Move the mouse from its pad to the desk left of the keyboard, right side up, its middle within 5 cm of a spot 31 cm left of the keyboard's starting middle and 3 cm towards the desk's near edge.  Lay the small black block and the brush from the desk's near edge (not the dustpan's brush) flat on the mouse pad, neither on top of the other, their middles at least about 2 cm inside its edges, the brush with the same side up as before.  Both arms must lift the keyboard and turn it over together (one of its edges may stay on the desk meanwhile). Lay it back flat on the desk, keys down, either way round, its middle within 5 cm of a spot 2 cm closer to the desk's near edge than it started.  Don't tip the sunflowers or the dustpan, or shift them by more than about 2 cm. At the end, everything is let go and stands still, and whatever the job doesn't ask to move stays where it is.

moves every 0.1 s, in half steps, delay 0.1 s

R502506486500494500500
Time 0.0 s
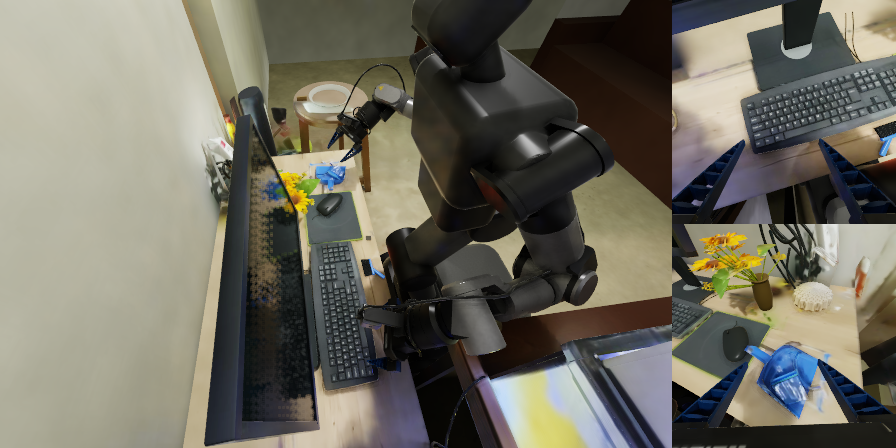C553 R502684481432560458449502586101e599635469 L525684301444583506513502599101e620637322

R501512474500488500500
R503524446500474500500e501486526
R506532424502464500500e497484536
R514544413503460496494
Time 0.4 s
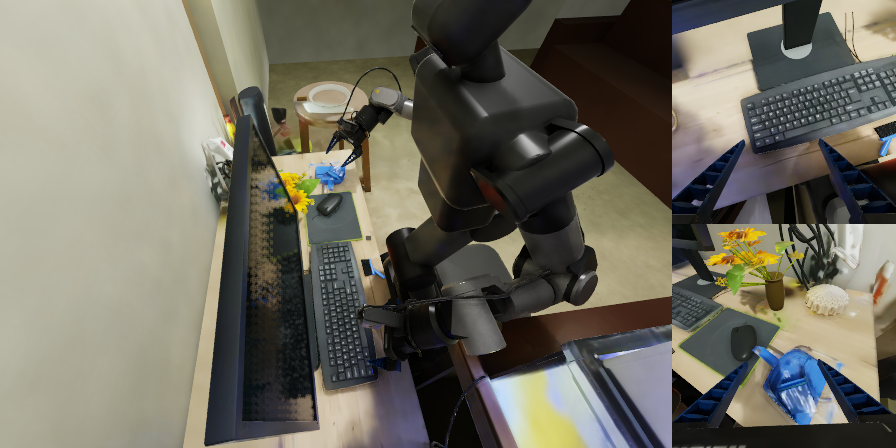C553 R502687473438560449438501578101e598635471 L525684301444583506513502599101e620637322

R510542411502458498494
R508538412502458500495
R507536414502462500500e468498528
R504526438500472500500e476492531
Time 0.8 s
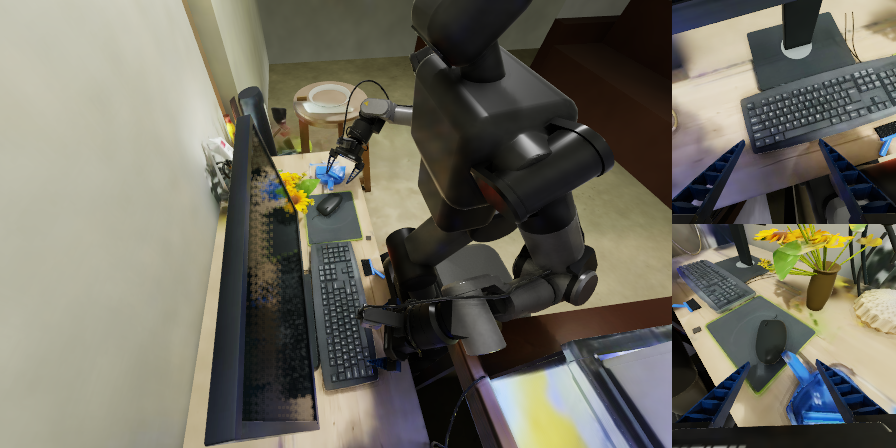C553 R504696453457561434416499554094e593635475 L525684301444583506513502599101e620637322

R506520458500480498500
R500510482500492500500
R501502494
hold
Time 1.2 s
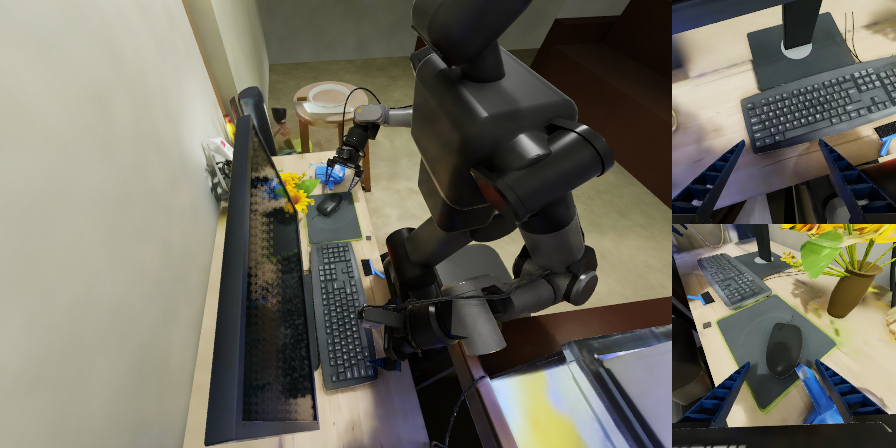C553 R504699448463562430412500547094e590635478 L525684301444583506513502599101e620637322

hold
R499504496
R497508492
R490518483
R487526476e486504500
R484528472e482506500
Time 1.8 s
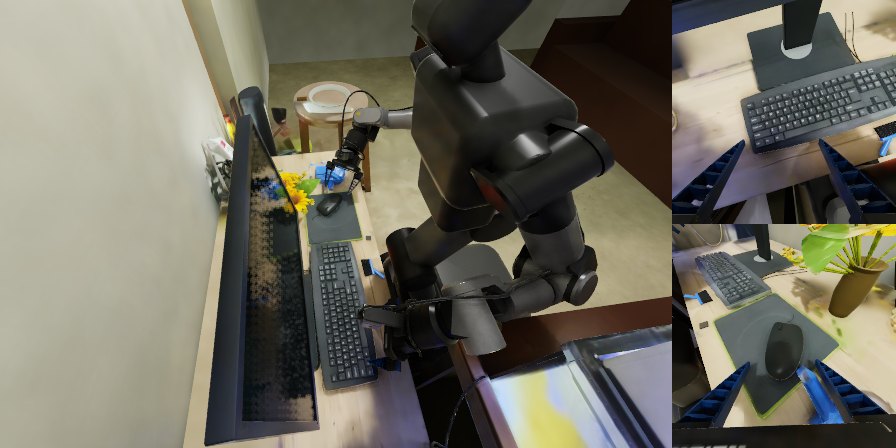C553 R503702446463561430412500547094e589636477 L525684301444583506513502599101e620637322

R486530472502498498500
R484528472
R486526472
R488520480
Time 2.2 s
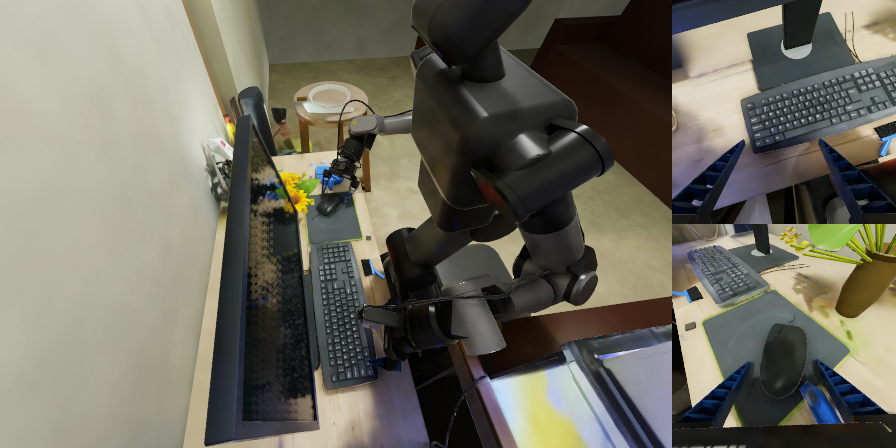C553 R500708440464562431411500547094e585638476 L525684301444583506513502599101e620637322

R492514485
R495506491500500500460
R499502496500500500460
R498500498500500500465
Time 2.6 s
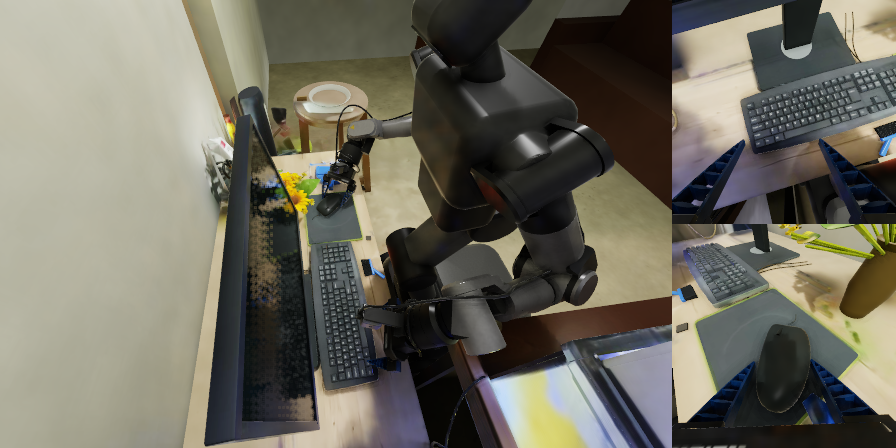C553 R499710438464562431412500547076e584639474 L525684301444583506513502599101e620637322

R500500498500500500472
R500500498500500500472
R500500498500500500472
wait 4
R505496493500498500490 L499500510500502500500
R510492485502494500490 L495502522500506500500
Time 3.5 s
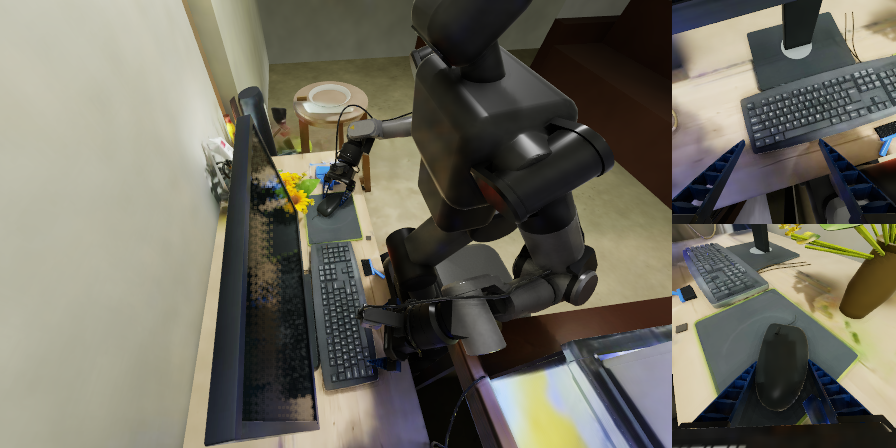C553 R499710438464562431411500546071e584639474 L525684301444583506514502599101e621637321

R525482467504486503490 L492502545502512502500e515484476
R537474450504478503490 L488502561502518502500e517478466
R546478440500468500477 L489508583502526500500
R555488435498462498487 L481506598504528503500
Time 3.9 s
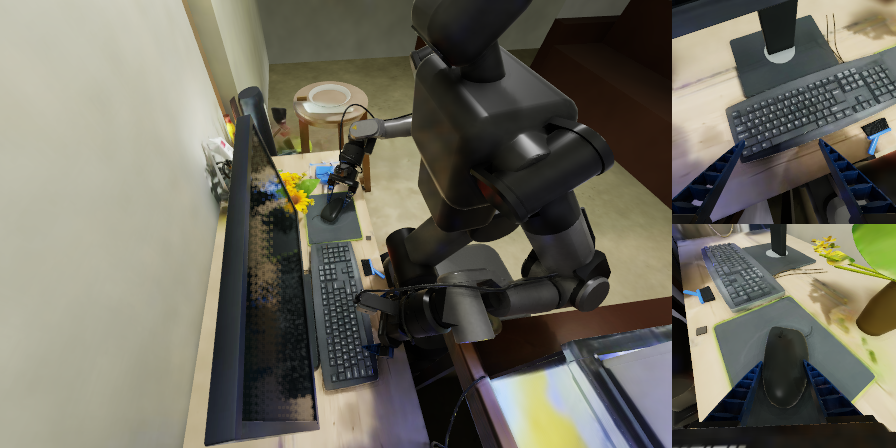C553 R505706430471563428407498535052e586638474 L523685311444582512524501597101e622635318

R548498442498464498500 L477504610503530504500e487502478
R500500500500500500500 L500500500500500500500
R500500500500500500500 L500500500500500500500
R513500490500492500500 L496504514
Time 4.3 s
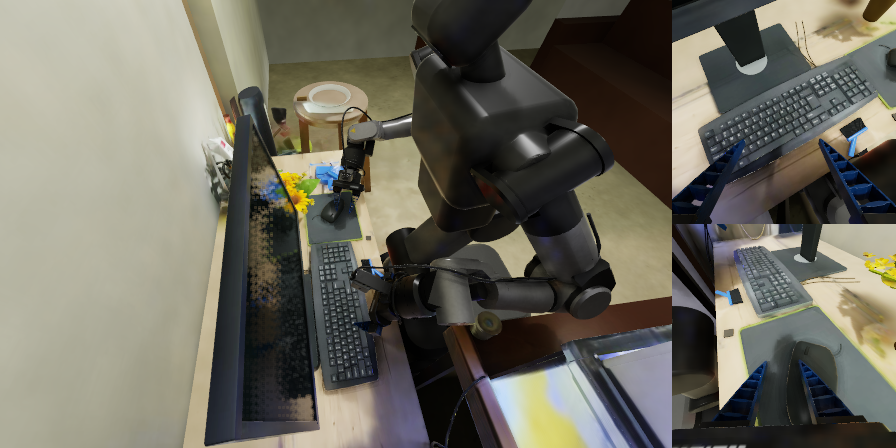C553 R510705422482563424402499522045e584638475 L520686322445581519534501594101e621634315

R507498491 L495498524
hold
R499500504 Le496506512
R499500504 Le496506512
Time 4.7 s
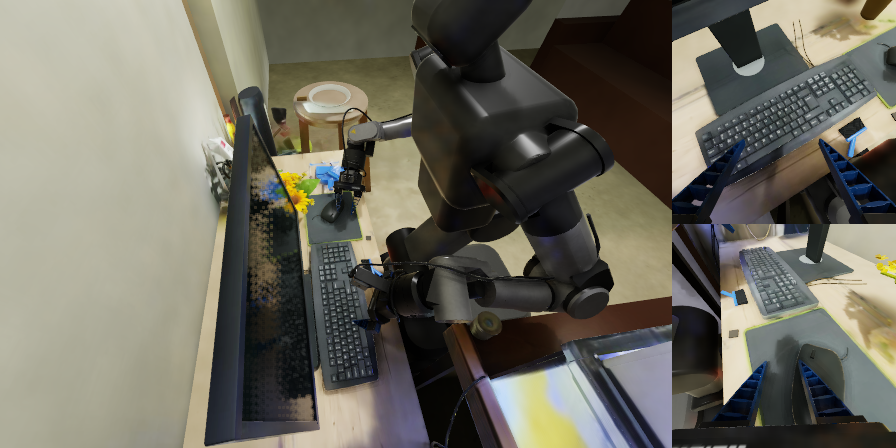C553 R512705421485562423402500519045e584638475 L520686324445581520536500593101e621635315

hold
hold
hold
R498494502500504500505
R498490502502506498505
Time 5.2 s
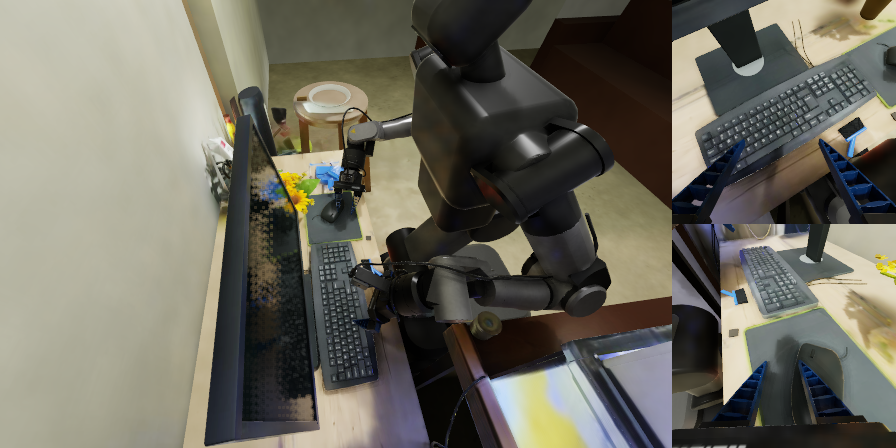C553 R511705421484563424402500520047e585638475 L520686324445581520535500594101e621635317

R495486509504514499517
R492480515506520499515
R485486524506522499528e523488507
R474492531506522499521e511492508
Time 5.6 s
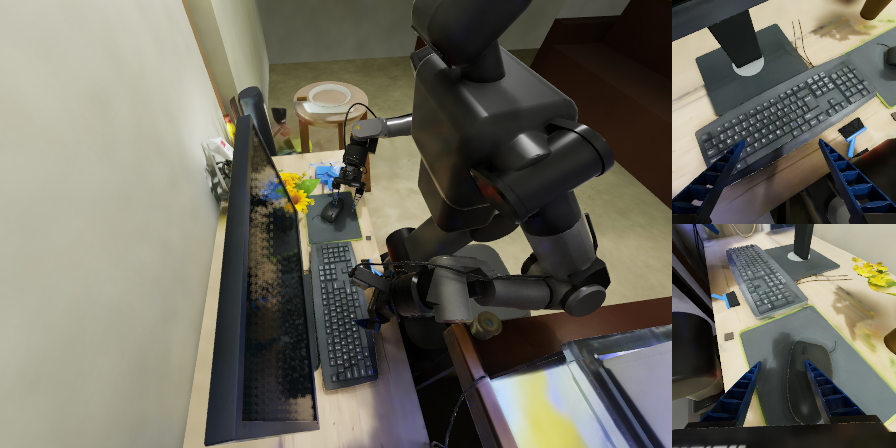C553 R510702424477565428405500530068e588637475 L520686324445581520535500593101e621635317

R471500538506520497520
R469498538506520499511
R476500529504514499506
R484498516502510500500
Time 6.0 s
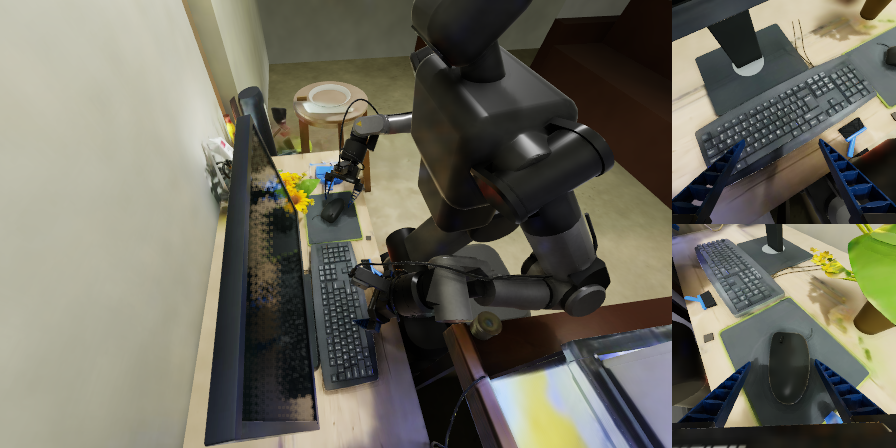C553 R504701431469569435410500543093e590636476 L520686324445581520535500593101e621635317

R491500509
hold
hold
hold
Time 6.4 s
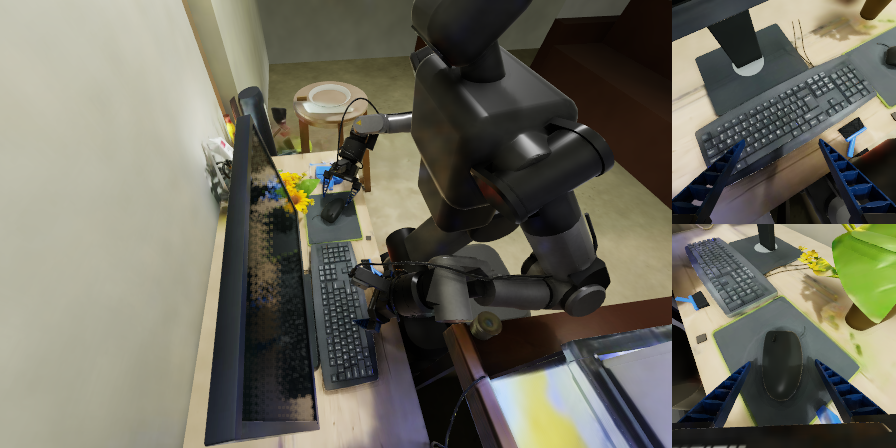C553 R502701433466569436411499546093e589636476 L520686324445581520535501593101e621635317

R499506496
R499512494
R496522485
R492530481500502498500
R491534477500504498500
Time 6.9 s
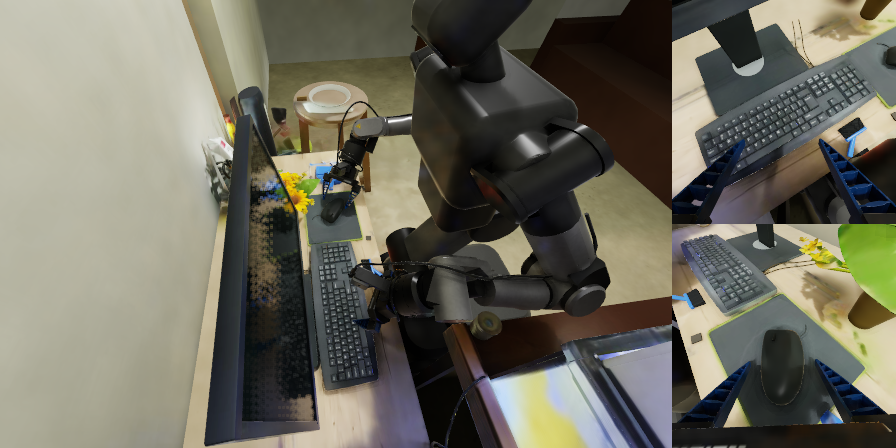C553 R502705431466570437412500547093e589637474 L520686324445581520535501593101e621635317

R491532477
R494524481
R496516487498502500500
R497508494498502500460
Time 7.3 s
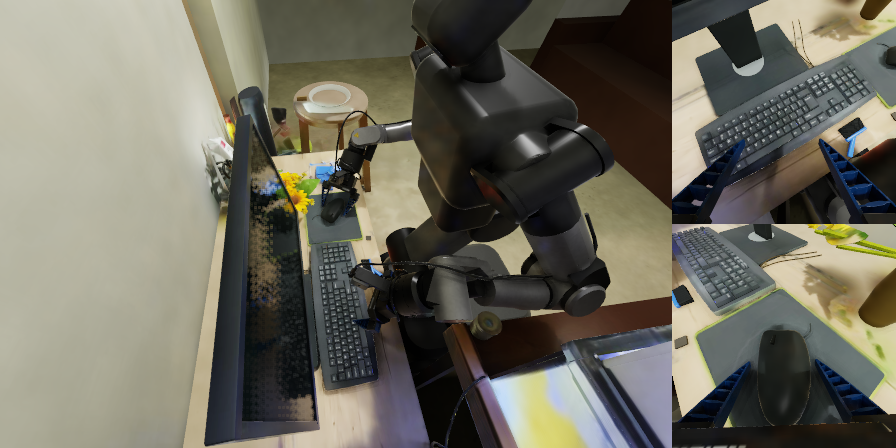C553 R500710428465570437413500549093e587639471 L520686324445581520535501593101e621635317

R499502496500500500460
R498498498500500500466
R498500498500500500473
R498500498500500502473
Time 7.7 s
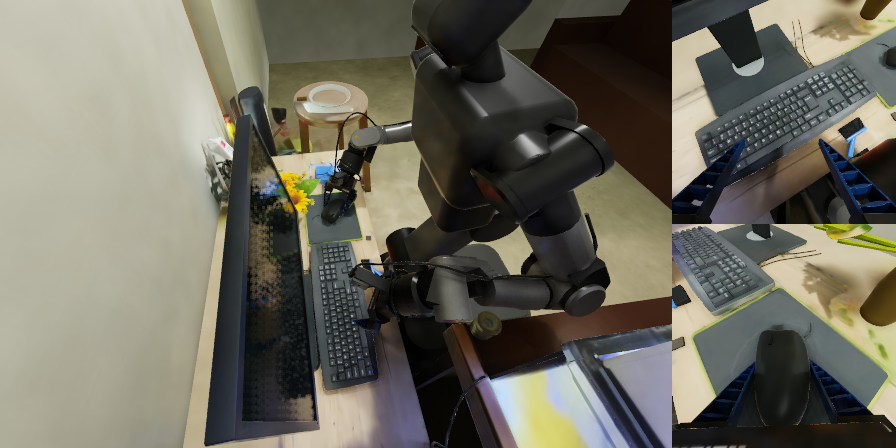C553 R500711428465570438413500549073e587640471 L520686324445581520535501593101e621635317

R500498498500500502473
hold
hold
hold
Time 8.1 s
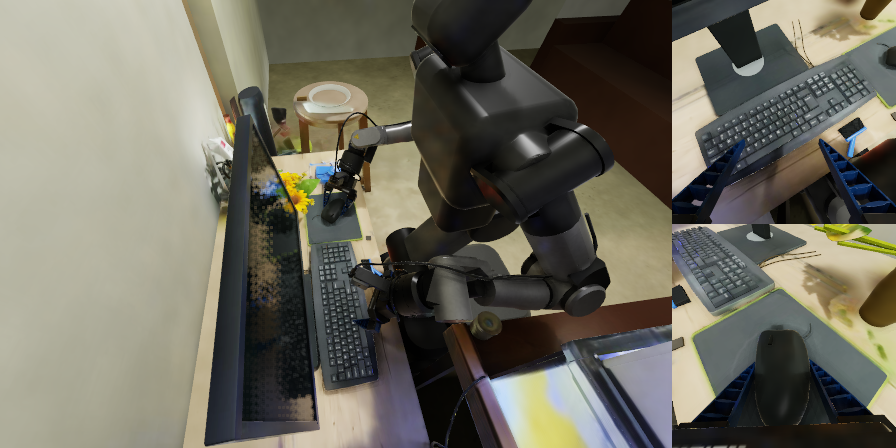C553 R500711427465570438413500549073e587640471 L520686324445581520535501593101e621635317

hold
R507496491500492500490 L497500510500504500500
R514492484500486500490 L495502522500506500500
R530486470500472500490 L492504545502512502500
R544482455500460500490 L490504563504518503500e487500476
R547486452500456500490 L482504586504524503500e474506470
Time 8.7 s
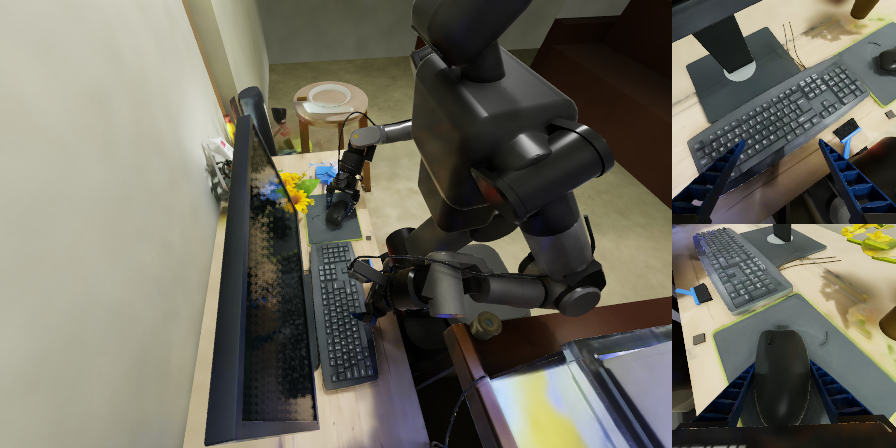C553 R505709422475569433407501535073e585639472 L518686330446580524541501591101e619636317

R547490450500458500490 L483508601502530502500
R535502462500470500490 L481508612504532503500
R524510473500480502490 L479508614504532503500
R514514488502490500490 L479508614504532503500e434526493
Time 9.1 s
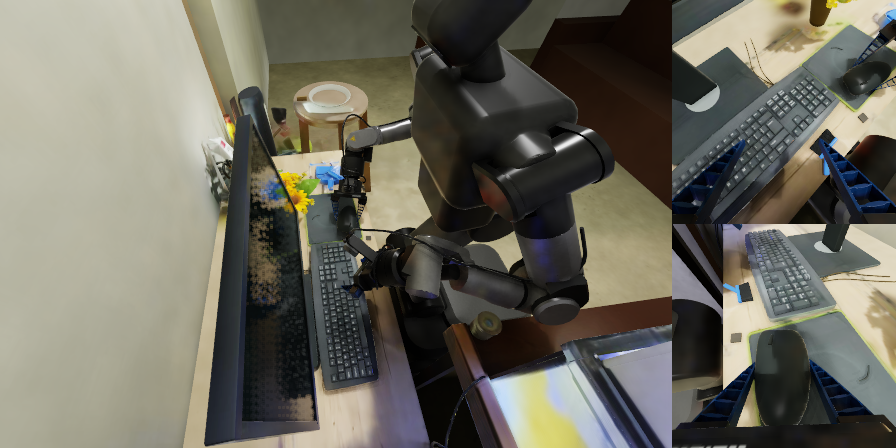C553 R514708413492569428401500511073e581639474 L514687351450579536559500581101e611640314

R507512495 L479508614504532503500e427522490
R500506500500500500522 L481508612504534503500
R498502500500500500522e494494511 L481508612504534503500
R499488510502500500516e497488522 L488508605498534500500
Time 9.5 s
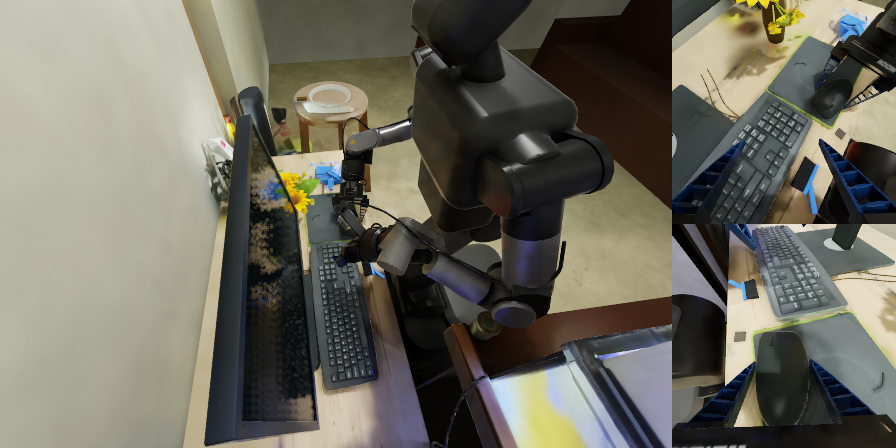C553 R515710411495569428400501508084e581639475 L510689374459577549577500564101e596645315

R501476524 L493510598494536499500e399506499
R504454547508500499500 L500510589490538499500e388498489
R507440568512502500500 L508516576482542498500
R512452588512502502500 L515516569478544495500
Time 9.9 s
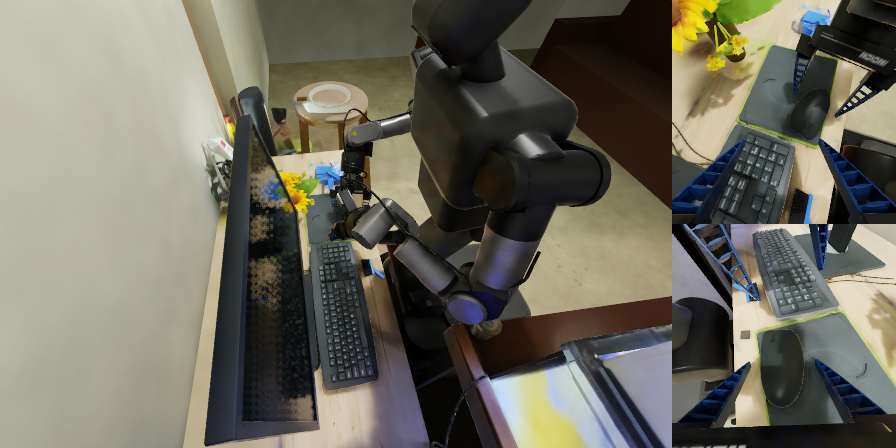C553 R516701419494572431400501509093e582634482 L509692395476582553592503538101e573646318

R517470603512502500500e520442565 L518514565476544495500
R519486615514502498500e516436565 L518514561476542495500e387468531
R520494620516500498500 L520514559476542495500e386458535
R521498616514502498500 L513514542478536497500
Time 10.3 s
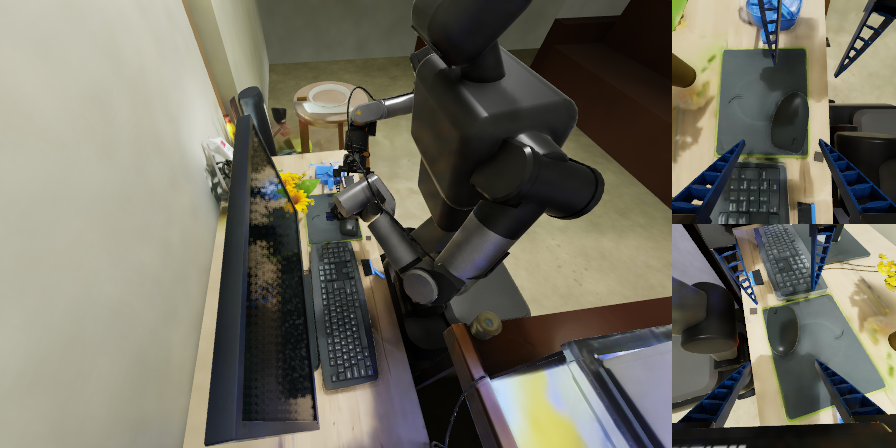C553 R519696437494577436400500510093e586625492 L513694407493589545599502512101e555643325

R520496612512504498500 L511510536484530496500
R515498583510502497500e508452531 L509508523488520496500e450468526
R511500556508502499500e500460528 L506506515492512499500e454468510
R508502529 L500506502494506501500
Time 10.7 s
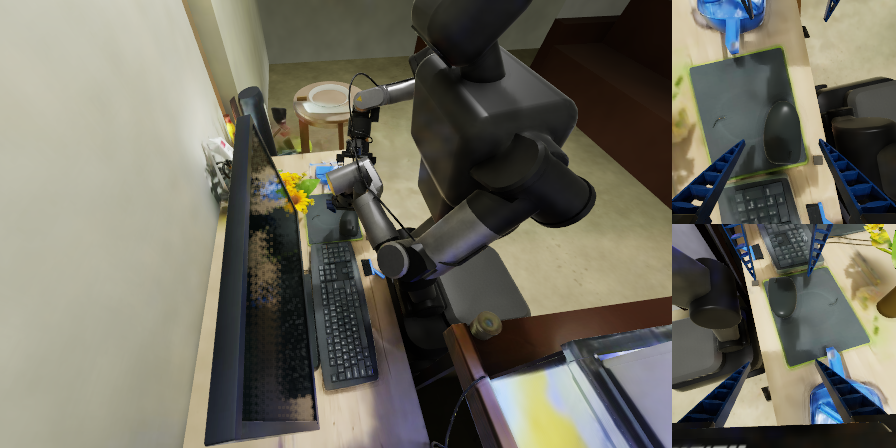C553 R522695456493581442401500511093e588617498 L515696414503593536600500492101e542636333

R504502513 L500504498
R499500504 L502504498
R499500504 L502504498
R499500504 L502504498
hold
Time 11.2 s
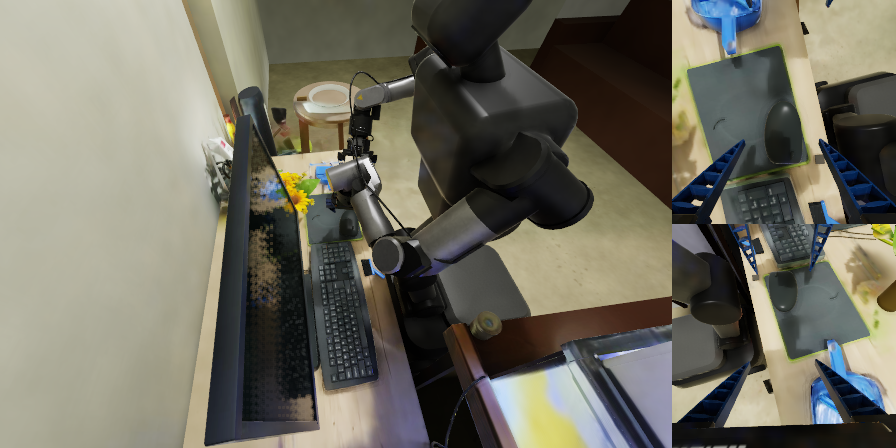C553 R523695458494582443401500512093e589614499 L515696414503594534600500491101e540635334

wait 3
L502508500
L502516500
L501534496e490490487
L501548494e486488484
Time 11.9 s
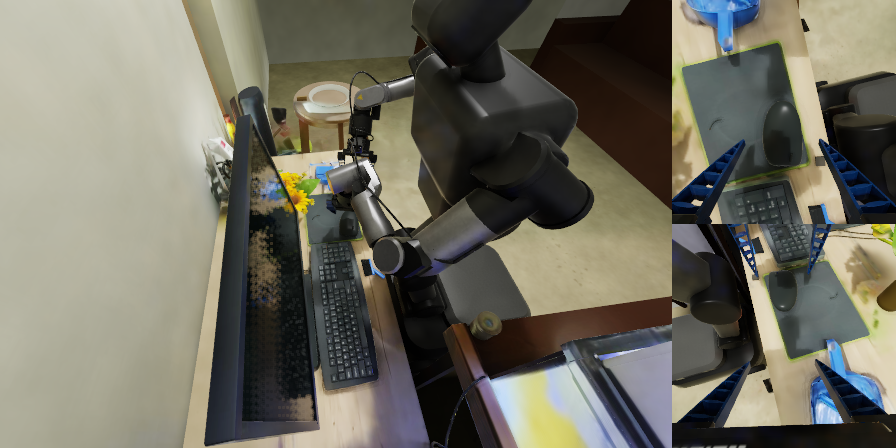C553 R523695458493582443401500512093e589614499 L516699414503594534600500491101e540635333

L498554488
L499552492
L501538494500500498500
L503526496e487490494
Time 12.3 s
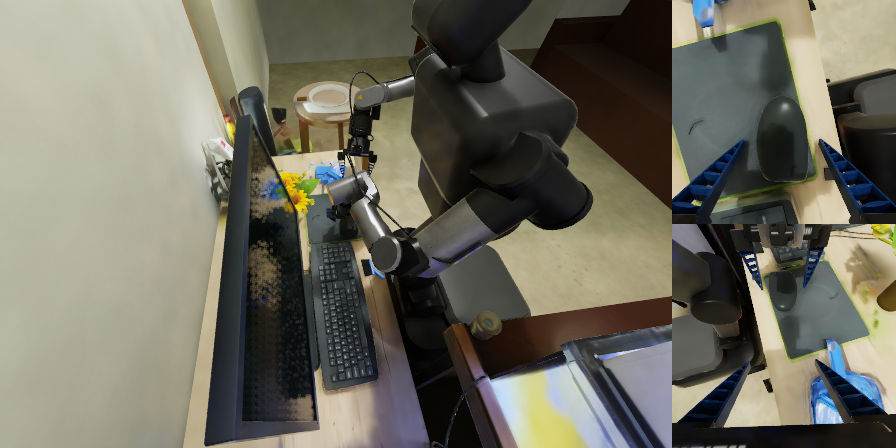C553 R523695458493582443401500512093e589614499 L515709413503594534600500491101e539634332

L502512500502500500460e485486494
L495504495500502502460
L498500500500500500460
L498498500500500500473
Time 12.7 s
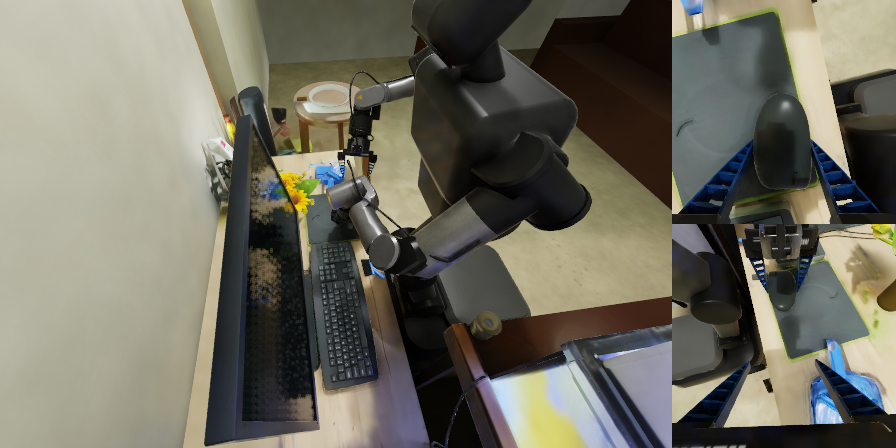C553 R523695458493582443401500512093e589614499 L516712413504594535600499491073e538633331

L498498500500500502473
L498498500500500502473
hold
hold
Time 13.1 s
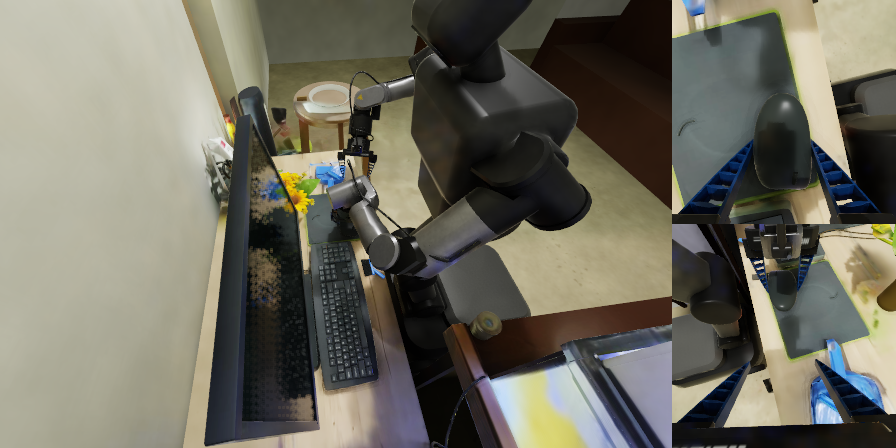C553 R523695458493582443401500512093e589614499 L516711413503594535600500491073e538632331

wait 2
L500490500498506498490
L502480500498512498490
L499464492497524496490
L502454482495534493490e450450499
Re492488511 L501462450493534493490e453446478
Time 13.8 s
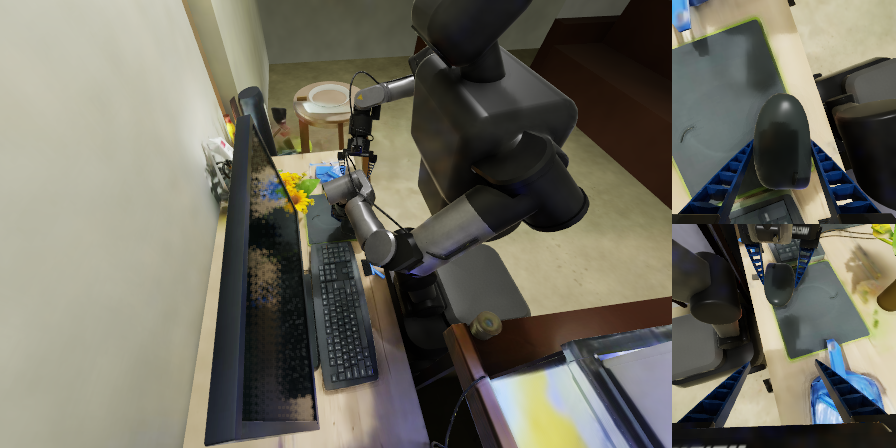C553 R523695458493582443401500512093e589614499 L518705411513594531596495474073e533628330

Re492486511 L503478418491538495490
R504500501 L511488399491538493490
L516490395493538491490
L516494391493538491490e483456445
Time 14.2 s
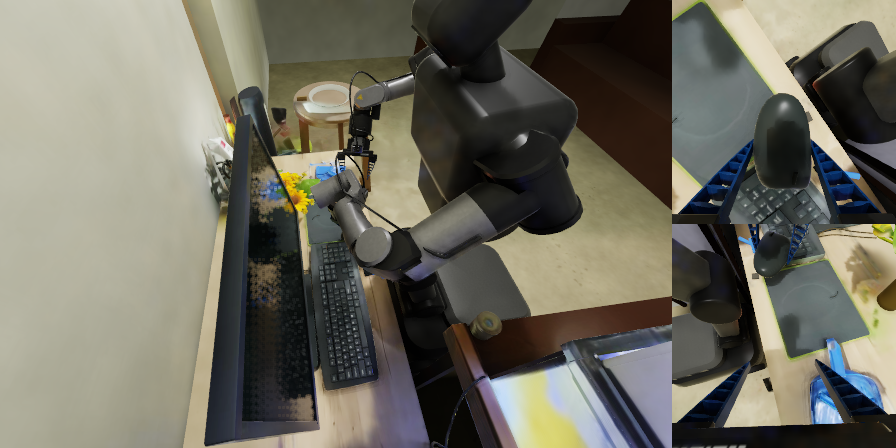C553 R523695459494582443401500511093e588613500 L520702394524595521586489450073e528621323

L516494391493538491490e483452449
R501500492500494500494 L513492389491538493490
R504502488502490502494 L516492391491538493490
R503504476505482505490 L518494391491538491490
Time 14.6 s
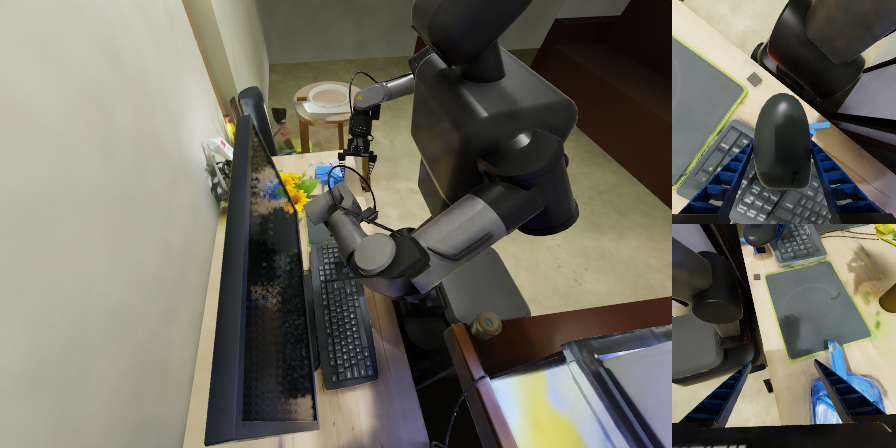C553 R523696457495582443400500508088e587613501 L524700368536593505564480426073e526612312

R504504466507474507493 L518494391491538491490e497458461
R507504450509464509490 L518492391493536491490e495454461
R510506443511456511493 L515492389493538493490
R510506437511452511490 L515494389495532493490
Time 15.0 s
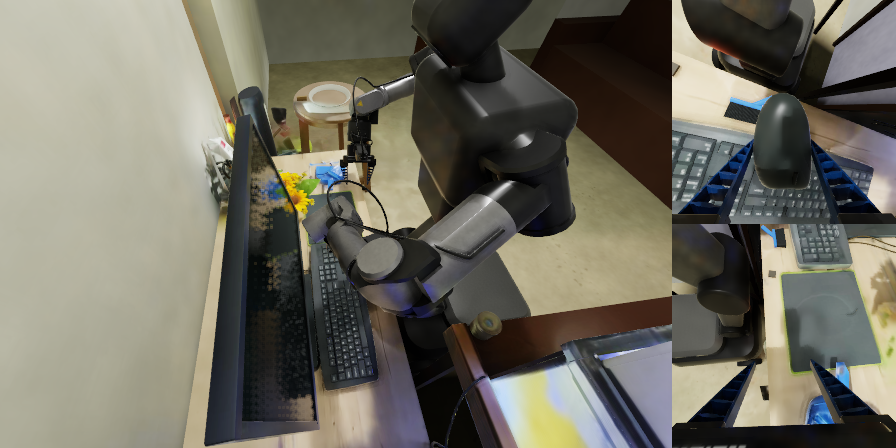C553 R525697450502586448401495488077e583614501 L527699348541591491542473413073e527606304

R511506435511452511493 L510496390499526496490
R511506433511452511490e439512500 L507500388502518498490e526456441
R511506433513452512493e434514497 L509502390504514499490e530452441
R511506435512450514490 L503500387504512499490
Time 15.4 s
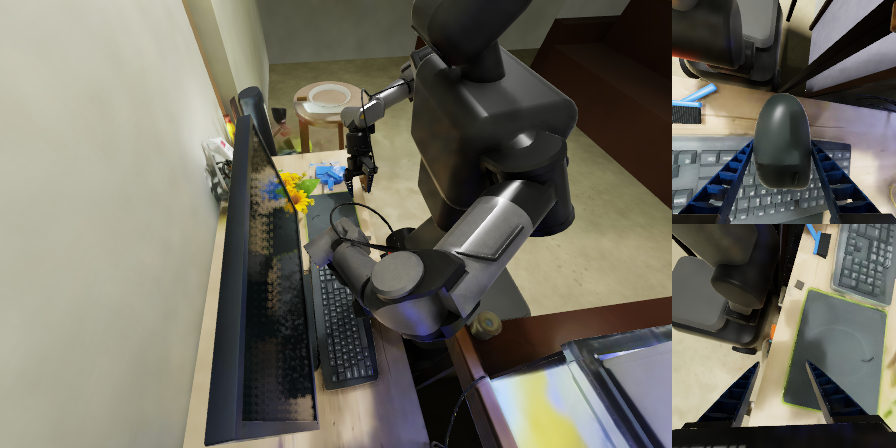C553 R528699437511590459412490454065e573618500 L529698325541590484524473407073e532599293

R511504433510450513493 L503500389506510499490
R509506431511452511490 L503502389508508501490
R509506431511452511493e416526465 L503504389508508501490
R509504429509450511489e409520460 L497506389509506505490
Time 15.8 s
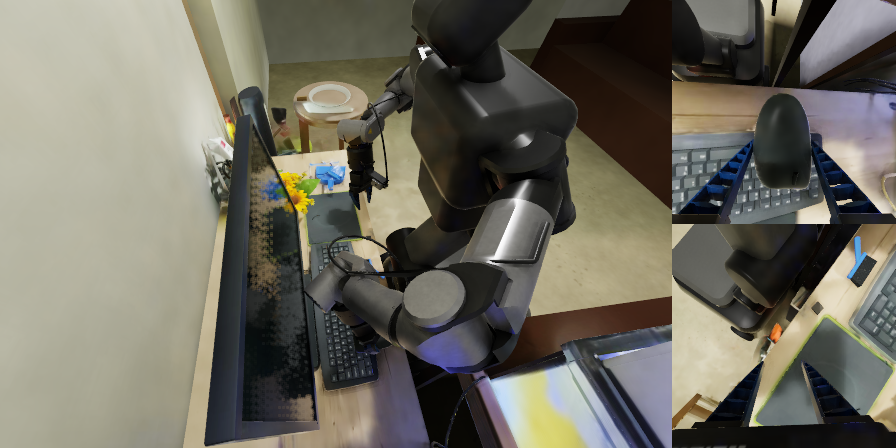C553 R530701425515595473434489426053e561625494 L529698302539591486514479403073e541592282

R508506437510448513492 L488506390511502508490
R507506432510450513490 L482506391513498510490
R511506431511452511493e409516427 L476508394514496514490
R511506433511454511493e385490426 L478510394515494512490
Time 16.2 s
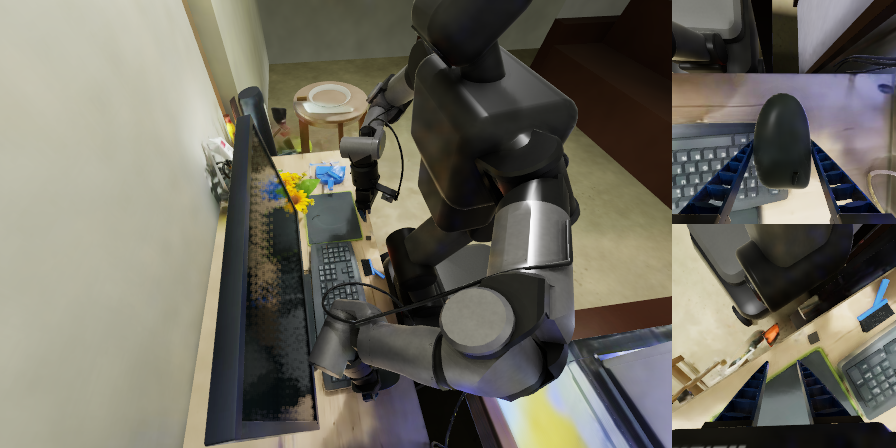C553 R533703412515598486465492407039e545630483 L526700280533594494511490401073e550588275

R504506440512452514500 L479512396513494512490
R501506450511458511500 L483526415509496509490
R500504458509468509500 L490538436505496505490
R499502474505478507500 L497542465
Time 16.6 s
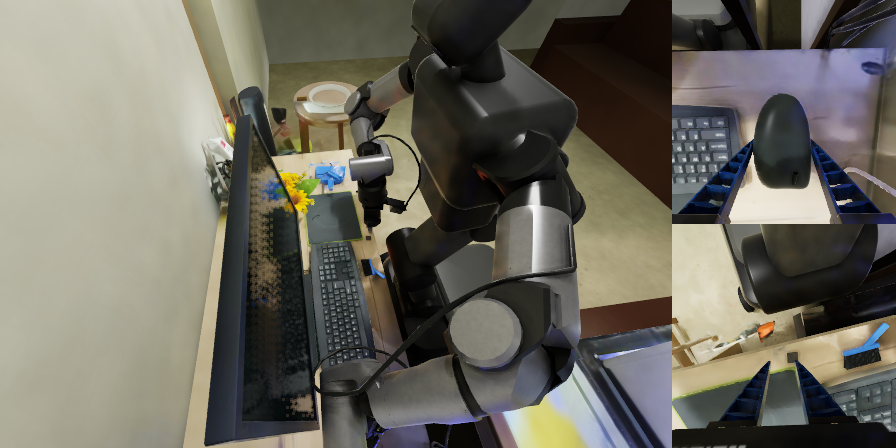C553 R535705400510599498495498400035e526629468 L522704260526596503513499401073e553593274

R500502482503484504500 L501542480
R501502492502494502500e467476477 L499530494
Re466470485 L500516498
R494498503 L498506500500500502523
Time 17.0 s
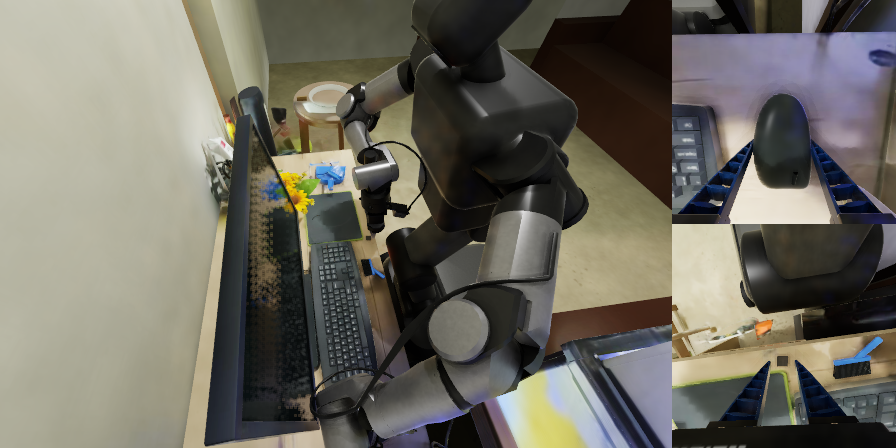C553 R536705397508600500503500400035e520626460 L522711257526596504514500401073e551600278

R496500503 L498504502500500502523
L500502500500500500518
hold
hold
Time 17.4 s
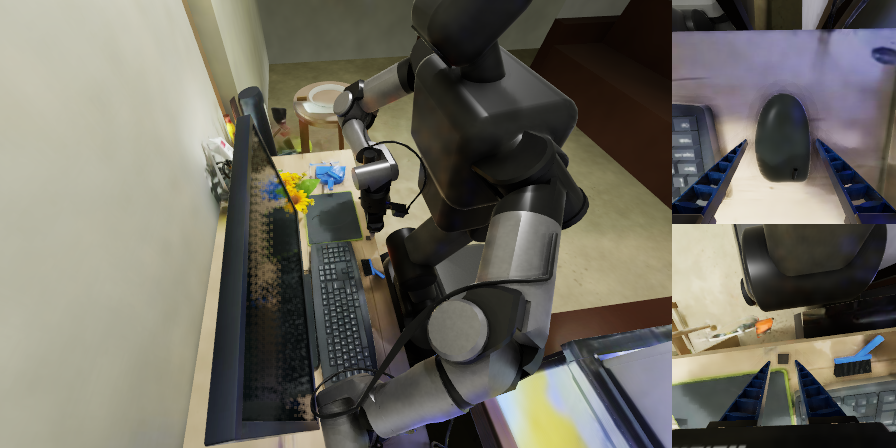C553 R535705397507600501504500400035e518624460 L522711257526597503514500401095e551601278

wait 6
R500502500
R498504500
R496506499500502500500e479480489
R498508500500504500500e474474486
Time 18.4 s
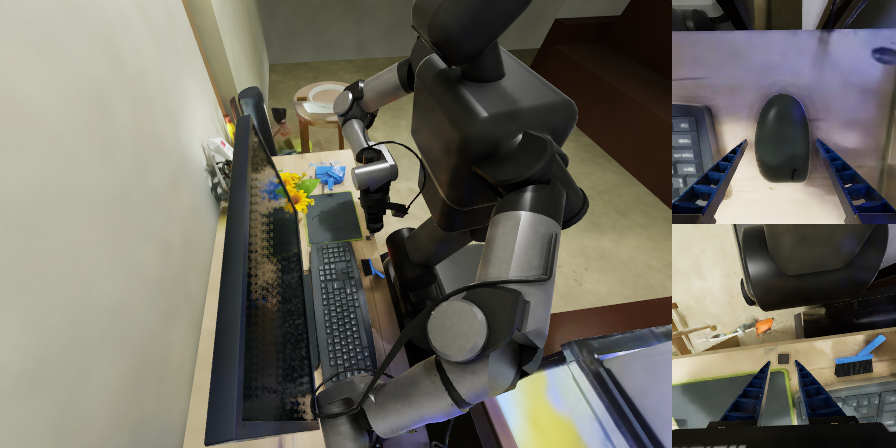C553 R535706397508600500503500400035e518623460 L522711257526597503514500401095e551601278

R492506503
R494506501502502502500
R496504499e481480487
R498504498e476474485
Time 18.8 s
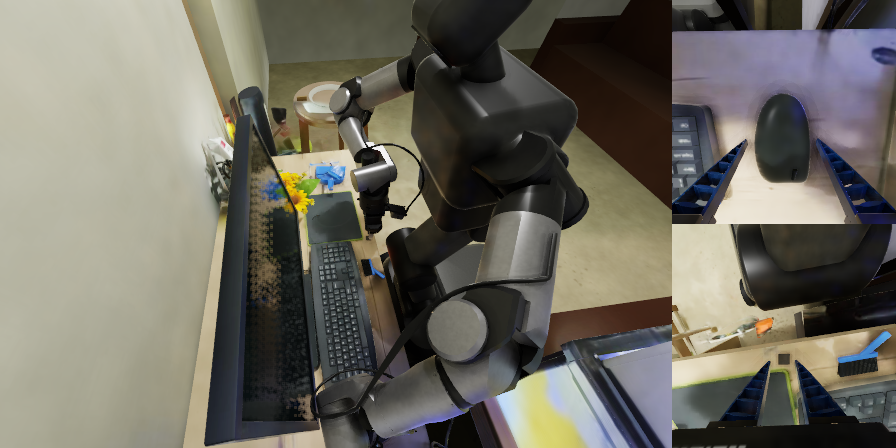C553 R534707397507600501500501400035e514620458 L522711257526597503514500401095e551601278

R494504499
R496506497500502502500
R501508496
R503508496e485482488
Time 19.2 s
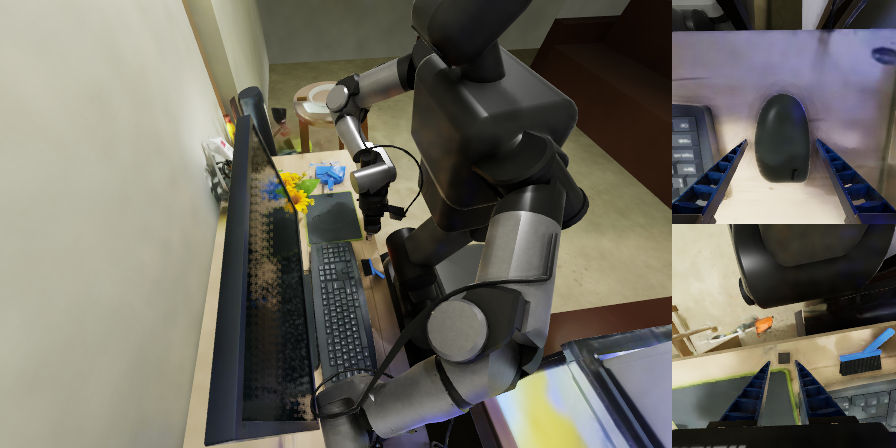C553 R533708397506600501499501400035e512617456 L522711257526597503514500401095e551601278

R500508498498502500500e482478485
R494506499
R498506502
R498506500
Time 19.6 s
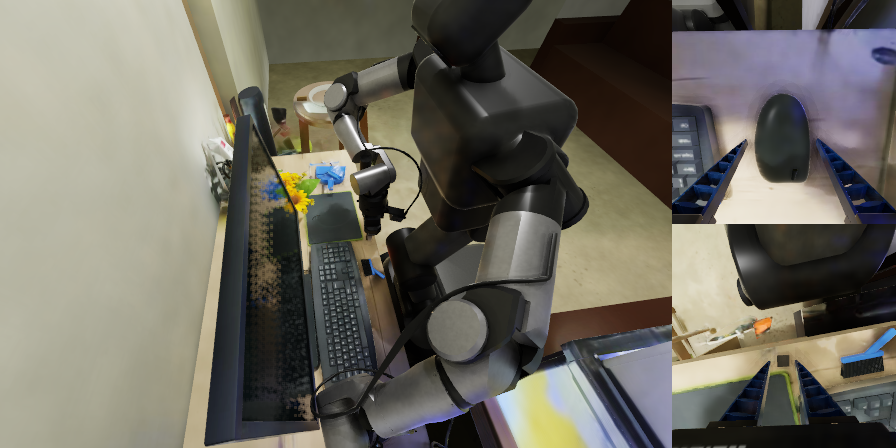C553 R534709397506600500498500400034e510615455 L522711257526597503514500401095e551601278

R500508498
R502508498
R504508499e495496491
R502508498e495494489
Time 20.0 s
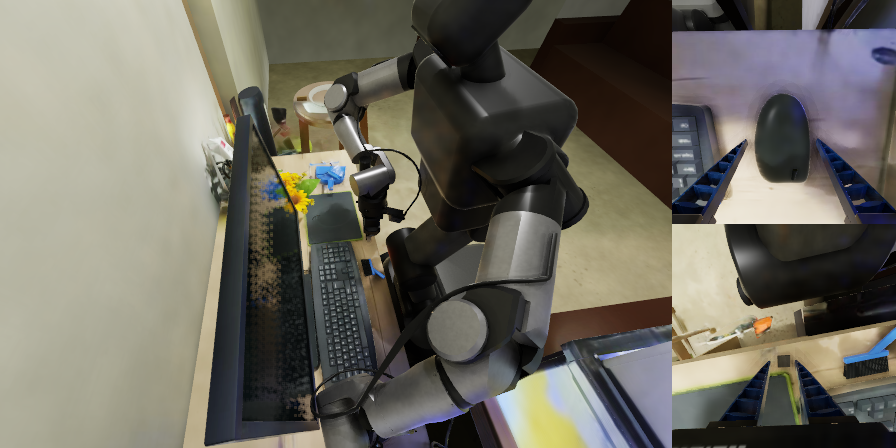C553 R533711397506600500498500400034e510615455 L522711257526597503514500401095e551601278

R500506498
R501506496
R503506496
R502506498
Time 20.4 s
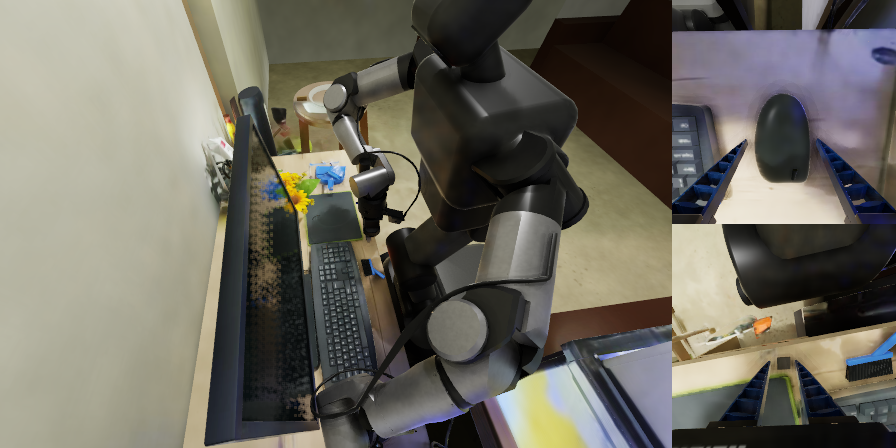C553 R533712397506600500498500400034e510614454 L522711257526597503514500401095e551601278

R504506499
R500500500
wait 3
R500500500500500500466
R500500500500500500466
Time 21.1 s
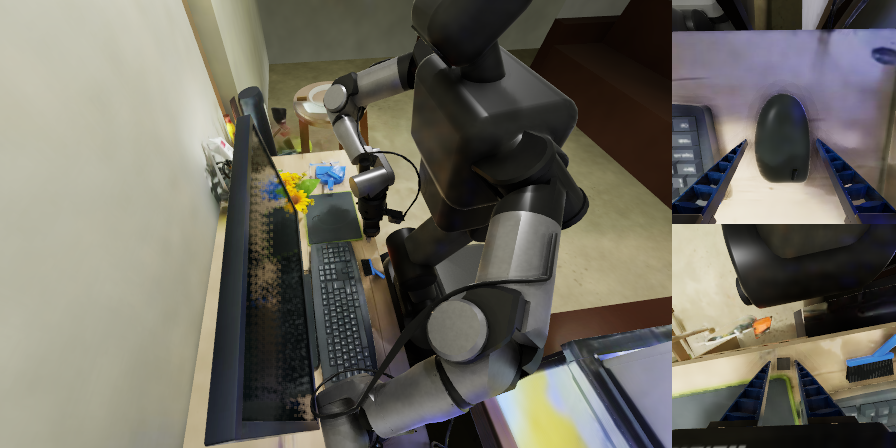C553 R533712397506600500498500400026e510615454 L522711257526597503514500401095e551601278

R500500500500500500481
R500500500500500500483
R500500500500500500483
R500500500500500500483
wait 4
R500492500500508500490
R502482502500516500490
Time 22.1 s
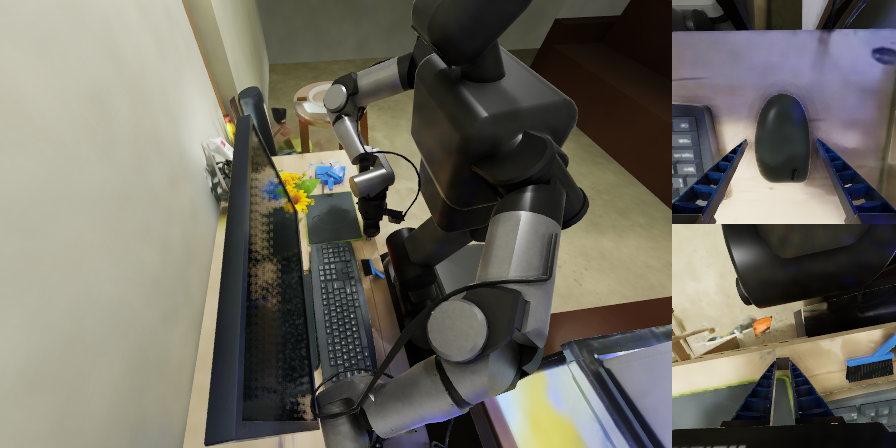C553 R533712397506600500497500400018e510614454 L522711257526597503514500401095e551601278

R489470507500530500490
R476460513500540500490
R445474521500546500490
R420492526500550500490
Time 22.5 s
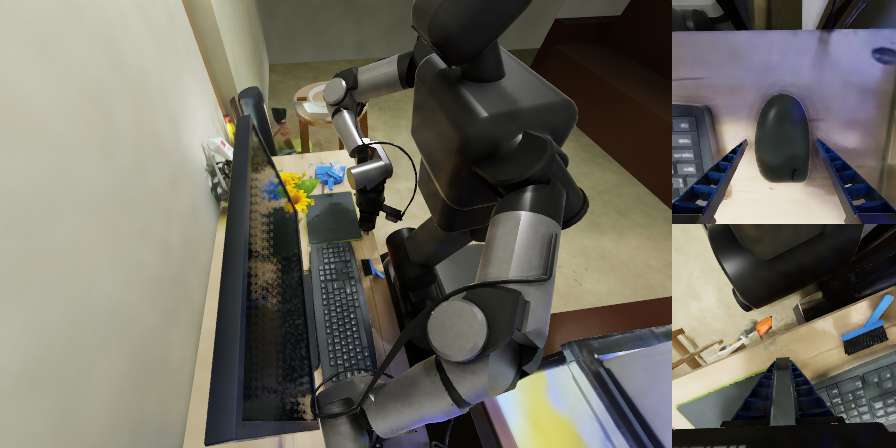C553 R529706399506600499473500404018e509612459 L522711257526597503514500401095e551601278

R411508529500548502490
R418516525500542502490
R447522517500526500490
R471526508500514500490
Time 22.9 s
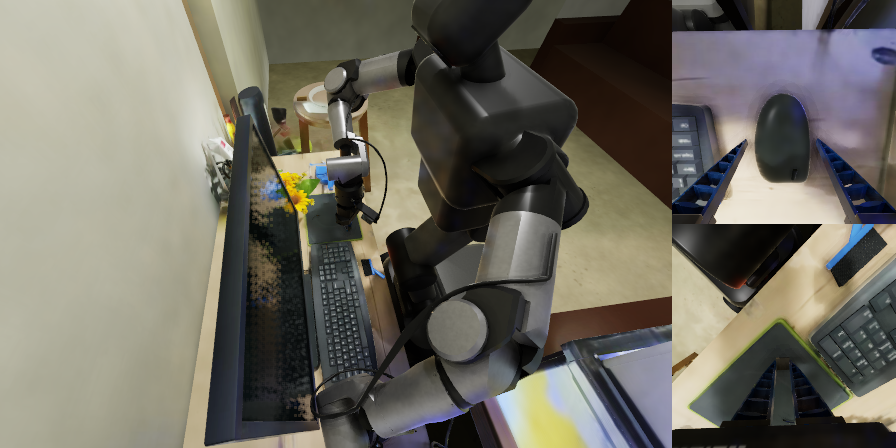C553 R513708405505600497445500417018e510610466 L522711257526597503514500401095e551601278

R492522503500506500490
R501514496
R503506494498500500517
R503502496498500500517
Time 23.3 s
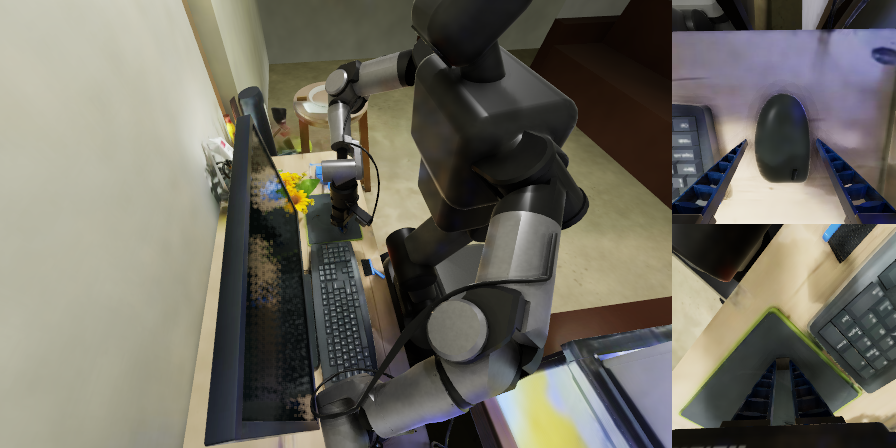C553 R510711406505600497441500419019e511611466 L522711257526597503514500401095e551601278

R500502498500500500513
hold
hold
hold
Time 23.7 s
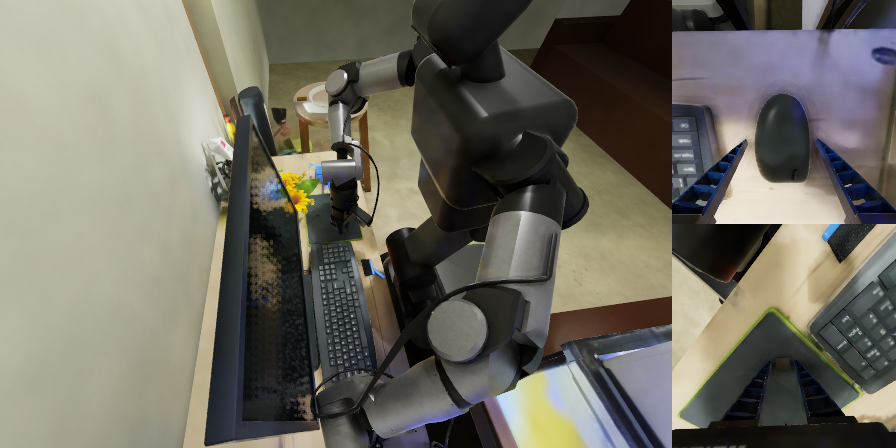C553 R511712406505600496441500420033e511611466 L522711257526597503514500401095e551601278

hold
R500488498498506498505
R500476498496512497505
R506464483494526497507
R519460466493538495506
R537472436489542494508
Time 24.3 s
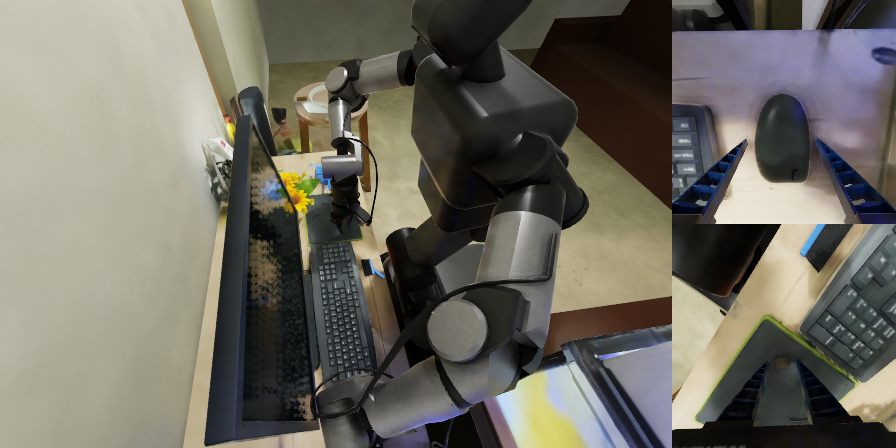C553 R512706403506600493429499429041e511611466 L522711257526597503514500401095e551601278

R550486416489544494505
R562494401489542492507
R562496401489540492505
R559496405489540492505
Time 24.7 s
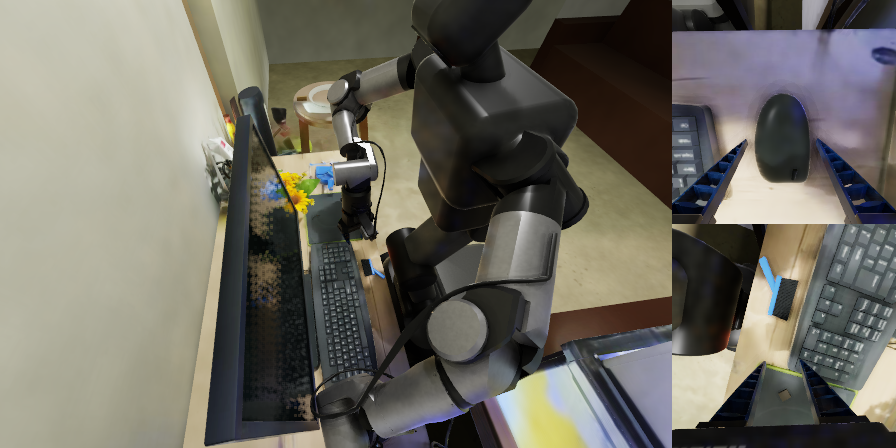C553 R522703386506598483410498457050e513618460 L522711257526597503514500401095e551601278

R557498409489540492500
R543498433493528495500
R530498458495516495500
R511500481498508498500
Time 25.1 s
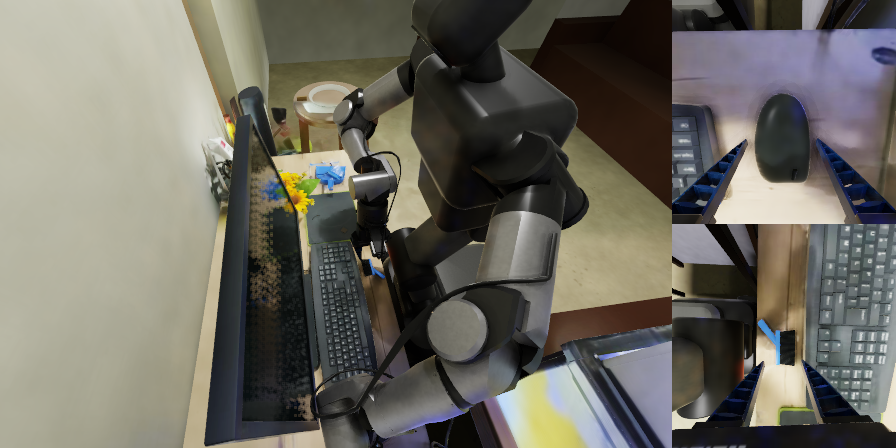C553 R531703370505597475402500481053e518626450 L522711257526597503514500401095e551601278

R503500494e497496494
hold
hold
hold
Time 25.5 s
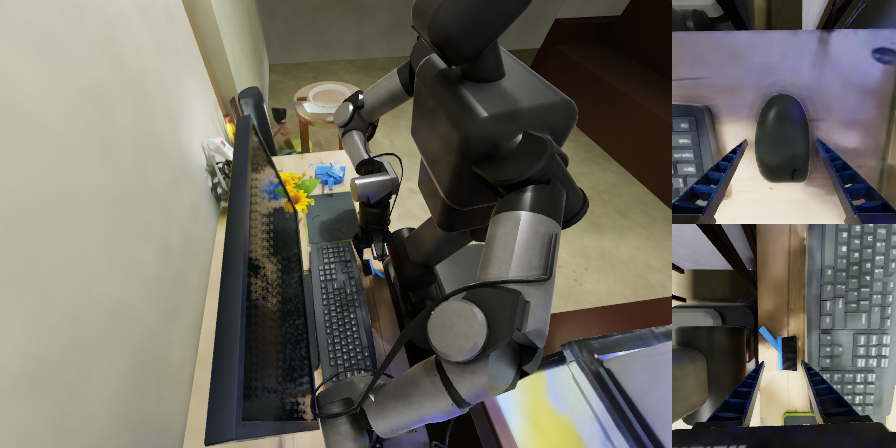C553 R532703368505597475402500483053e518627448 L522711257526597503514500401095e551601278

hold
R500506500
R500510500
R500520502
R500528502
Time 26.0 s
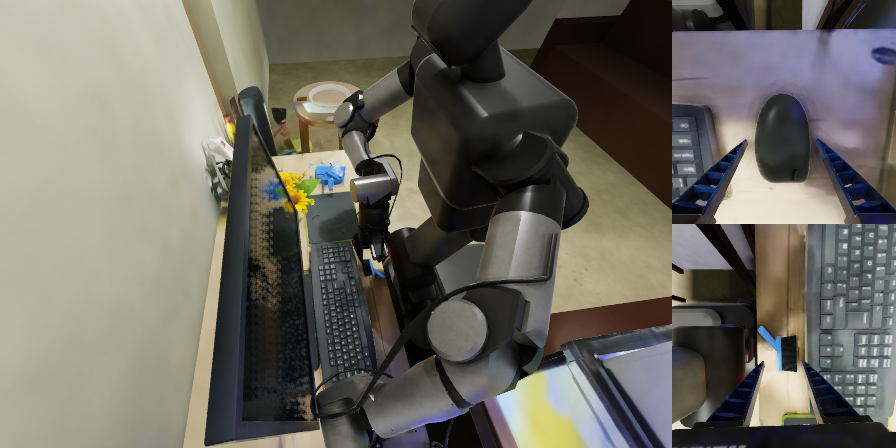C553 R532704368505597475401500483053e518627448 L522711257526597503514500401095e551601278

R499532504e500500500
R500532502498498500500e500500500
R498522502
R497516504
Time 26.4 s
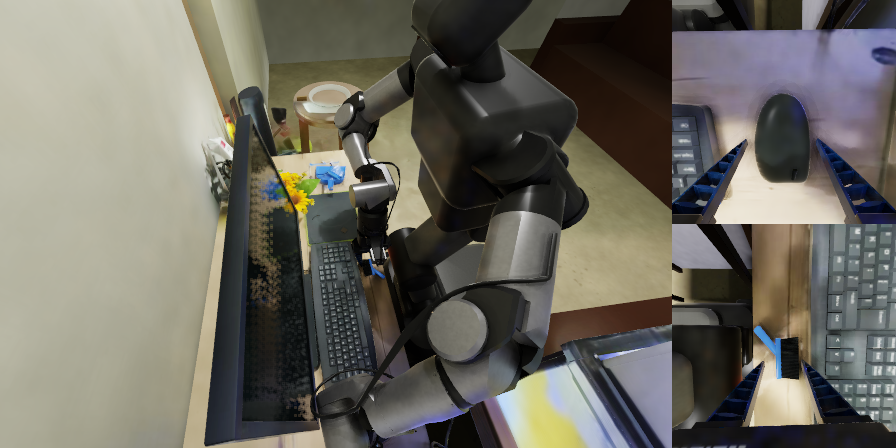C553 R532710368505596474402500482053e519627448 L522711257526597503514500401095e551601278

R500508502502500502460
R500504502502500502460
R502500500500500500473
R502500500500500500479
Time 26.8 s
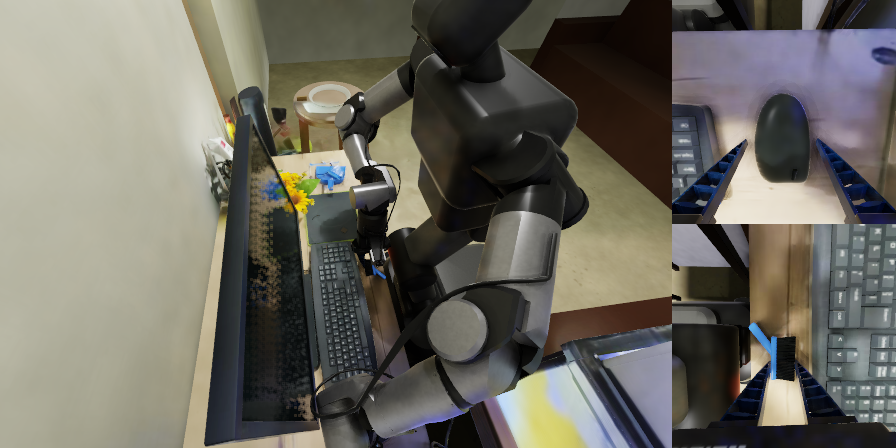C553 R532712368504597474402500482033e519628448 L522711257526597503514500401095e551601278

R502500500500500500479
R500500502500500500479
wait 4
R500492502
R500484502
R496470512500504500490
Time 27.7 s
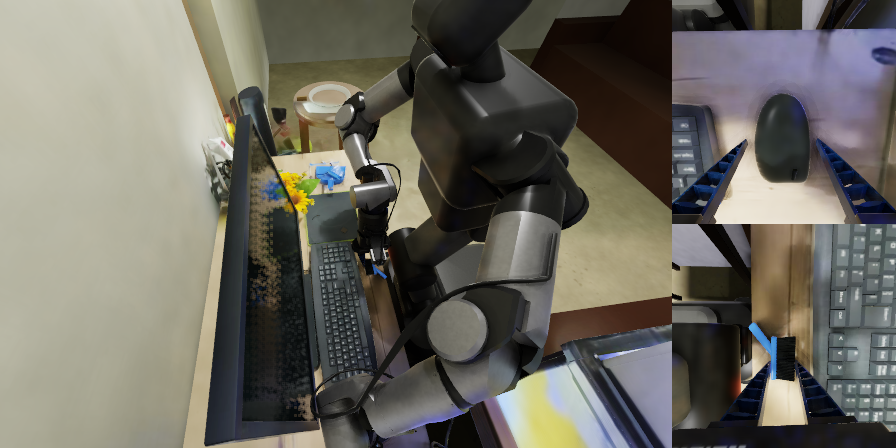C553 R532711369504597475402500482033e519627449 L522711257526597503514500401095e551601278

R491458523500506500490
R483466550500506500490
R476476572
R474484591500506500490
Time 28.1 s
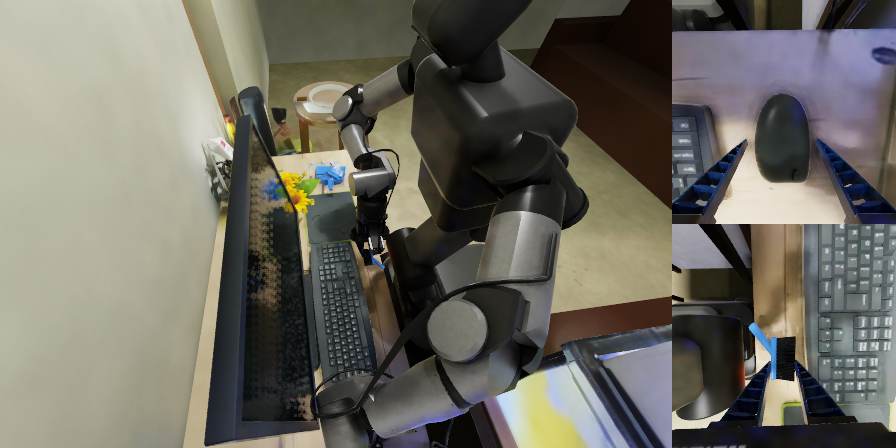C553 R530704377504597474401500485033e518624457 L522711257526597503514500401095e551601278

R475488596498506500490
R471496599500506500490 L502490500
R467498597500506500490 L504482501
R459504593500506500490 L506468499500498500494
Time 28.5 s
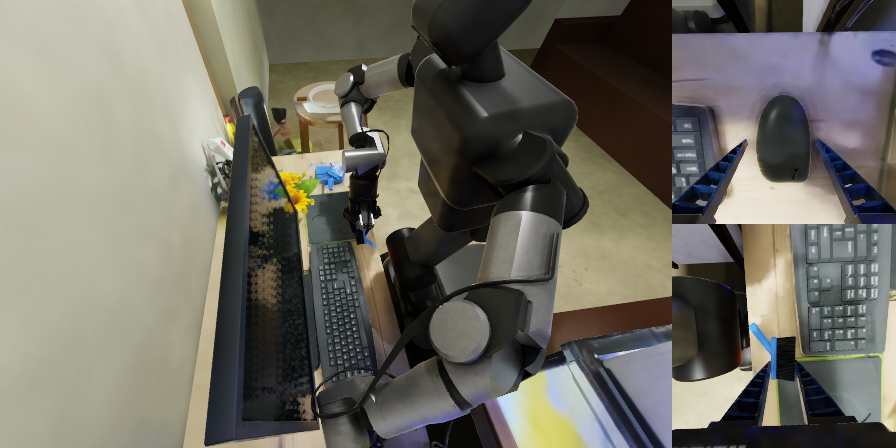C553 R524702396503596474401500488033e520616476 L523710257526597504514500401095e551599277

R455512595502508500490e535462571 L510458501498494500494
R453516593502508500490e536468561 L507466507496482497485
R456516589500508498490 L504480513497472496488
R464518570502506500490 L504492519497464494483
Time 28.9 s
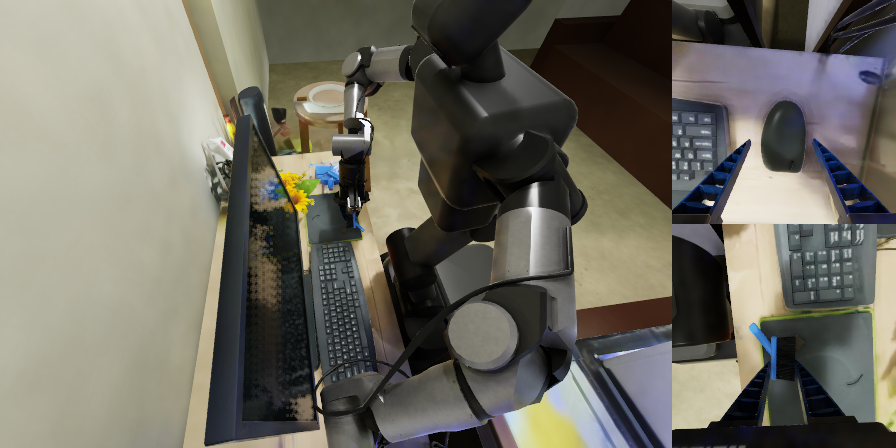C553 R516704415502596473400500491033e525608489 L524704258527596505525498403082e554594274

R473522553502506502490 L503498521497458494488
R490524529 L501502522495456493483
R497526522 L501502520495456491488
R501520510 L501500520495458491484
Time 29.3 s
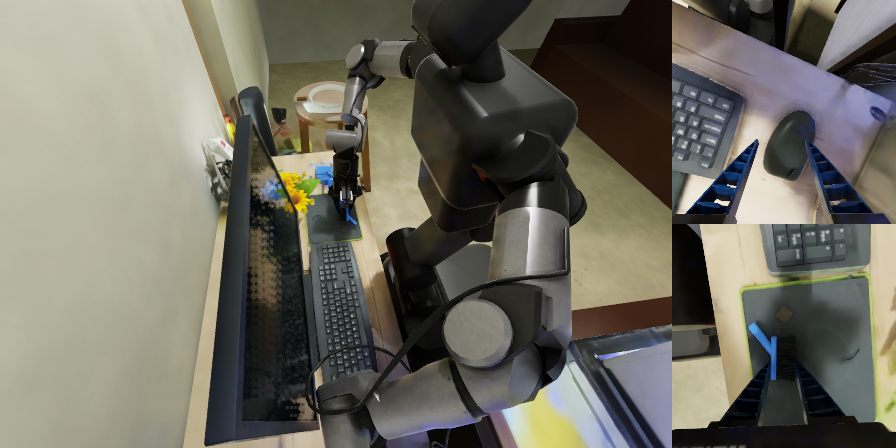C553 R511709424501597474400499494033e528604494 L525703263529595511554493416061e553594275

R501514504 L502500518495456493489
R500506500500500500522 L501502520495456493483
R500502498500500500522 L501502520495456493488
R501490496498498500514 L503502521497458494483
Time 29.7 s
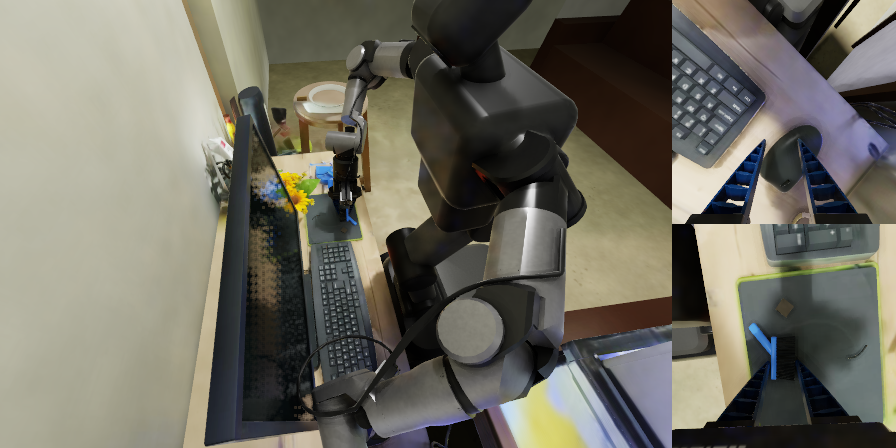C553 R511711426501597474400499495045e528605494 L525704267529594517578487439041e552596276

R501480496 L505502521497456492488e508512499
R495470479498496502478 L503504521495456491483e508512499
R493464461498496502478 L501504522495456493488
R494474425496494503468e484532470 L501502522495456493486
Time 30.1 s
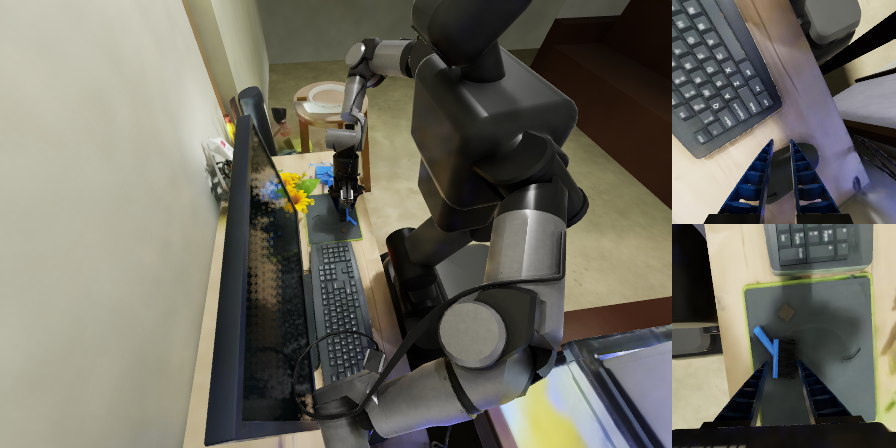C553 R511706422501596473400499492033e527605492 L526704272528593525594479474018e553597276

R493488400496492503478e479556449 L501502520497456494490
R499496389496494501479 L501502520497458494488
R496498393496494503488 L504502519495460493493
R495498419496494503500 L502500514497472496500
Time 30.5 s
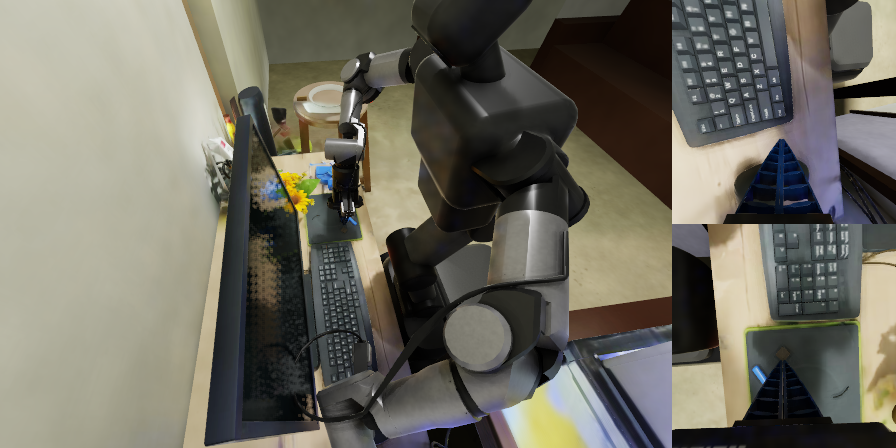C553 R511705402501596471401497488000e523613483 L525705277523593530596474507000e554597275

R497500447 L505500507499484496500
R497500475 L502500502500492498500
R497498490
hold
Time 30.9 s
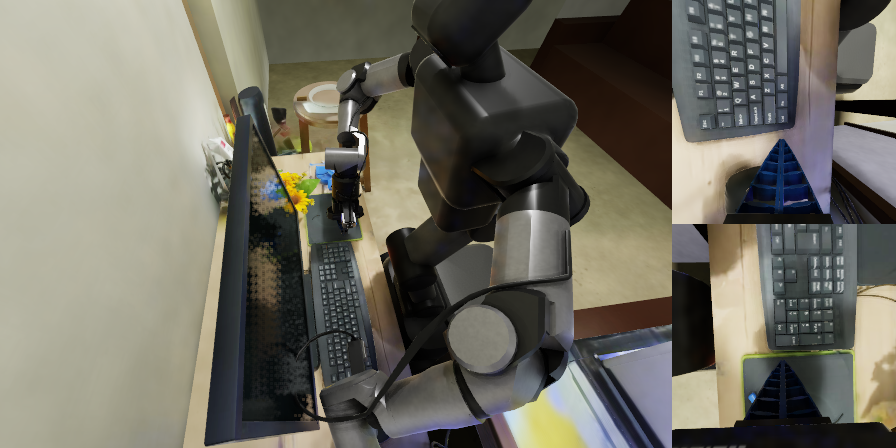C553 R510704395500596470401496487000e521617477 L526705278522592531595472514000e555596274

Re506508499
Re506508499
hold
hold
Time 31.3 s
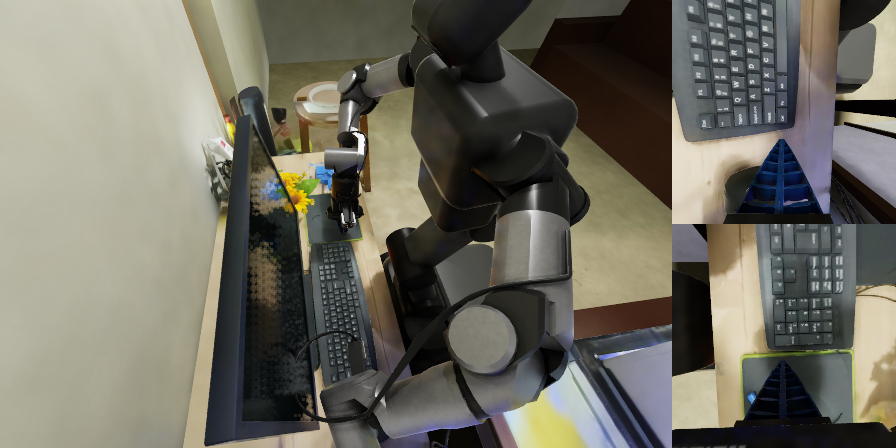C553 R510704395500596471401496487000e521617476 L526705278522592531595472513000e555596274

hold
R501506496 L502506500
R501510496 L502512498
R503520492 L502522498
R501528490500498500500 L504528499
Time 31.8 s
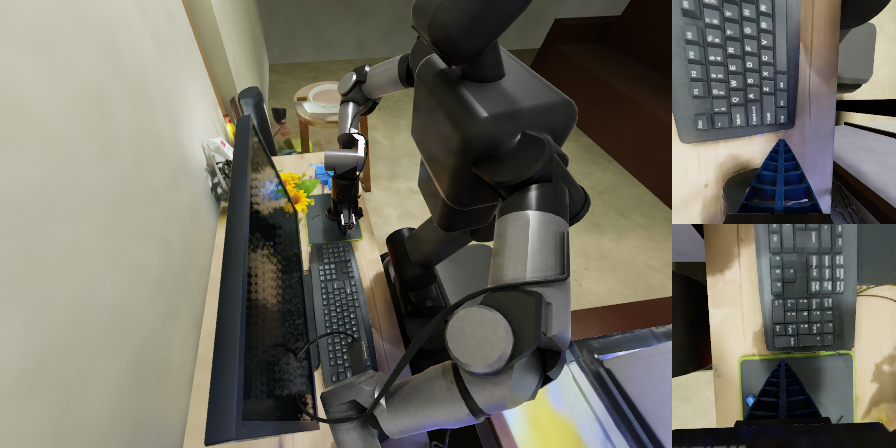C553 R510706395500596471401496487000e521618475 L526707277523592531595472513000e555598275

R504524486 L503524504
R504518484 L501516508
R506508483 L498508514
R506502483500500498500 L500504516
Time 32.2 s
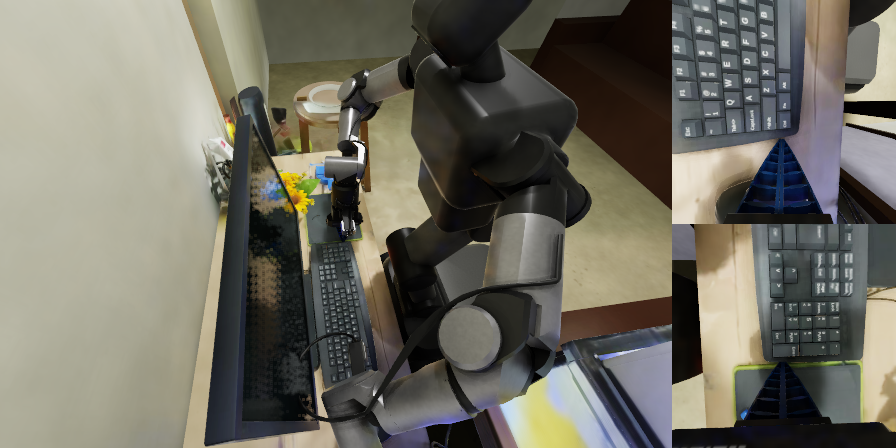C553 R510710392500596471401496486000e521621472 L526711279522592532595472514000e554601276

R504498482 L500502512
R504496482 L499500508
R504496482 L497500508
R504496482 L497500508
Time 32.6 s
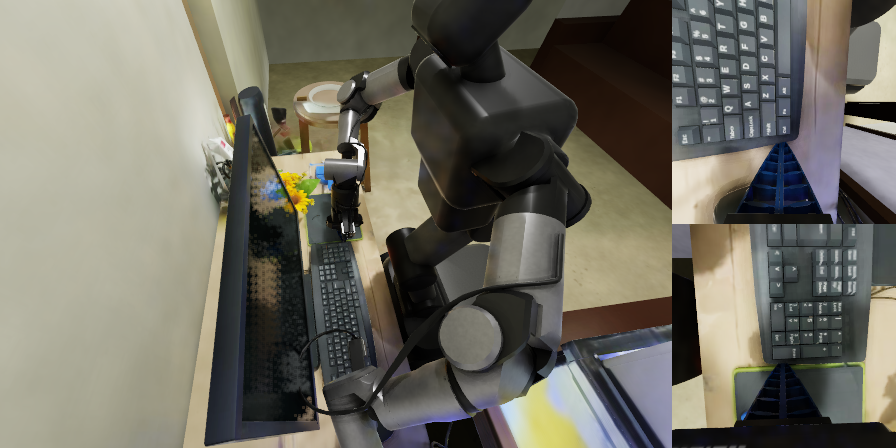C553 R510711392501596473401497486000e521621471 L527711280522592531595472514000e554600276

R504494482 L499500508
R506494483 L499500508
R506494483 L497500508
R504494482494498499500 L497500508
R504494482494498499500 L499500508
R506494483 L499500508
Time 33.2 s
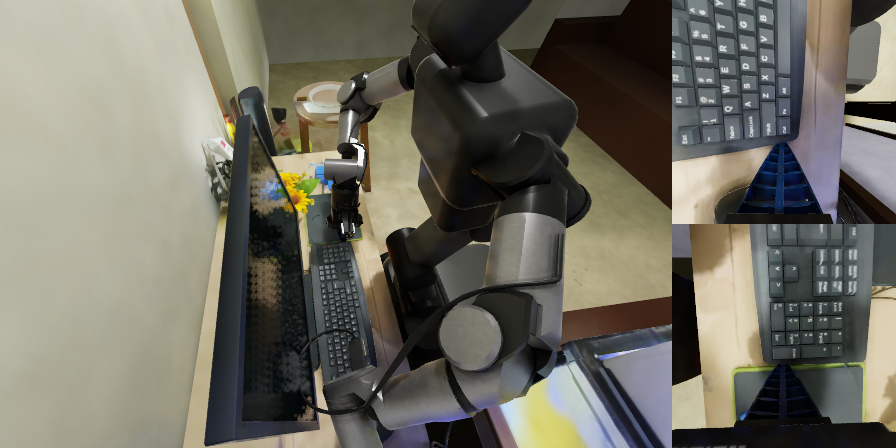C553 R510711392501596473401497486000e521621471 L527711280522592531595472514000e554600276

R506486483494498497500 L499492506
R508480483495498495500 L501484506500500498500
R516464484497500492500 L511470510501500492500
R524452487498500486500 L522460513504502488500
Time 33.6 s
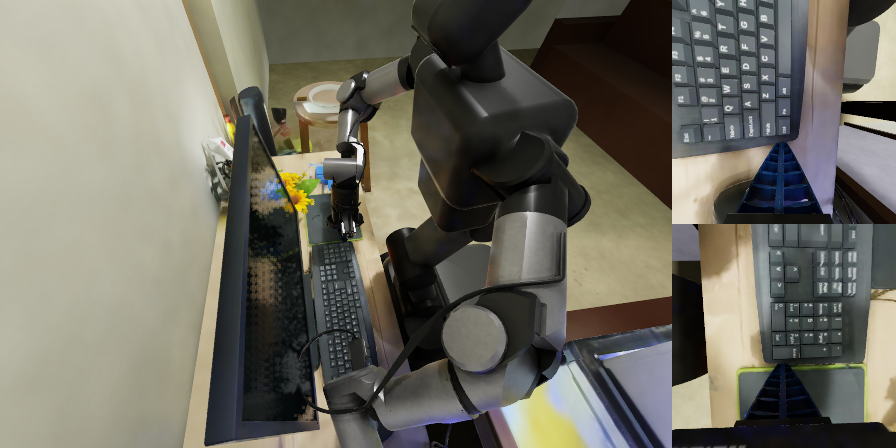C553 R512709391504596473401500486000e520621471 L528709279524592530594471515000e555598275

R548448490499498474500 L545456514506502483500
R563448494501498466500 L562456520507500477500
R573450498501500462500 L574458522508498471500
R577454500501500460500 L578458522508500469500
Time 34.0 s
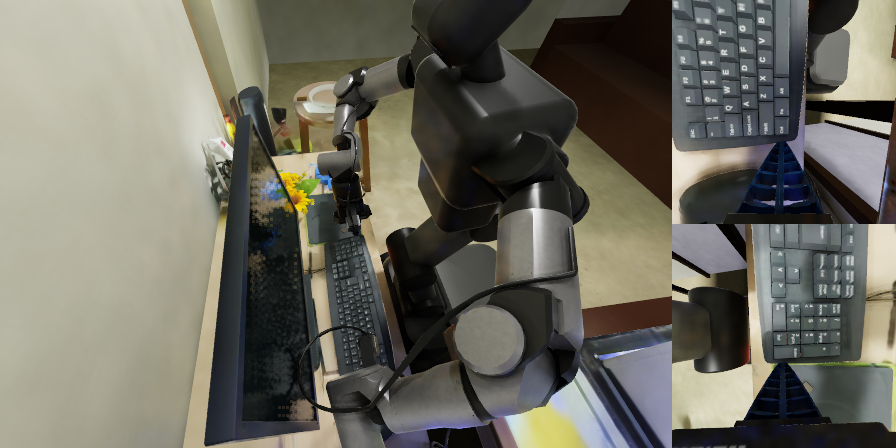C553 R523700392525594476403522486000e518618470 L539700281538587532589456514000e556594273

R577456500503498460500 L578460522506502471500
R573458500507498461500 L574462522503502474500
R553460495508496469500 L554464515498504486500
R534462490507496479500 L537466513497506496500
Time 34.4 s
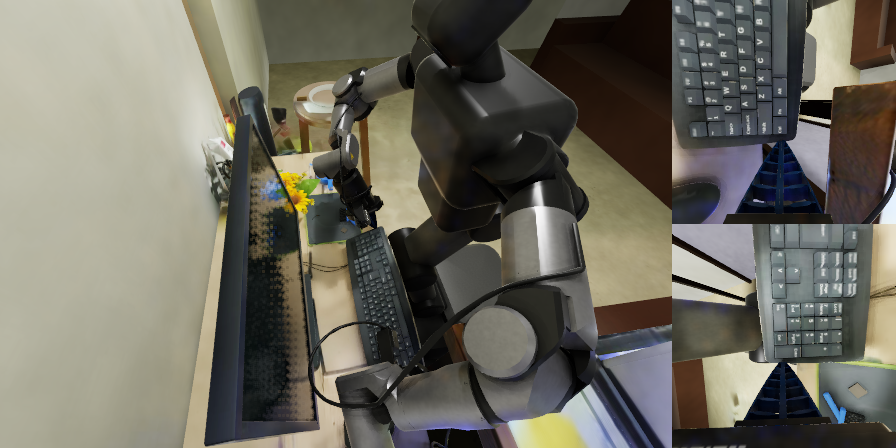C553 R539692395551584482414550488000e516617468 L555692283555577533578439512000e558591272

R502464486505496495500e465464473 L503468508496506499500
R480468483503494506500e457448472 L479472505494506499500
R460472485503494521500 L461476507495506507500
R458474484503494525500 L455478504494506515500
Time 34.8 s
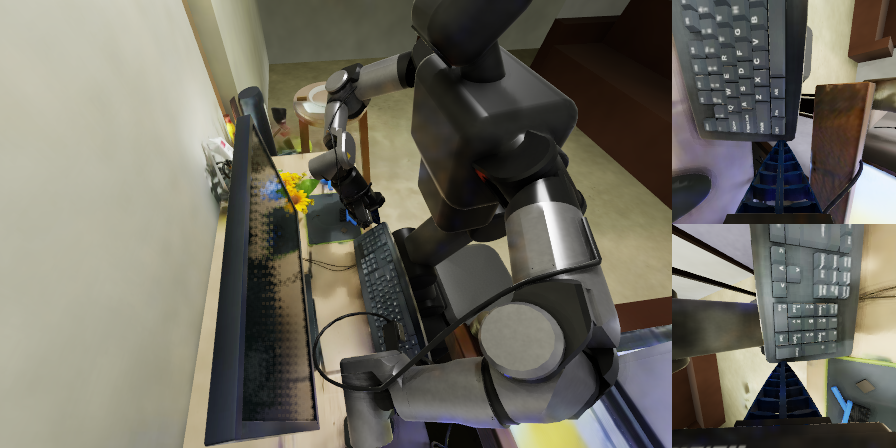C553 R539686395553584490416552489000e510611463 L557686283557578526578438512000e560585270

R454476482497494526500 L449480503495502520500
R452478482494498527500e476448495 L447482503499500520500
R450482481492500527500e478444499 L445486503499500520500e498474502
R446484483490498529500 L443488503499500520500e496476501
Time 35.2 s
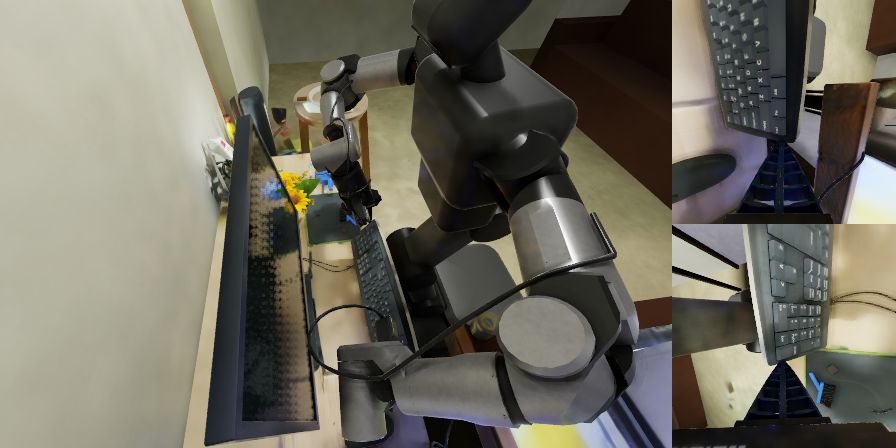C553 R530682393538592492408536487000e506603461 L548683282548585522585448513000e561580270

R446490483492498527500 L445492503499500520500
R450492481493498525500 L447496505500500518500
R452494482493500525500 L447498505500500518500
R454496482493500525500e492476499 L445500505501500520500
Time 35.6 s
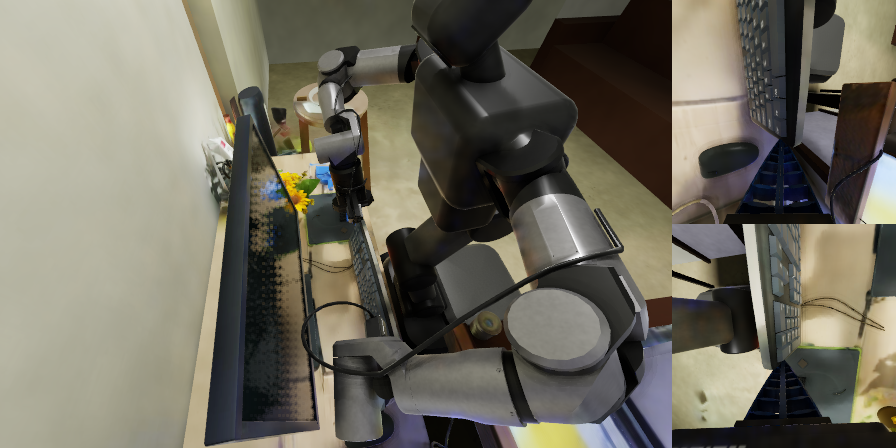C553 R519681392519598489403517485000e504598461 L538681280538591520590459514000e561577270

R454498482493498523500e492478497 L445500503502500518500
R454498482493496523500 L447500503500498518500
R454500482490498529500 L445504503499498520500
R456504482490498531500 L447506503499500522500
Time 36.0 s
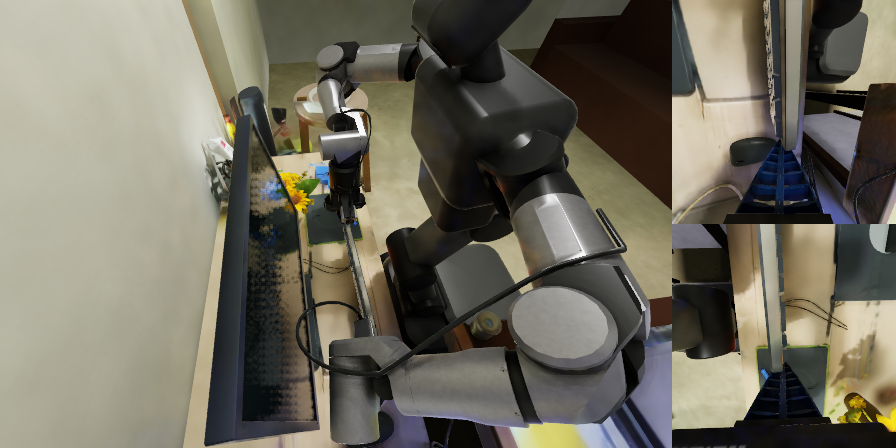C553 R508681390500599486401497485000e503595461 L528682278525595518595472515000e561576270

R464510481492498531500 L449510505499500522500
R464514481492498533500 L453514506499502524500
R472520480492496531500 L459520507499502522500
R478524481492496527500 L464524509499500520500
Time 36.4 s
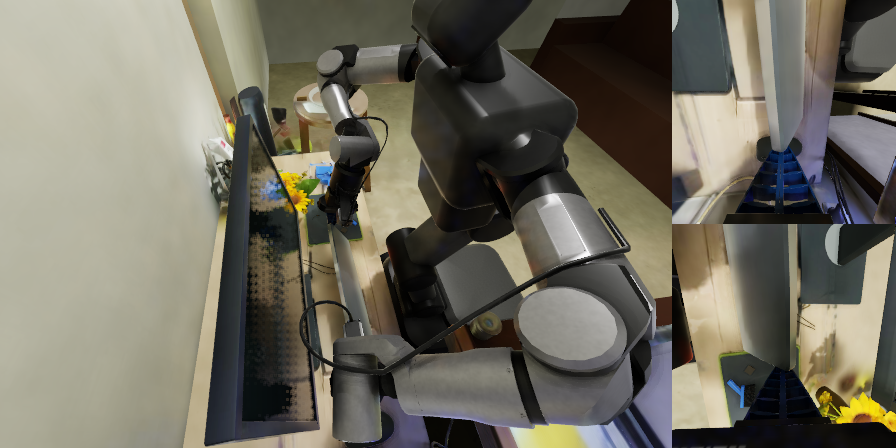C553 R497684388474595482405471486000e504598460 L518685277509598515598489516000e562576270

R488530482495496526500e507532481 L470530512500500516500
R494536481495496524500e509536479 L480534513502502512500
R504540482493494519500 L490540515503500508500
R512546483494496517500 L494544515
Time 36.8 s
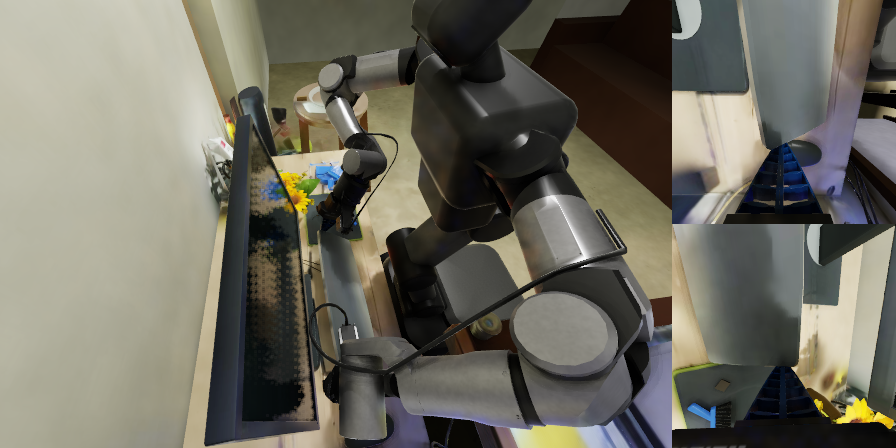C553 R491690387454586479414451487000e505605458 L512691276497599513599501516000e562578269

R520550487495496505500 L502548518
R524552487 L504550519
R520546485497498496500 L506550517504502497500
R522546485497498494500 L508550515e491544507
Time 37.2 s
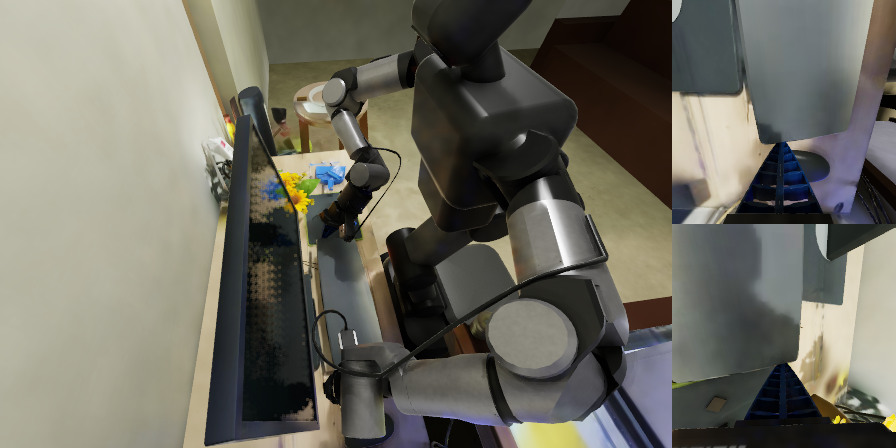C553 R491700387449583478417446487000e509612457 L512700276497599514599501516000e560584270

R522540483497496492500 L508544515503500496500e495540505
R518532484497496494500 L506536517
R514520484 L500522516504500499500
R514510484e512518500 L500512514
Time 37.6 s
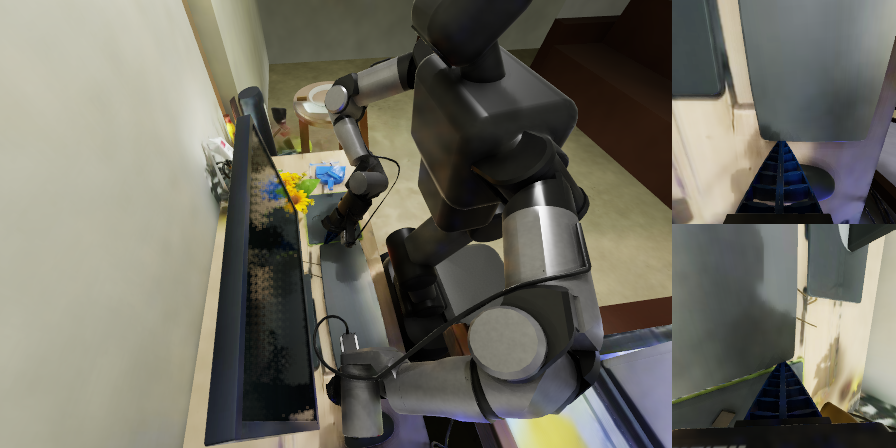C553 R493708388452585479415449486000e511616456 L514708276499599514599499515000e559590271

R514506488e511514508 L499504510
R513504494 L499502506
R517496508497498494500 L501500496502500498500
R519486521499498494500 L504496486
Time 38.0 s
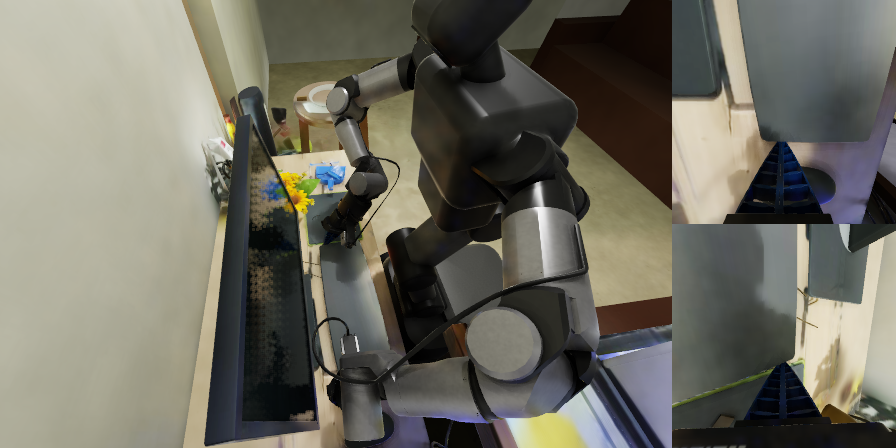C553 R494708388452585477415449486000e512616457 L514709276500599515599498515000e559591272

R524460531502500488540 L517478478501498492500
R529438536502500482540 L526462469502498488500
R531420528502500482540e488450547 L528444471502500486540
R535416529502500482529e491448541 L536434474500500484540
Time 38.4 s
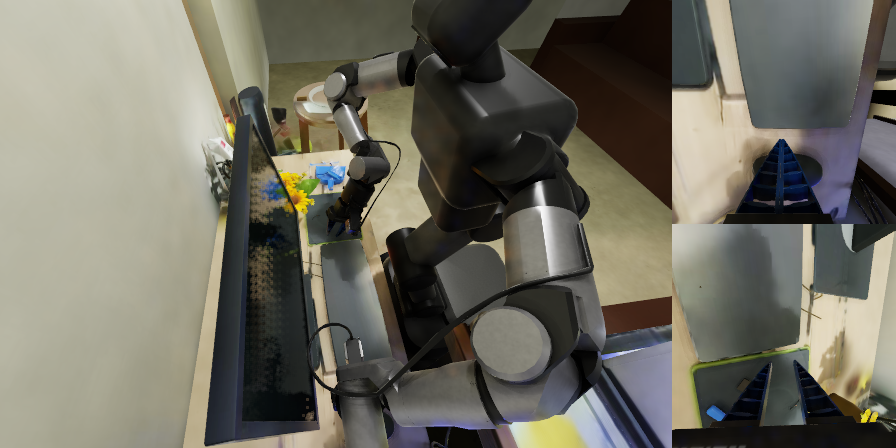C553 R501699394462590478410459485038e510609464 L519704273507598517598490515006e560589271

R526436518500502486515 L533434478502500484540
R510458513501500492505 L533436478502500484530
R503480506 L523452481499498490517
R498492502 L514468488501500494506
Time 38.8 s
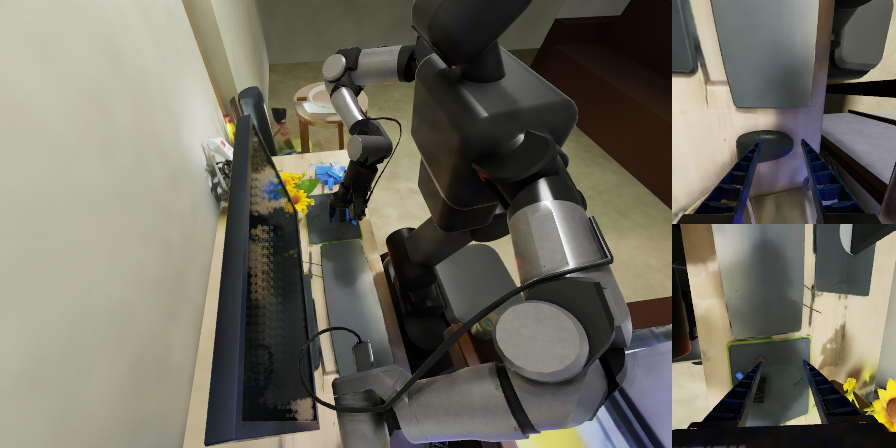C553 R506689397471593479407468485059e508602469 L527691269519596519596478515056e561583270

L506486497
L497494494
L497498496
L496498497
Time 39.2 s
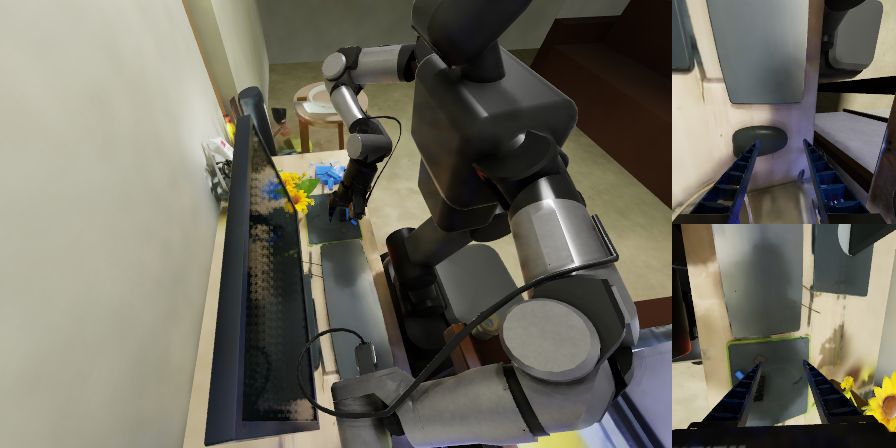C553 R506688398471593479407468485059e508601470 L529689268522596519596475514059e562581269

hold
hold
hold
hold
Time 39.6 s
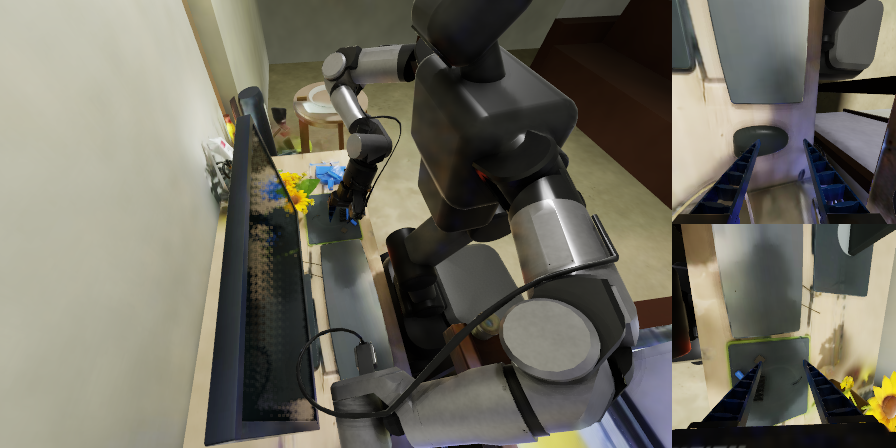C553 R506688398471593479407468485059e508601470 L528689268522596519596475514059e562581270

hold
hold
hold
hold
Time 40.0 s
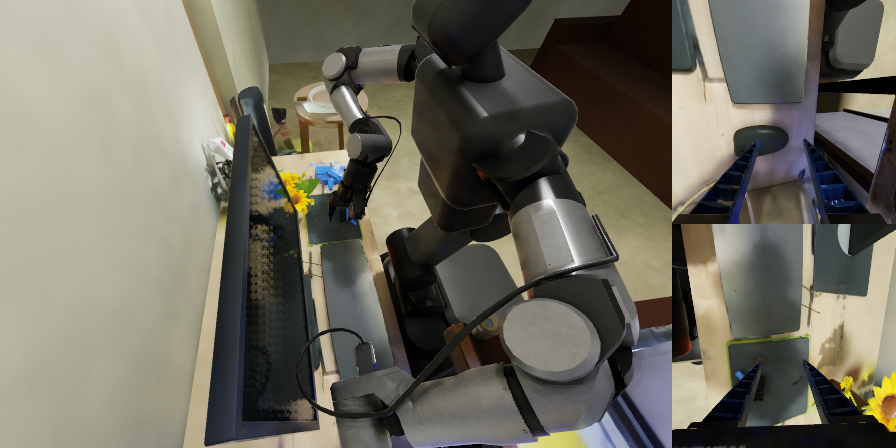C553 R506688398471593479407468485059e508601470 L528688268522596519596476515059e562581270

hold
hold
hold
hold
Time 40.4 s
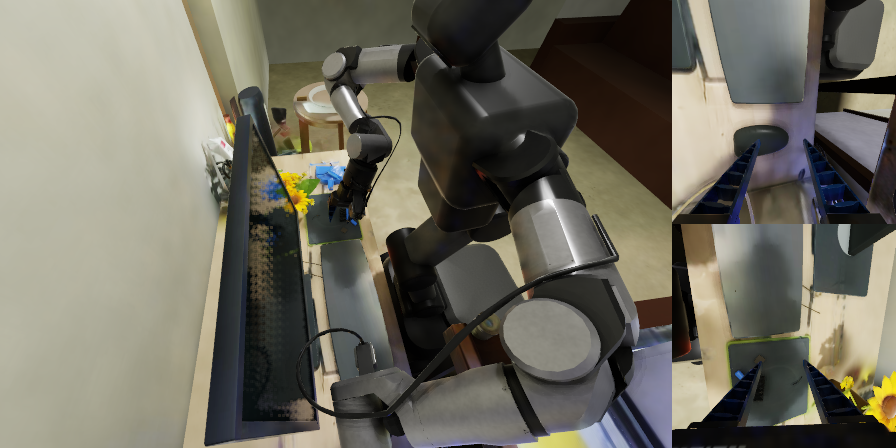C553 R506688398471593479407468485059e508601470 L528688268521596519596476515059e562581270

done
